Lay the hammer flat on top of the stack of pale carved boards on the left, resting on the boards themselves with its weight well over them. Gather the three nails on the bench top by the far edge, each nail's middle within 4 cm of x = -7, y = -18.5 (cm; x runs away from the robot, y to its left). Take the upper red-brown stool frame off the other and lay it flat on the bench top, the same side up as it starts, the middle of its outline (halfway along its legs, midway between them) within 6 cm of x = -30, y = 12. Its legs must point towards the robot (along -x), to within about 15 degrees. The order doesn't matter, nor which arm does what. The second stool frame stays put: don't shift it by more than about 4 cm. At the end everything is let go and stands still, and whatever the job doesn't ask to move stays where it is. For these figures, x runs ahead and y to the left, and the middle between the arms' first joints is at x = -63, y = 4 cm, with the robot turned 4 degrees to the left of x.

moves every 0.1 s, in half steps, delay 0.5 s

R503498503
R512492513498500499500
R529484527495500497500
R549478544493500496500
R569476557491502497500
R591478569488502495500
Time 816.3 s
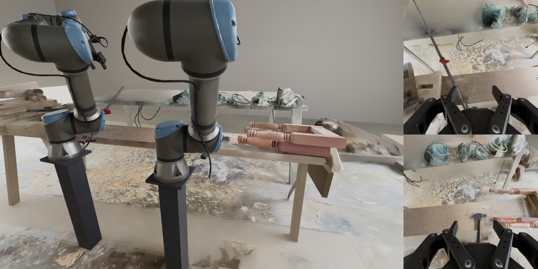C520 R509507509513587548596502471088 L338507565517588545595498468087

R617484578486502496500
R644496582484500496500
R671508583485500498500
R698528575485500500500
R725548562485500500500
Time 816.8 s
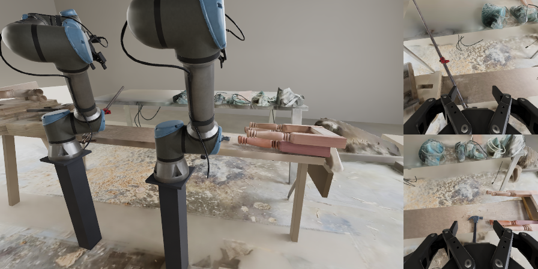C520 R519503518515589543596498471088 L338507565517588545595498468087

R749572543484500503500
R764592517485500505500
R774614487487502506500
R775632455490500507500
R675592462493500504500
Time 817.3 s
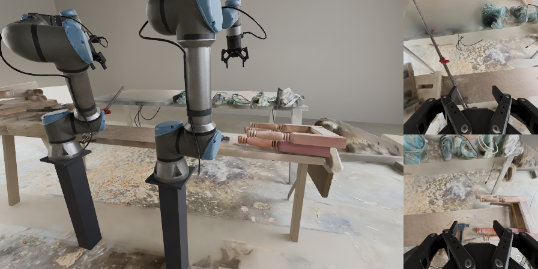C520 R555504535517593533595493471088 L338507565517588545595498468087

R669598443495500506500
R673614421495500506500
R659604425497500505500
R638606417497500505500
R636612403497502505500
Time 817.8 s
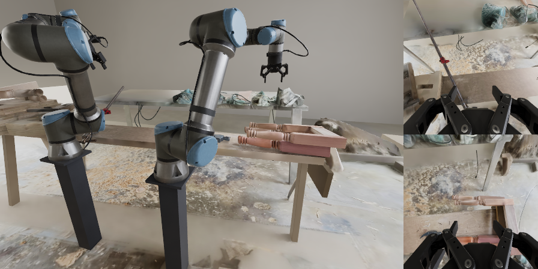C520 R614527535514596523596493471088 L338507565517588545595498468087

R673650365498502507500
R637634371500500506500
R604614387
R574586411499500504500
R544554445
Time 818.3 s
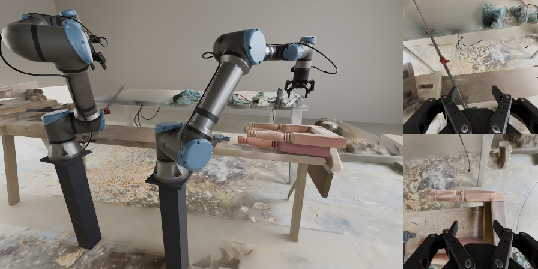C520 R647549520510597520596496472088 L338507565517588545595498468087

R520524475
R504508493
hold
hold
hold
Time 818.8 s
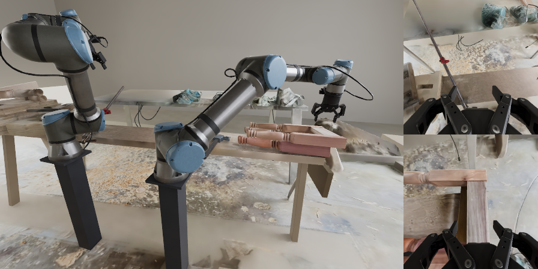C520 R672575496507598520596499471088 L338507565517588545595498468087

L503500503
L512498511497500497500
L528496525494502495500
L546494541489502493500
L568498553487504491500
L588502565483504491500
L615510572481504491500
L644520578477504494500
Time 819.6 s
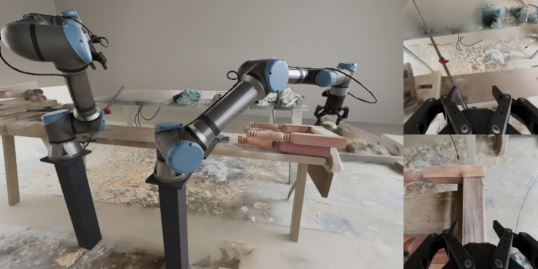C520 R675577493506598520596500471088 L340507566517588544595497468087

L675536575476504497500
L708552567475506499500
L738570548475504501500
L766588523476504503500
L788606491477504507500
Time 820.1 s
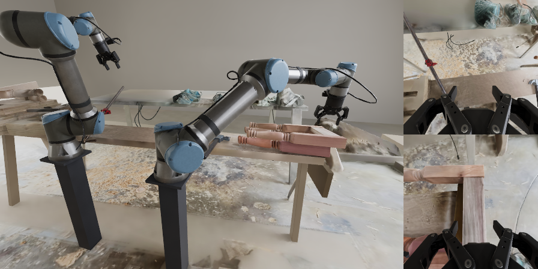C520 R675577493506598520596500471088 L359507579524591532593487467087

L692574484485504506500
L699584459488502510500
L722606427489502512500
L703596431490502509500
L690604408491502511500
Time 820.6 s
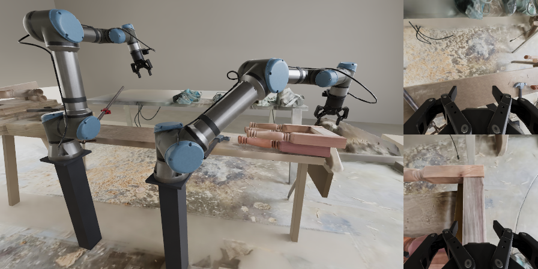C520 R675577493506598520596500471088 L409522590525596513592481467087

L701618375493502512500
L680608384493504511500
L659608369497504509500
L656618345497502511500
L640606360499502511500
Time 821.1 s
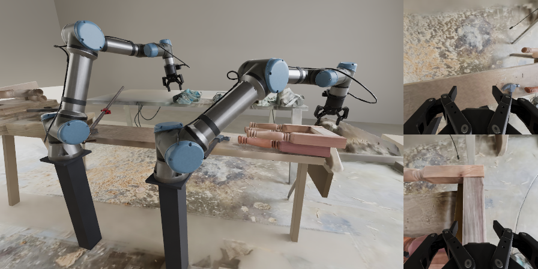C520 R675577493506598520596500471088 L456543578518598503593484467087

L611600362499502511500
L601604351501502510500
L622632301502502512500
L588610334502502508500
L560584372502502506500
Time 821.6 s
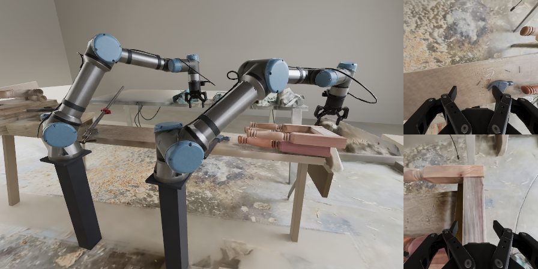C520 R675577493506598520596500471088 L496570547509600499593492465087

L535552421
L515522466
L504506493
hold
hold
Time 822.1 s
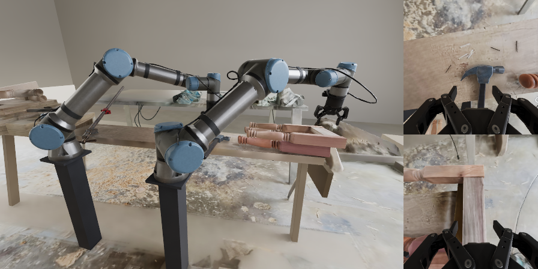C520 R675577493506598520596500471088 L518593512501600499593499464087

hold
R501512502 L501506498500502500464
R501524502 L501512496500502500464
R499532504 L499518496500504500465
R499532504 L498520494500502500481
R499526504 L499516496
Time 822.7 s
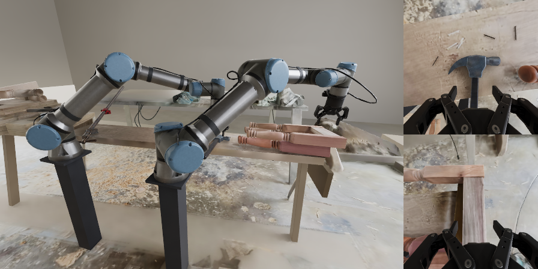C520 R675577493506598520596500471088 L521598505500600500593500464087

R500526506 L499518496
R500528508 L499520498
R501532510 L499522498
R501532510 L500520500
R501532510 L498522501
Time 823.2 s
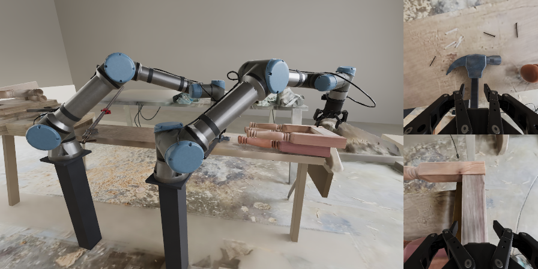C520 R675583493506598520596500471088 L521600504500600500593500462051

R501534510 L498522501
R501532510 L498522501
R500522508 L500516500
R500516506 L500514500
R499506504500500500460 L500508500501502502460
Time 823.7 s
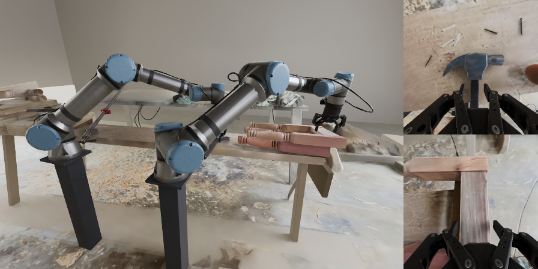C520 R675589494506598520596500471088 L521604504500600500593500462051

R499504502500500500460 L500504500501502502460
R499500502500500500460 L500500500500502500460
R501500502500500500460 L500500500500500500464
R499500502500500500460 L500500500500500500472
R499498502500500500460 L500500500500500500472
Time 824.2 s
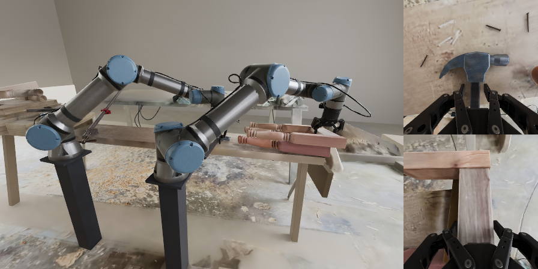C520 R675595495506598520596500471087 L521608504500600500593500462051

R499498502 L500500500500500500472
R499498502
hold
hold
hold
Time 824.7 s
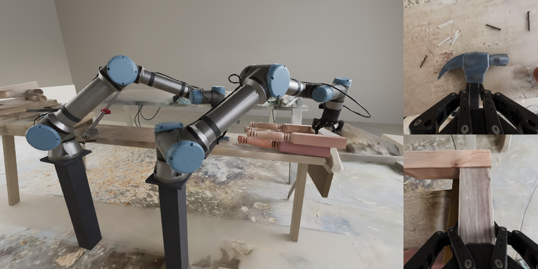C520 R675595495506598520596500471075 L521608504500600500592500461027

R498496501 L500496500
R499492502 L500494500
R499484502 L500486500
R499478502 L500478500499498498490
R501466502 L502466501499490498490
R501456504 L502458501498484499490
R497444503 L499452502498476501490
R493438504 L493446504496472499490
R481434506503498497490 L482442510496470499490
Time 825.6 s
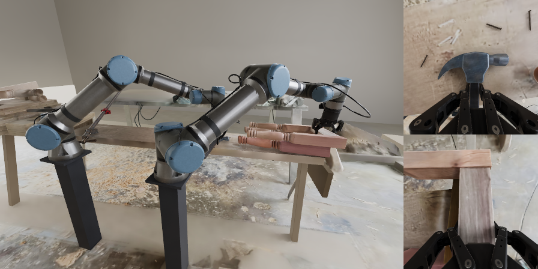C520 R675595495505598519596501471075 L521608504499600500592501461027

R469436507506496498490 L472444512496470499490
R453440510508494498490 L457448517498482501490
R445442510508494498490 L449450517500492500490
R440444510506494498490 L442450522
R440442510508494498490 L444452521
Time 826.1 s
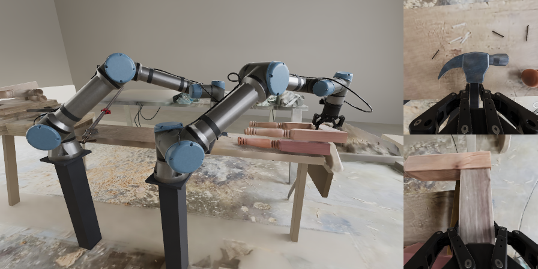C520 R674588495505598519596501471075 L520600504499600497597501476027

R441442511508494498490 L444452523
R438444510508494498490 L444452521
R441444511508494498490 L444452521
R440446510508494500490 L446452520
R447448510508494498490 L449456519
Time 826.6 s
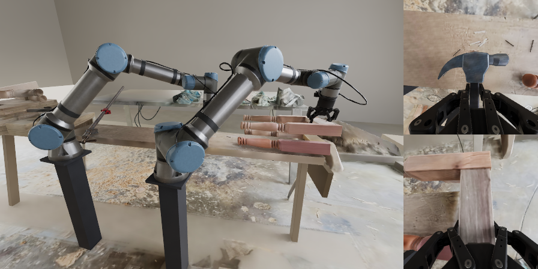C520 R663578496504597523597502475075 L509590508498600496599501486027

R450452509506494498490 L453460518
R457458509506496498490 L458466515
R461460508506496498490 L464468513
R467464508 L470472511
R471468507504496499490 L474476512
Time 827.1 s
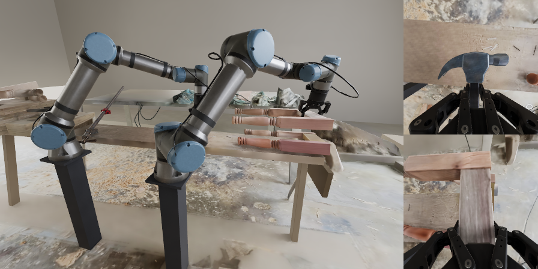C520 R650568497503596528598503479075 L497580512498600496599501486027

R477472507 L479482508
R481476506 L483484507
R489482505 L490488503
R495486506 L497492503
R499488502 L500494500
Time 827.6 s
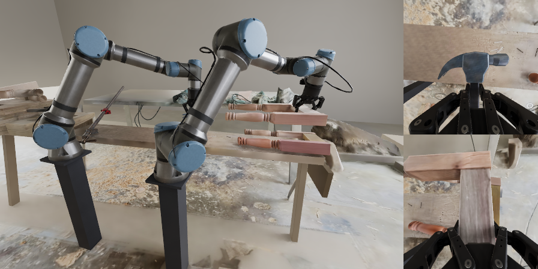C520 R641562497503595531598503482075 L489574515499600496599501486027

R499488504 L500494500
R499488504 L500494500
R499488504 L501494502
R501490502 L501494502
R501492502 L500496500
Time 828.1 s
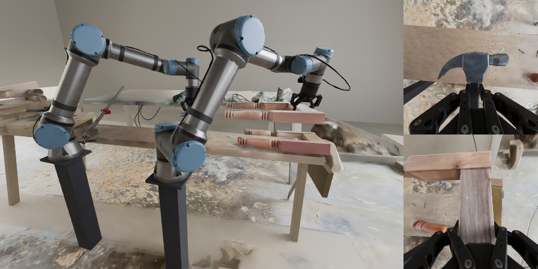C520 R638560498502595532598504483075 L485572516499600496599501486027

R500496500
hold
hold
hold
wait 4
R491502505 L489500505
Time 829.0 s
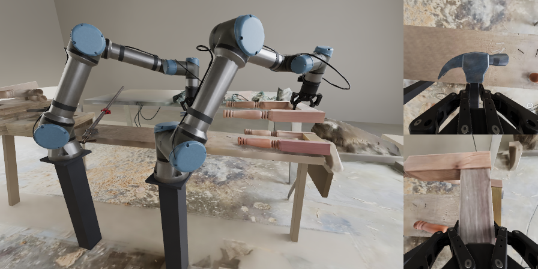C520 R638559498502595532599503483075 L485572516499600496599501486027

R479504508 L478500509
R470506511502498499490 L468502512
R470506511 L470502511
R470506511 L468502512
R470504513 L468500512
R470506513 L468500512
R472506512 L470502511
R472506511498498501490 L470502511
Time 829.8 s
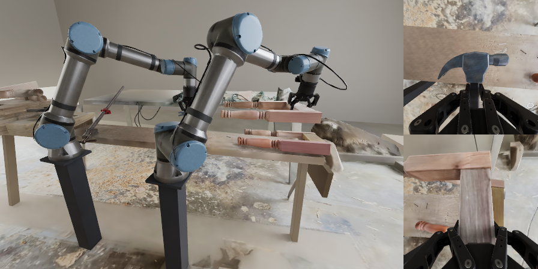C520 R634559500502594533599503484075 L482572517499600496599500486027

R472506511 L468502512
R472506511 L468500512
R470508511499498498490 L468502512
R472506511 L470502511
R470506511 L468502512
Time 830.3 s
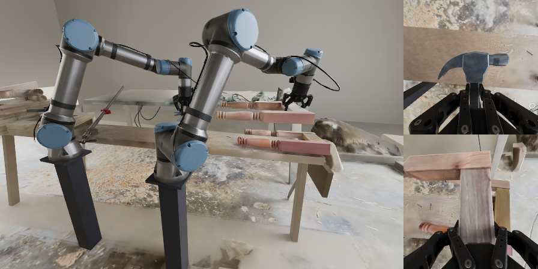C520 R628561502502594533599503484075 L475572520499600496599500486027

R472506511500498500490 L468500512
R470506511 L468502512
R472506511 L470502513
R470506513500498500490 L470502511
R472506511 L468500512
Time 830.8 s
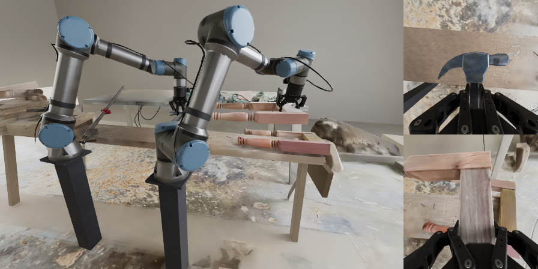C520 R621562504502594533599503486075 L468573522499600496599500486027

R472508511500496500490 L468502512
R472506511 L468502512
R470506511500496500490 L468502512
R470506511 L468502512
R470508511498496501490 L468502512
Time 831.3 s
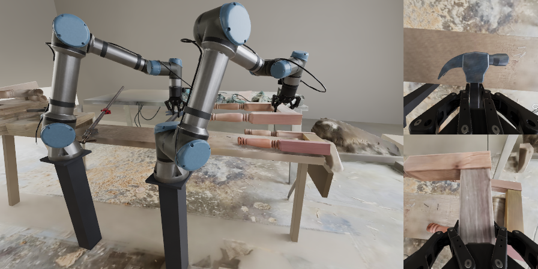C520 R614563507502594533599503487075 L461573524499600496599500486027

R481506508 L481502508
R481504508 L479502508
R479506508500498500490 L478502509
R472506511 L468502512
R472506511500496500490 L470500511
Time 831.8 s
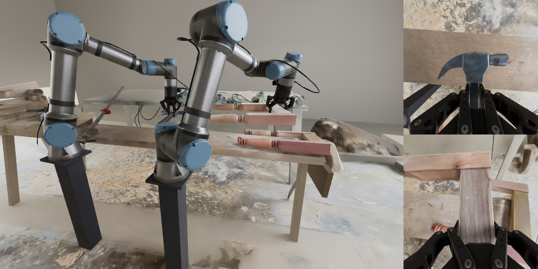C520 R608564509501594533599503490075 L453573527499600496599500486027

R470506511 L468502512
R470508513 L468502512
R470508513500498500490 L468502512
R472506511500496500490 L470502511
R472506511 L468502512
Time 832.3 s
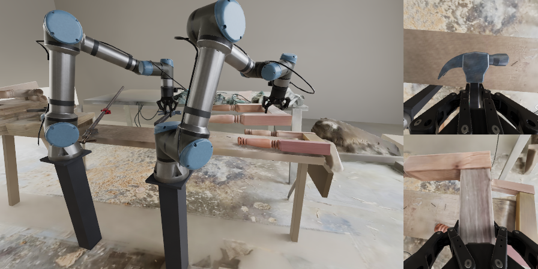C520 R603565511500594533600503492075 L448573529499600496599500486027

R470506511500496500490 L468502512
R470508513 L468502512
R470508511500496500490 L470502511
R472508511500496500490 L470502511
R470506511 L468502512
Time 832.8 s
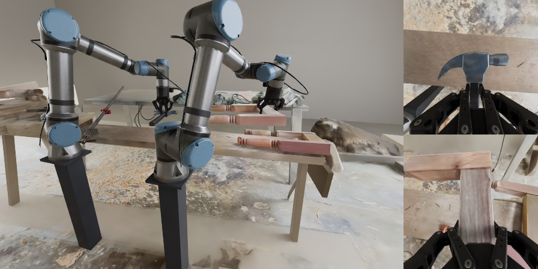C520 R596567513499594533600503494075 L441574531499600496599500486027

R470506511500496500490 L467502510
R470506511500496500490 L468502512
R472508511 L470502511
R472508512500496500490 L468502512
R472508512500496500490 L468502512
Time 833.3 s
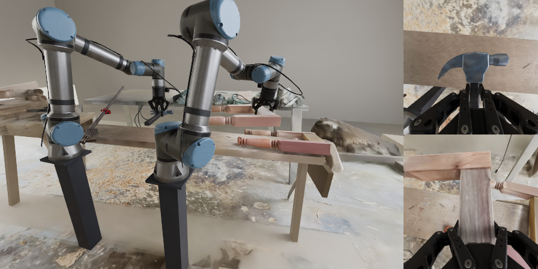C520 R590568516498594533600503497075 L434574534499600496599500486027

R472506511499494498490 L468502512
R470506511 L468504512
R472506511498496501490 L467504510
R472508511 L468502512
R472508511498496501490 L470502511
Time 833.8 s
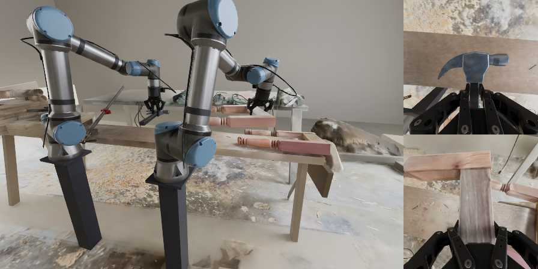C520 R583569518497594533600503500075 L426574536499600496599500486027

R468508512500496500490 L470502511
R472506511500494500490 L468502512
R470506511 L468502512
R470506513500494500490 L468502512
R470508511 L467504510
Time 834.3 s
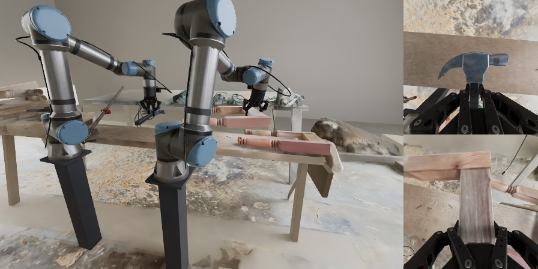C520 R576571521496595532600503503075 L419575539499600496599500486027

R472508511499494498490 L468502512
R472508511 L468502512
R470508511500496500490 L470502511
R472508511500496500490 L467502510
R470506511 L467502510
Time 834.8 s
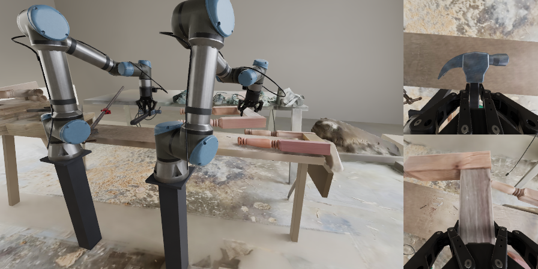C520 R570572523495594532600503507075 L412575541499600496599500486027

R470506513500494500490 L468502512
R472508511 L470504511
R472508511500494500490 L470504511
R470508511 L468502512
R470506511500494500490 L468502512
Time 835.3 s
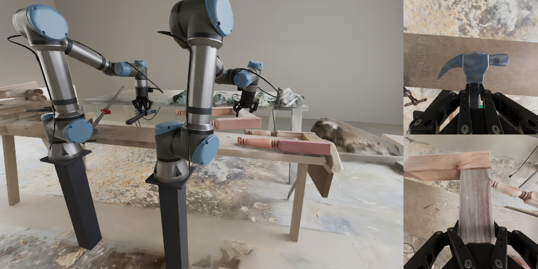C520 R564573525494594532599503510075 L406575543499600496599500486027

R472508511 L468502512
R472508511500494500490 L467504510
R470508511500494500490 L467502510
R470506511500494500490 L467502510
R470506511500494500490 L468502512
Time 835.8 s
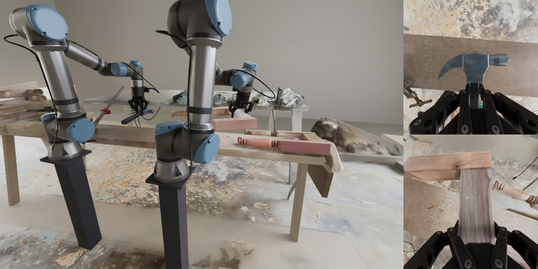C520 R557575528493594532599503514075 L398576546499600496599500486027

R470508511 L468504512
R470508511498494501490 L468504512
R470508511 L468502512
R472508511499494498490 L467502510
R472506512499496498490 L469502509
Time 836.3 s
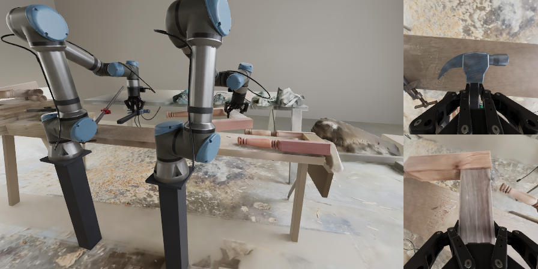C520 R550576530491594532598503518075 L391576548499600496599500486027

R472508511500494500490 L469504509
R472506511500494500490 L468502512
R470508511500494500490 L468502512
R470506513500494500490 L468502512
R472508511 L469504509
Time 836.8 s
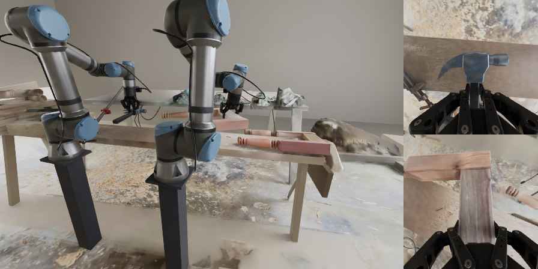C520 R543577532490594531598503522075 L384576551499600496599500486027

R472508511500494500490 L467502510
R470508511 L467502510
R481506508 L479502508
R481506506500496500490 L479504506
R479506508 L478502509
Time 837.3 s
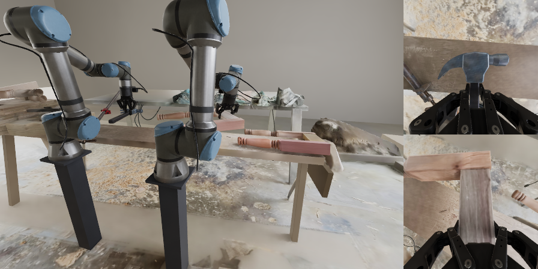C520 R537579535489594531596503526075 L377577553499600496599500486027

R470508511500492500490 L468502512
R470508511 L468502512
R472508511498494501490 L467504510
R470506511498494501490 L467504510
R470508511500494500490 L469502509
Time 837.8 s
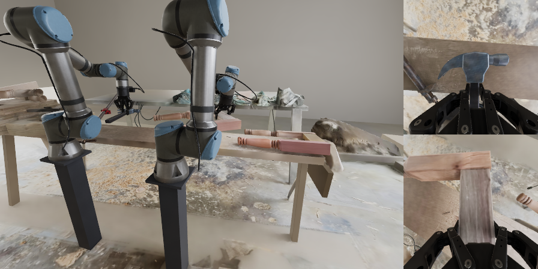C520 R532580537488594531596503529075 L371577555499600496599500486027

R470508511500494500490 L468502512
R472508511500494500490 L468502512
R472506512499494498490 L468504512
R470508511499494498490 L469504509
R470510511500494500490 L467502510
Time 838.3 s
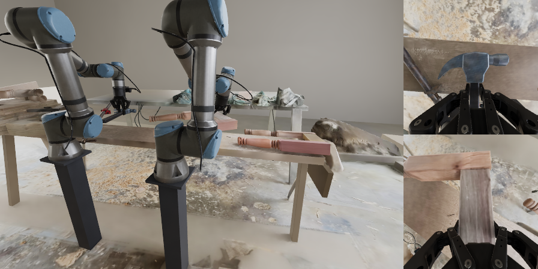C520 R525581539486594530594503534075 L364577557499600496599500486027

R472508511498494501490 L467502510
R472508511500494500490 L468502512
R470510511498494501490 L470504511
R470510511500494500490 L468502512
R470510511498494501490 L467504510
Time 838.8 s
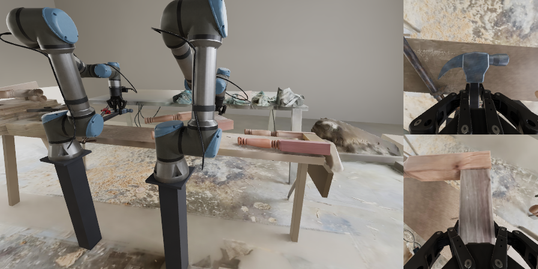C520 R518582541485594529592503538075 L357578560499600496599500486027

R470508511500494500490 L467504510
R472510511500494500490 L468504512
R472510511500494500490 L468504512
R470512511498492501490 L468502512
R470510511498492501490 L468502512
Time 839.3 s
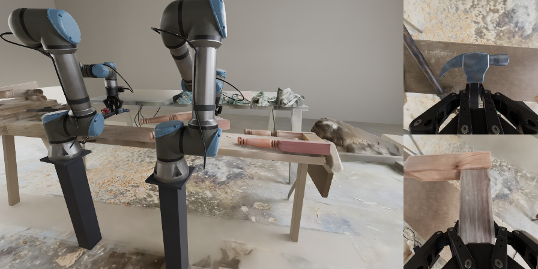C520 R512583544483594529590503543075 L350578562499600496599500486027

R470510511500492500490 L468502512
R470508511 L469502514
R470510511499494498490 L469502514
R470510511498494499490 L469502514
R472510511498492499490 L468502512
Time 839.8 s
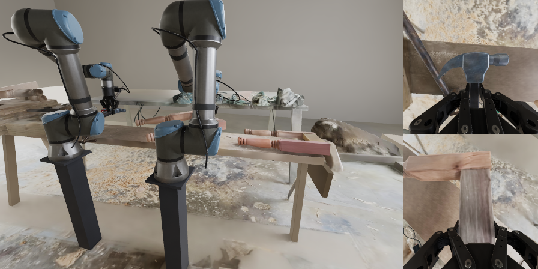C520 R505585546482594528588503547075 L343578564499600496599500486027

R472508512500494500490 L468502512
R470510511500494500490 L466502512
R470510513500494500490 L467502514
R469512509498492501490 L467502514
R472510511498492501490 L469502514
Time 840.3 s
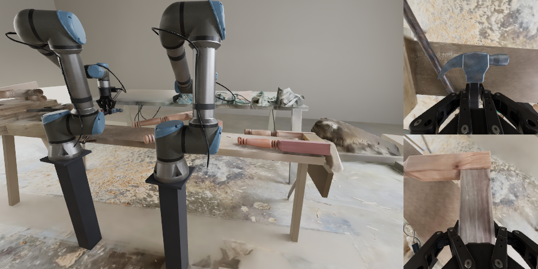C520 R499586548481594527586503552075 L336579567499600496599500486027

R470508513500492500490 L468502512
R470508513500494500490 L468502512
R470508513500494500490 L468502512
R470510511498494501490 L468502512
R470508513500492500490 L469502514
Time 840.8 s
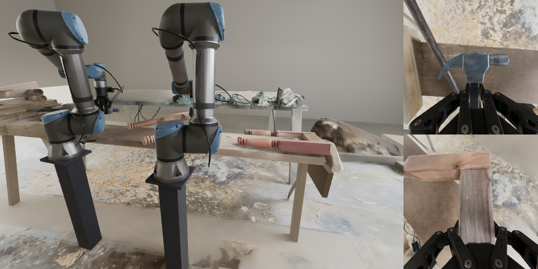C520 R493588550480594526583503555075 L330579569499600496599500486027

R470508511500492500490 L466502512
R470508511500492500490 L467502514
R470510511500494500490 L466502512
R469508514500494500490 L469502514
R470508513500494500490 L468502512
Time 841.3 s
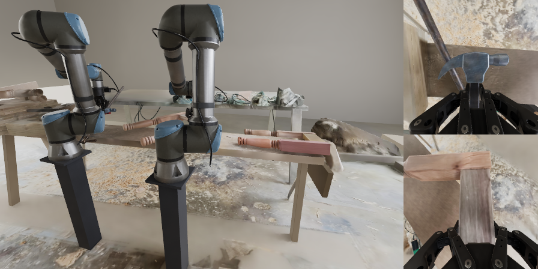C520 R486589553478594524580503560075 L322579572499600496599500486027

R470510511498492499490 L468502512
R472510511498492499490 L466502512
R470508511500492500490 L466502512
R472508512500494500490 L467502514
R470508513500492500490 L468504512
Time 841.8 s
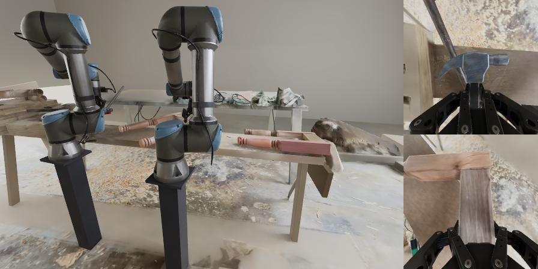C520 R479590555476594524576503565075 L315580574499600496599500486027

R470510511498492499490 L468502512
R481508508 L479502508
R479508508500496500490 L478502509
R479508508500496500490 L476504509
R470510511500492500490 L466502512
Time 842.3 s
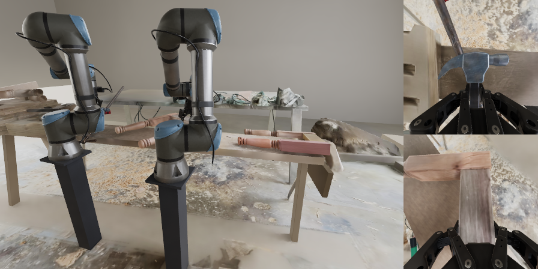C520 R473591558475594522572503569075 L308580577499600496599500486027

R470510511500492500490 L468502512
R470510511500492500490 L468502512
R468508512500492500490 L468502512
R469508514498492501490 L467502514
R470510511498492501490 L466502512
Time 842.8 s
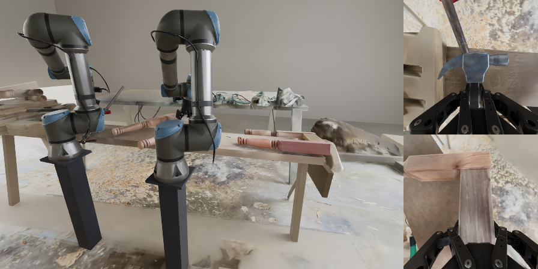C520 R467593560474594521569503572075 L302580578499600496599500486027

R470510511500494500490 L466504512
R469510509500492500490 L466502512
R469508514500492500490 L468502512
R472508512499492498490 L468502512
R470510511499492498490 L468504512
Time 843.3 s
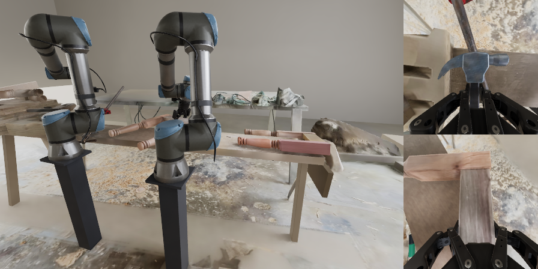C520 R461594562473594519565503576075 L295581581499600496599500486027

R470510511499492498490 L467504514
R470510511498492501490 L466502512
R470508511498492501490 L466502512
R470510511498492501490 L466502512
R470510511500492500490 L468504512
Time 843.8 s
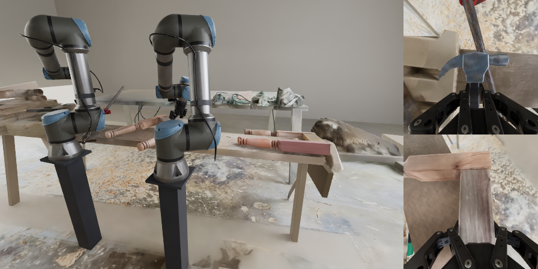C520 R454595564472594518560503580075 L288581583499600496599500486027

R470510511500492500490 L468504512
R470510511500492500490 L468504512
R468508512500492500490 L466502512
R469510509500492500490 L466502510
R469510509500492500490 L466502510
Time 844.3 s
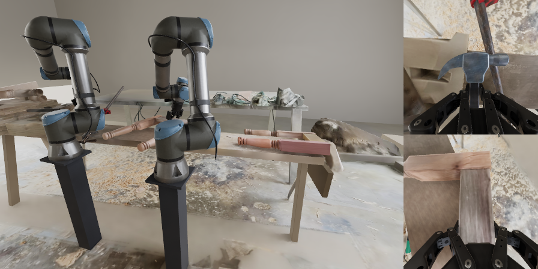C520 R448597567471594516555503583075 L281581586499600496599500486027

R470510511499492498490 L468504512
R470510511498492499490 L468504512
R470510511498492499490 L468504512
R472510511500492500490 L467504510
R468510512500490500490 L468504512
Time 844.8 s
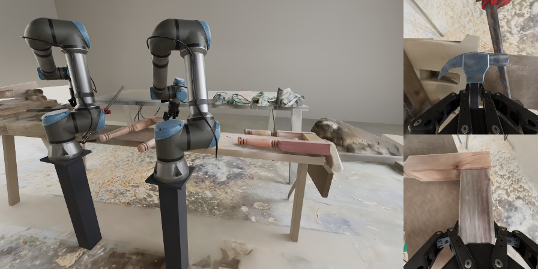C520 R441598569470594514550503587075 L274581588499600496599500486027

R470510511500490500490 L468504512
R468510512498492501490 L468504512
R469510509500492500490 L466504510
R479508506 L477502507
R487516504 L483510505
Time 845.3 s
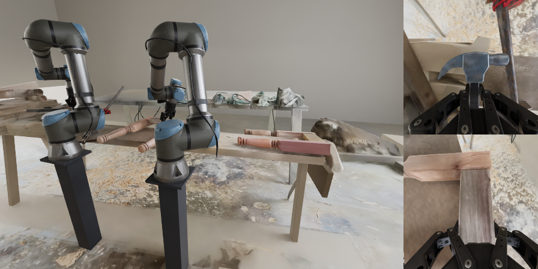C520 R434599571470594512544503590075 L267582591499600496599500486027

R491524505500498500490 L489516503
R491526505 L489518505
R495520504 L494514502
R498512501 L498510501
R500512500 L500508500
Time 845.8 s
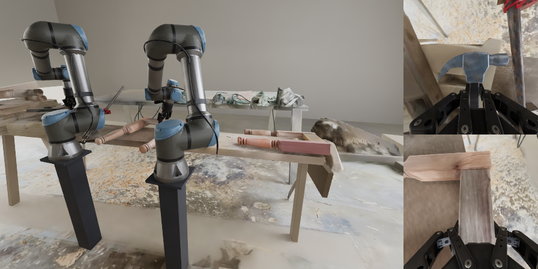C520 R429601573469594511539503592075 L260582593499600496599500486027

R499508498498500499514 L500506500499500498532
R499508498498500499514 L500504500499500498532
R499506498498500499513 L500504500499500498532
R500508500499500498509 L500504500500500500525
R502494499 L500492500500500500512
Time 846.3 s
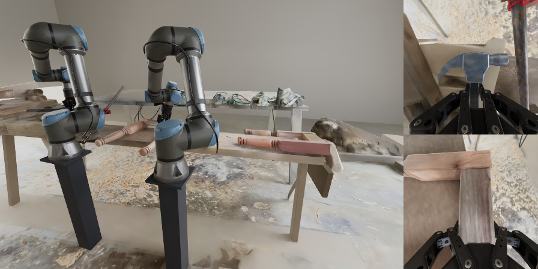C520 R427604574468594511538502592075 L259585593499600496599500486027

R502482499 L500478500
R508450498 L499444498
R511428497 L500422500
R540412486500500500460 L500406500500500500528
R566414476500500500460 L500410500500500500528
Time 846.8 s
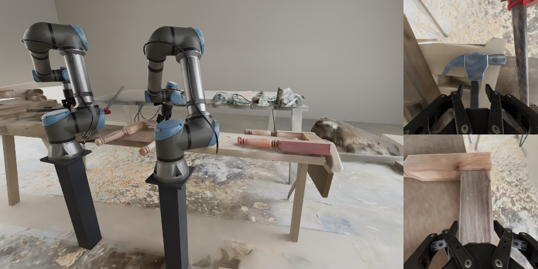C520 R427604574468594510538503592088 L259585593500600496599500486059

R590422467500500500460 L500418500500500500527
R594432464498500499460 L500426500500500500514
R584450467498500499468 L500442500
R569460473498500499479 L500452500
R539480484499500498493 L500476500
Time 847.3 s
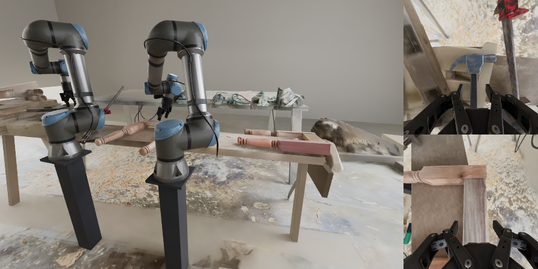C520 R431590573468594510538503593079 L259571593500600496599500486066

R519494492 L500488500
R502506499
R502508499
R502508499
R502508499
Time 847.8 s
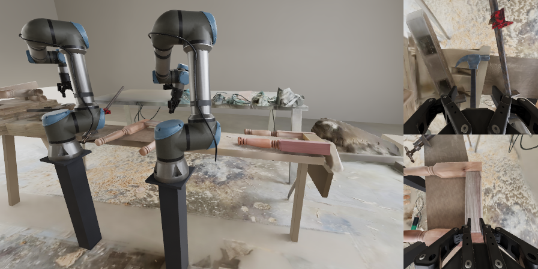C520 R448575566468594510538503593025 L259557593500600496599500486087

R502508499
R501506498
hold
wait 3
R530508502499502498500
R607530501499508490500
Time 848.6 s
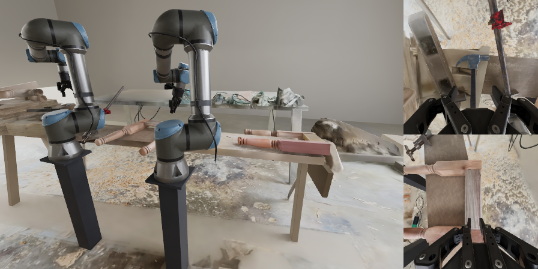C520 R449575566469595510538503593025 L259556593500600496599500486087

R712560491498516480500
R802584462496524472500
R717558466496518480500
R733560435492518479500
R750566400487518479500
R723558406489516483500
R684548397487514485500
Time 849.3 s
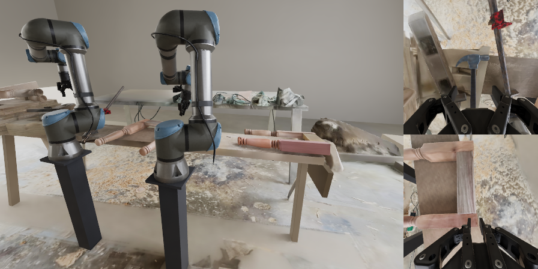C520 R473582564477597511544500590025 L259556593500600496599500486087

R655540395488512487500
R657542388488514487500
R569520446494506495500
R517506487
hold
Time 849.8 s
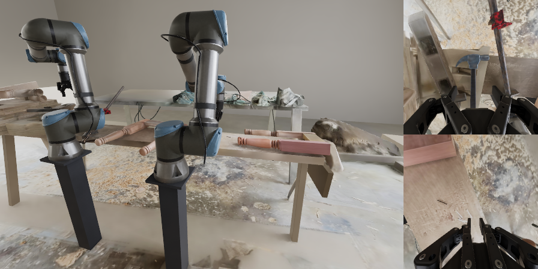C520 R525596548494600506555499583025 L259556593500600496599500486087

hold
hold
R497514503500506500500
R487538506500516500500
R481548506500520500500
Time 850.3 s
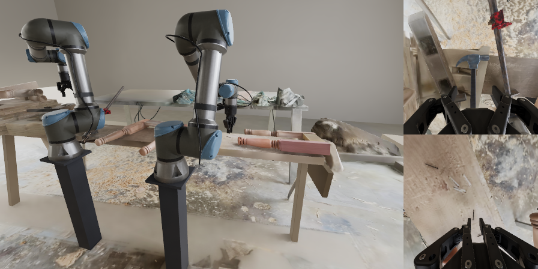C520 R546601533500600500560500580025 L259556593500600496599500486087

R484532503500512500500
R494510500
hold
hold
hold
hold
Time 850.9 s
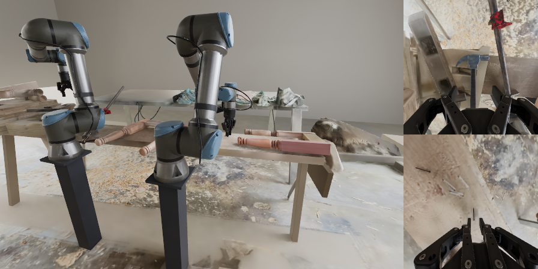C520 R544607534500600500567500574025 L259556593500600496599500486087

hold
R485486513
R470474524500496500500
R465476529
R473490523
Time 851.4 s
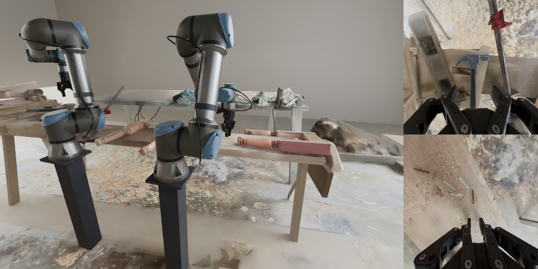C520 R544607534500600500567500574025 L259556593500600496599500486087

R480500518
R484502515500498500500
R486502515
R487500512
R487500512
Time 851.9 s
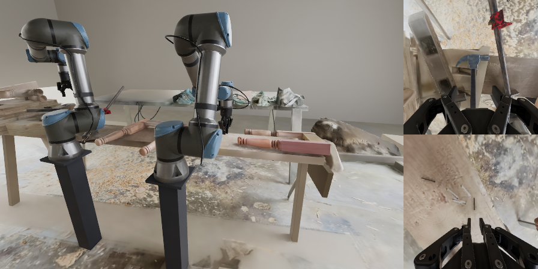C520 R539604537500600500566500575025 L259556593500600496599500486087

R488500510
R492502507
R493504506
R493504506500498500500
R492504507
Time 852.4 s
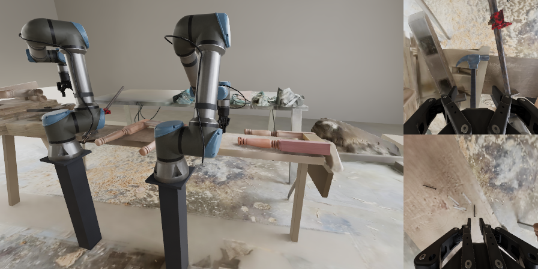C520 R536604540500600500565500576025 L259556593500600496599500486087

R493504506
R493506506
R495506504
R495504506
R497504503
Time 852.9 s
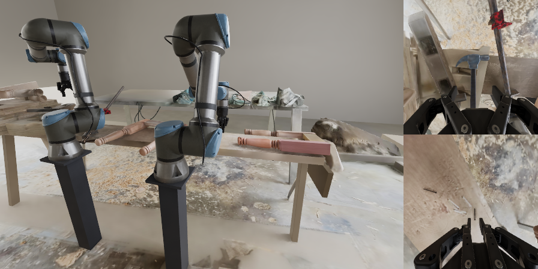C520 R534605541500600500565500576025 L259556593500600496599500486087

R495504504
R495504504
R495504504
R497504503
R499504502
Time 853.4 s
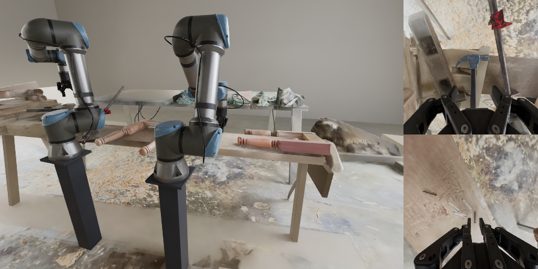C520 R532606542500600500564500577025 L259556593500600496599500486087

R499506502
R499506502
R497506503
R498506501
R498506501
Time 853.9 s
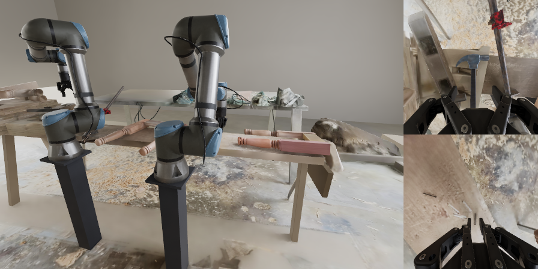C520 R531606543500600500564500577025 L259556593500600496599500486087

R500502500
hold
hold
hold
hold
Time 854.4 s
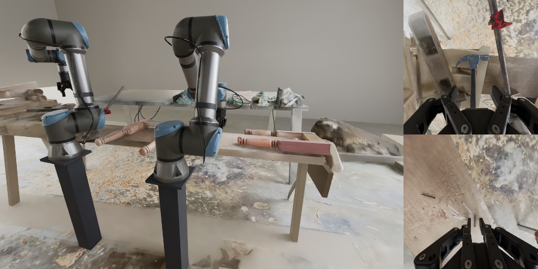C520 R531607544500600500564500577025 L259556593500600496599500486087

R500502500500498500490
R500504500500498500490
R500504500500498500490
R500506500
R500506500
R500506500
R499504498
R499504498
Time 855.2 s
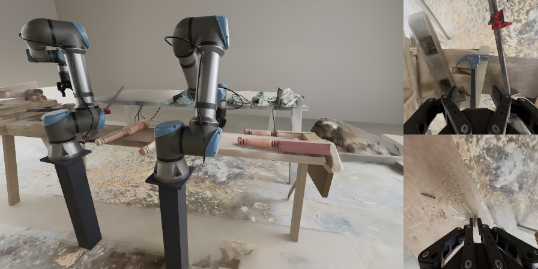C520 R531607544500600500564500577015 L259556593500600496599500486087

R499504498
R500504500
R499506498
R499506498
R499506498
R499506498
R500500500
hold
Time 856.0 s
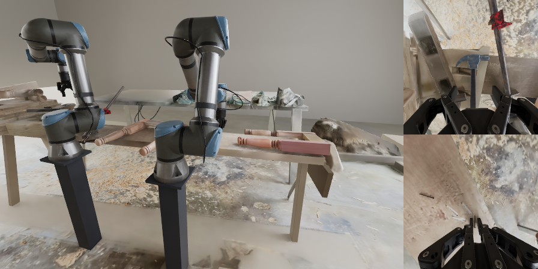C520 R531608544500600500564500577015 L259556593500600496599500486087

R500500500
hold
R500500500500500500486
R499500498500500500486
R500500500500500500487
hold
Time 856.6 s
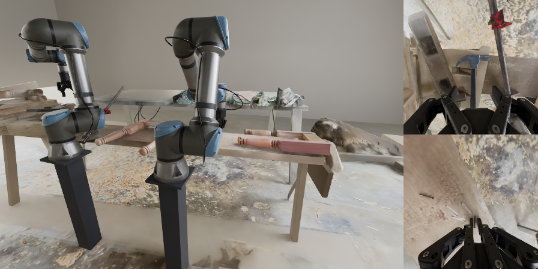C520 R531608544500600500564500577015 L259556593500600496599500486087

hold
hold
R500490500
R500480500
R500452500
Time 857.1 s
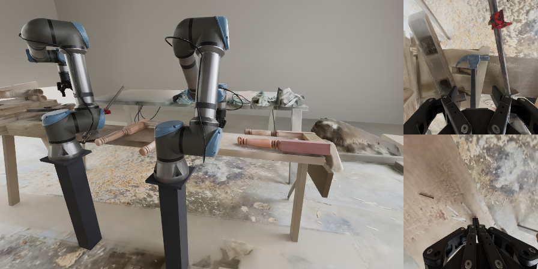C520 R531608544500600500564500577002 L259556593500600496599500486087

R500434500
R500448500
R500476500
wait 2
R481504506502502499499
R430512517500508500499
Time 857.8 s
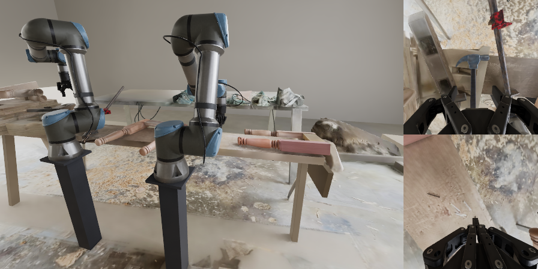C520 R531600544500600500564500577002 L259556593500600496599500486087

R370524526500514500499
R332530525498518501499
R338530515500518500499
R383522506500514500499
R444510500500506500499
R485502498
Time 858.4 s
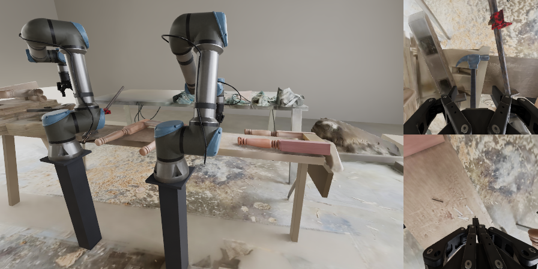C520 R524600546500600500566500575002 L259556593500600496599500486087

hold
hold
hold
hold
R500510500
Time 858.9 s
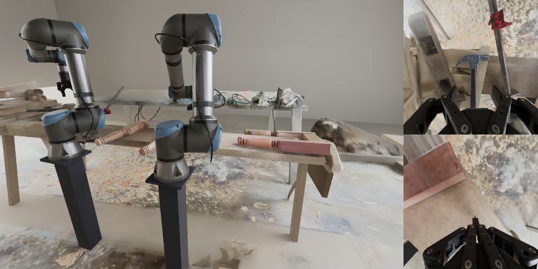C520 R498605548500600500573500568002 L259556593500600496599500486087

R500518500
R500518500
R500512500
R500506500
R500506500500500500514
R500504500500500500512
R499504498500500500512
R499502498
R500494500
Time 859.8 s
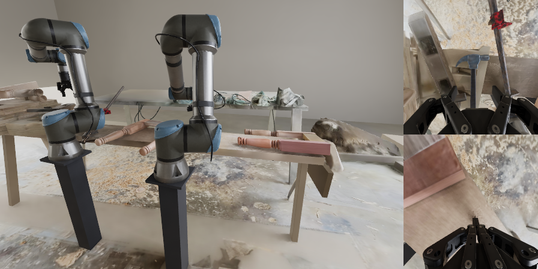C520 R498607548500600500573500568002 L259556593500600496599500486087

R500484500
R501458502500516500511
R501438502500530500511
R501452504500526500510
R501480502500510500500
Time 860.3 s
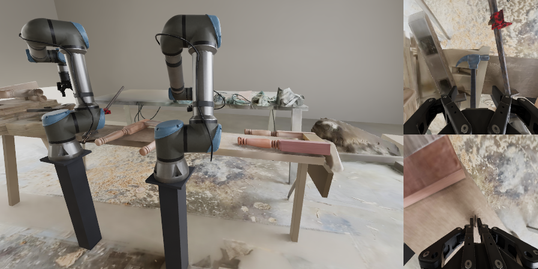C520 R498608548500600500573500568014 L259556593500600496599500486087

hold
hold
R518500499500508500500
R567502495500526500500
R633504485500552500500
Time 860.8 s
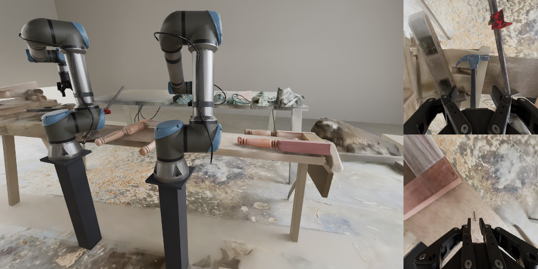C520 R498599548500600500581500558024 L259556593500600496599500486087

R691506468500574500500
R724508446500586500500
R731508422500590500500
R715510411500584500500
R672508413500570500500
R613506437500546500500
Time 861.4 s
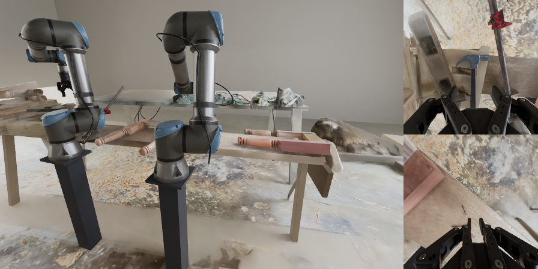C520 R512599547500600500591500541024 L259556593500600496599500486087

R549502469500522500500
R512502492
hold
hold
hold
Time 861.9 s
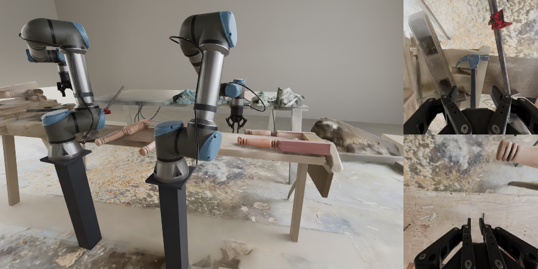C520 R558601530500600500598500480024 L259556593500600496599500486087

R501514502500496500500
R502540508500492500500
R503550510500490500500
R502536506498494501500
R501512502
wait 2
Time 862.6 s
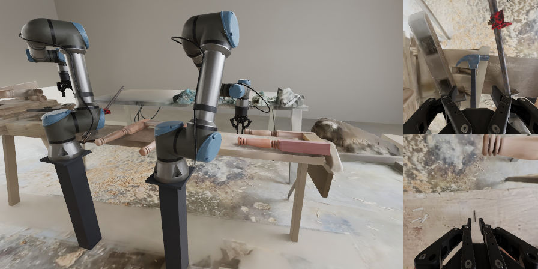C520 R562602528500600500597500475024 L259556593500600496599500486087

hold
hold
R502500499500500500490
R504502499500500500490
R504502499500500500491
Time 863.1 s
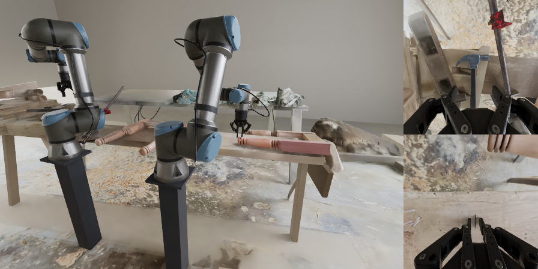C520 R562608529500600500598500479024 L259556593500600496599500486087

R504502499
R502502499
hold
R502504499
hold
R502504499
R499502498
R499504498
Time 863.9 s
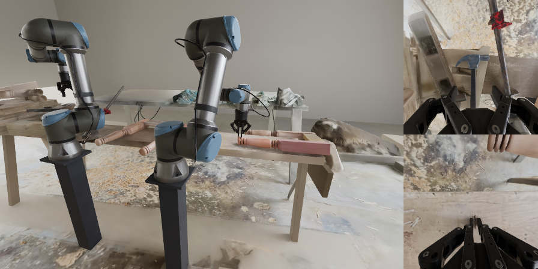C520 R563608529500600500598500479015 L259556593500600496599500486087

R500500500
hold
R499498498
hold
R500498500500500500486
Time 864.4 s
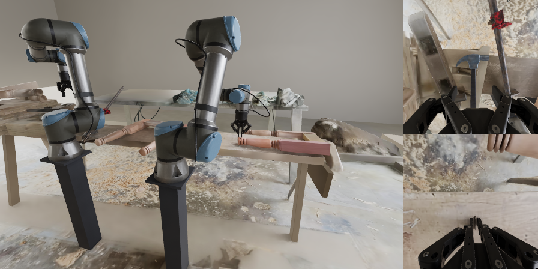C520 R563609529500600500598500479015 L259556593500600496599500486087

R500500500500500500486
R500498500500500500486
hold
hold
hold
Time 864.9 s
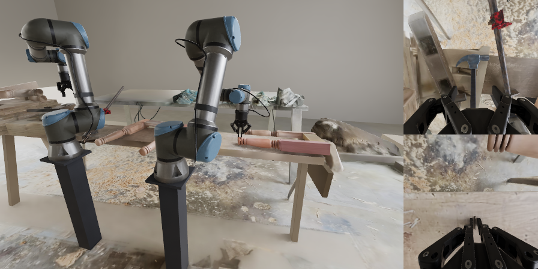C520 R563609529500600500598500479014 L259556593500600496599500486087

R500490500
R500478500
R500452500
R500434500
R500450500
R500478500
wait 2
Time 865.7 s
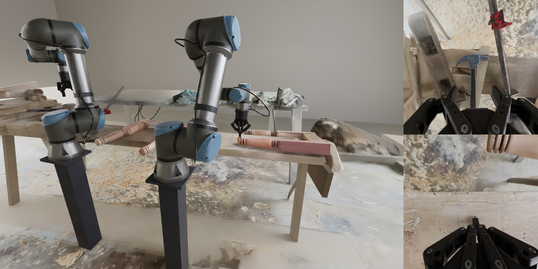C520 R563607529500600499598500479002 L259556593500600496599500486087

R484502511
R444506537
R386512574500504500499
R332518596
R296520599500506500499
R282522586500504500499
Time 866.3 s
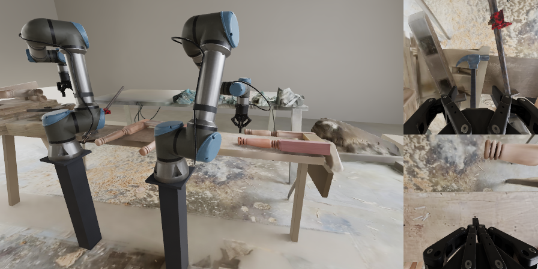C520 R563599529500600500598500479002 L259556593500600496599500486087

R292520566500506500499
R327516543
R385510522
R446504508
R484500503
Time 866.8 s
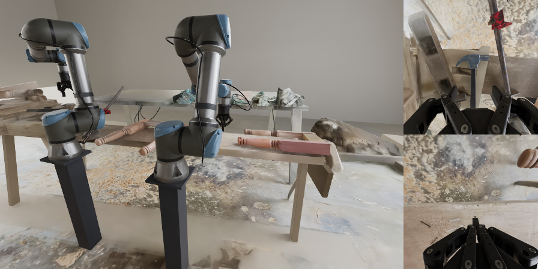C520 R532602546500600499597500476002 L259556593500600496599500486087

hold
hold
hold
R498508501
R500516500
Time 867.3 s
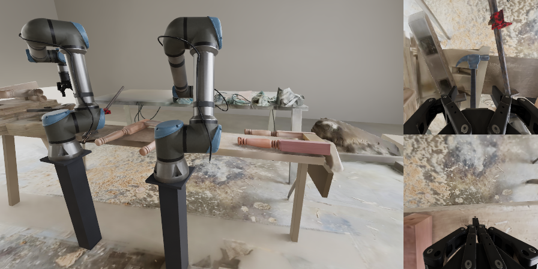C520 R503605554500600499597500474002 L259556593500600496599500486087

R500516500
R499512498
R499508498
R499506498500502500514
R499506498500502500512
R499504498500500500512
hold
R499494498
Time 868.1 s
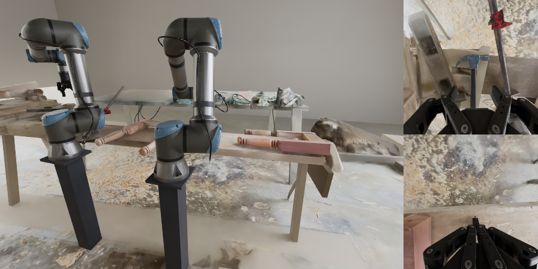C520 R503607554500600500597500474002 L259556593500600496599500486087

R499486498
R499460498500516500511
R500442500500530500511
R501452502500526500510
R501480502500512500500
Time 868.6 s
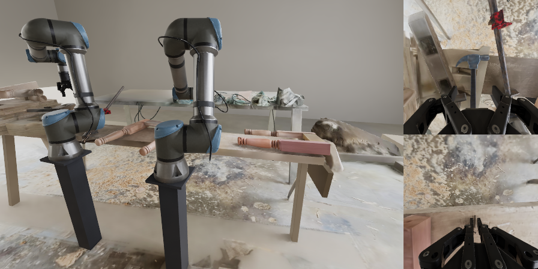C520 R503607554500600500597500474014 L259556593500600496599500486087

hold
hold
hold
R500502494500504500500
R494502481500514500500
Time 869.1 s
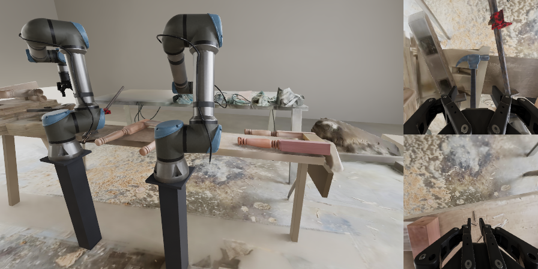C520 R503599554500600500592500462024 L259556593500600496599500486087

R489502464500530500500
R484502446500544500500
R483504436500554500500
R481504430500560500500
R481506430500560500500
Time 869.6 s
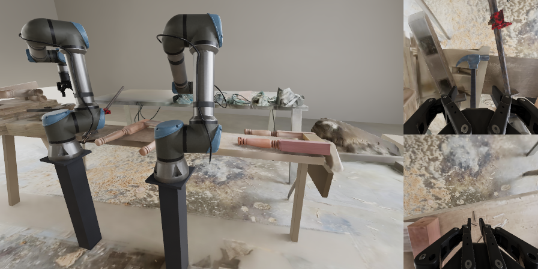C520 R503599553500600500591500460024 L259556593500600496599500486087

R483506436500554500500
R486506448500542500500
R490504467501528502500
R495502485501512502500
R499500496
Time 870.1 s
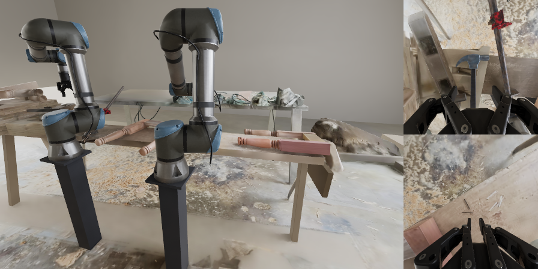C520 R499600541500600500570499429024 L259556593500600496599500486087

hold
hold
hold
R504514501500498500500
R513538502500492500500
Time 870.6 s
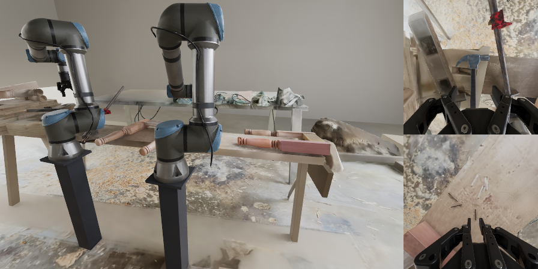C520 R497601532500600500550500414024 L259556593500600496599500486087

R516550504499490498500
R511534501499494498500
R504512501
hold
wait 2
R500502500500500500490
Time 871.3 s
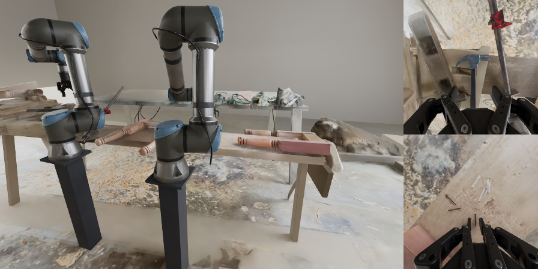C520 R499607532500600500554500416024 L259556593500600496599500486087

R502504499500500500490
R502504499500500500491
R501504498
R499504498
R499504498
R500504500
R500504500
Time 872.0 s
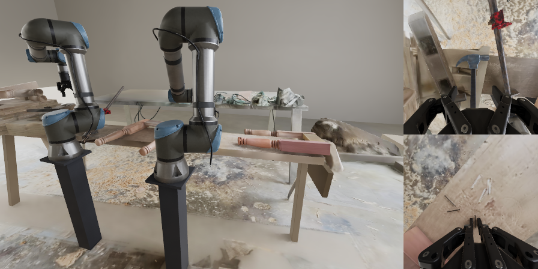C520 R499608532500600500554500416014 L259556593500600496599500486087

R500506500
R500504500
R499504498
R500500500
hold
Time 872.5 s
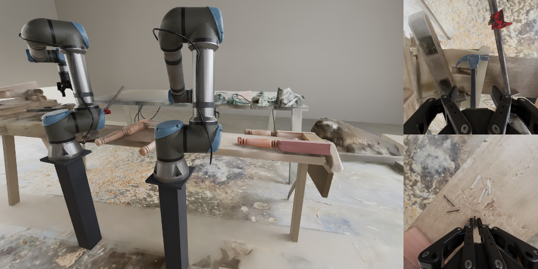C520 R499608532500600500554500416015 L259556593500600496599500486087

R500498500
hold
R500498500500500500486
R500500500500500500486
R500500500500500500486
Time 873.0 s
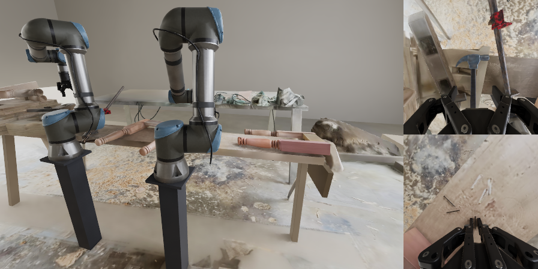C520 R499608532500600500554500416015 L259556593500600496599500486087

hold
hold
hold
R500490500
R500480500
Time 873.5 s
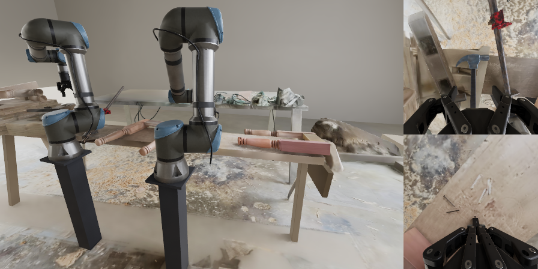C520 R499608532500600500554500416002 L259556593500600496599500486087

R500452500
R501434502
R501446502
R501476502
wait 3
R495504533502504499499
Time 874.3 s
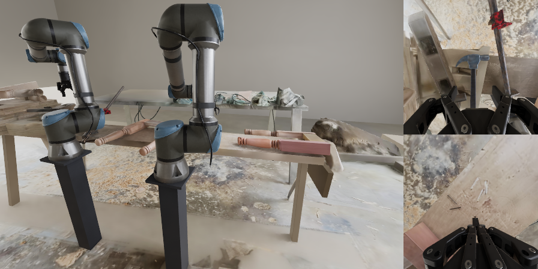C520 R499600532500600499554499416002 L259556593500600496599500486087

R486518600500510500499
R474538658500516500499
R473544648498514501499
R482528579500508500499
R492510521
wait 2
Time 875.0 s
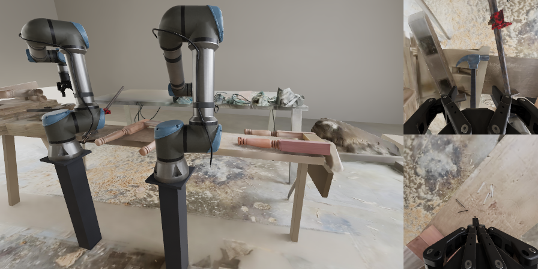C520 R498601543500600500551500414002 L259556593500600496599500486087

hold
hold
R500508500
R500516500
R500518500
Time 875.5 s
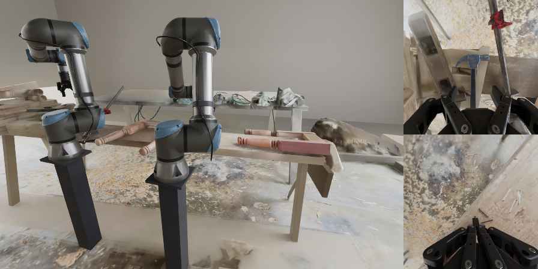C520 R496605557500600500546500411002 L259556593500600496599500486087

R500512500
R500506500500500500514
R500504500500500500512
R499502498500500500512
hold
R499494498
R500486500
R500466500498500501540
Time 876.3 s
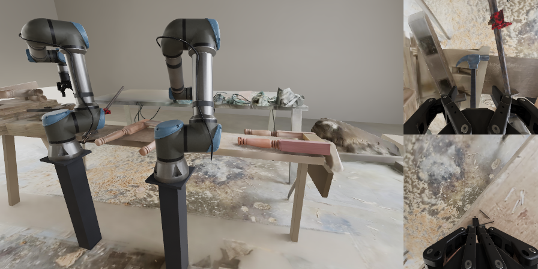C520 R495607557500600500546500411002 L259556593500600496599500486087

R501452502500500500540
R501426502500500500540
R501412502501500502540
R501402502500500500540
R501404502500500500537
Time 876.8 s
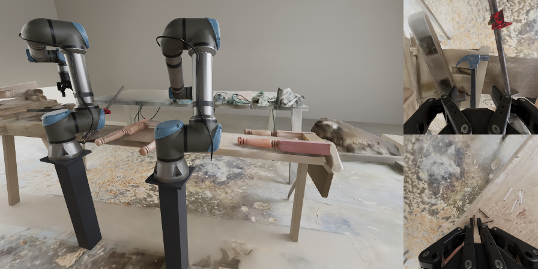C520 R495606556500600500546500411014 L259556593500600496599500486087

R500422500500500500525
R501438502500500500514
R500470500
R501486502
hold
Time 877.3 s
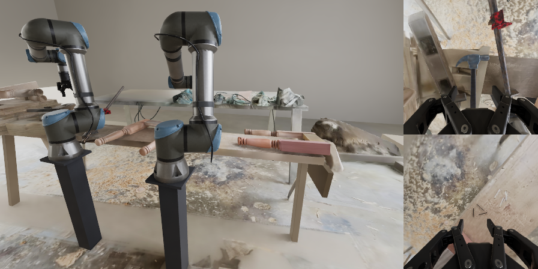C520 R495589557500600499546499411069 L259556593500600496599500486087

hold
hold
hold
hold
hold
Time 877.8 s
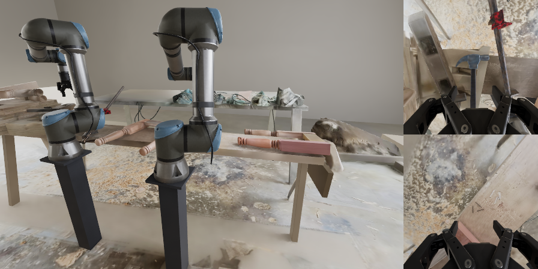C520 R496579557500600499546499411088 L259556593500600496599500486087

hold
hold
hold
hold
hold
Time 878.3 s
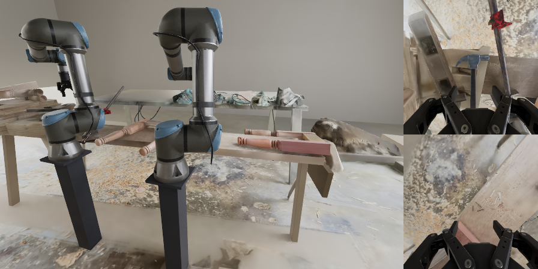C520 R495579557500600500546499411088 L259556593500600496599500486087

hold
hold
hold
hold
hold
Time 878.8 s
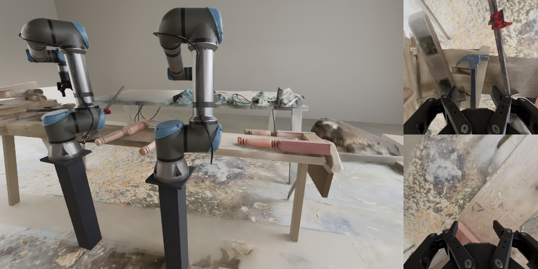C520 R495579557500600499546499411088 L259556593500600496599500486087

done
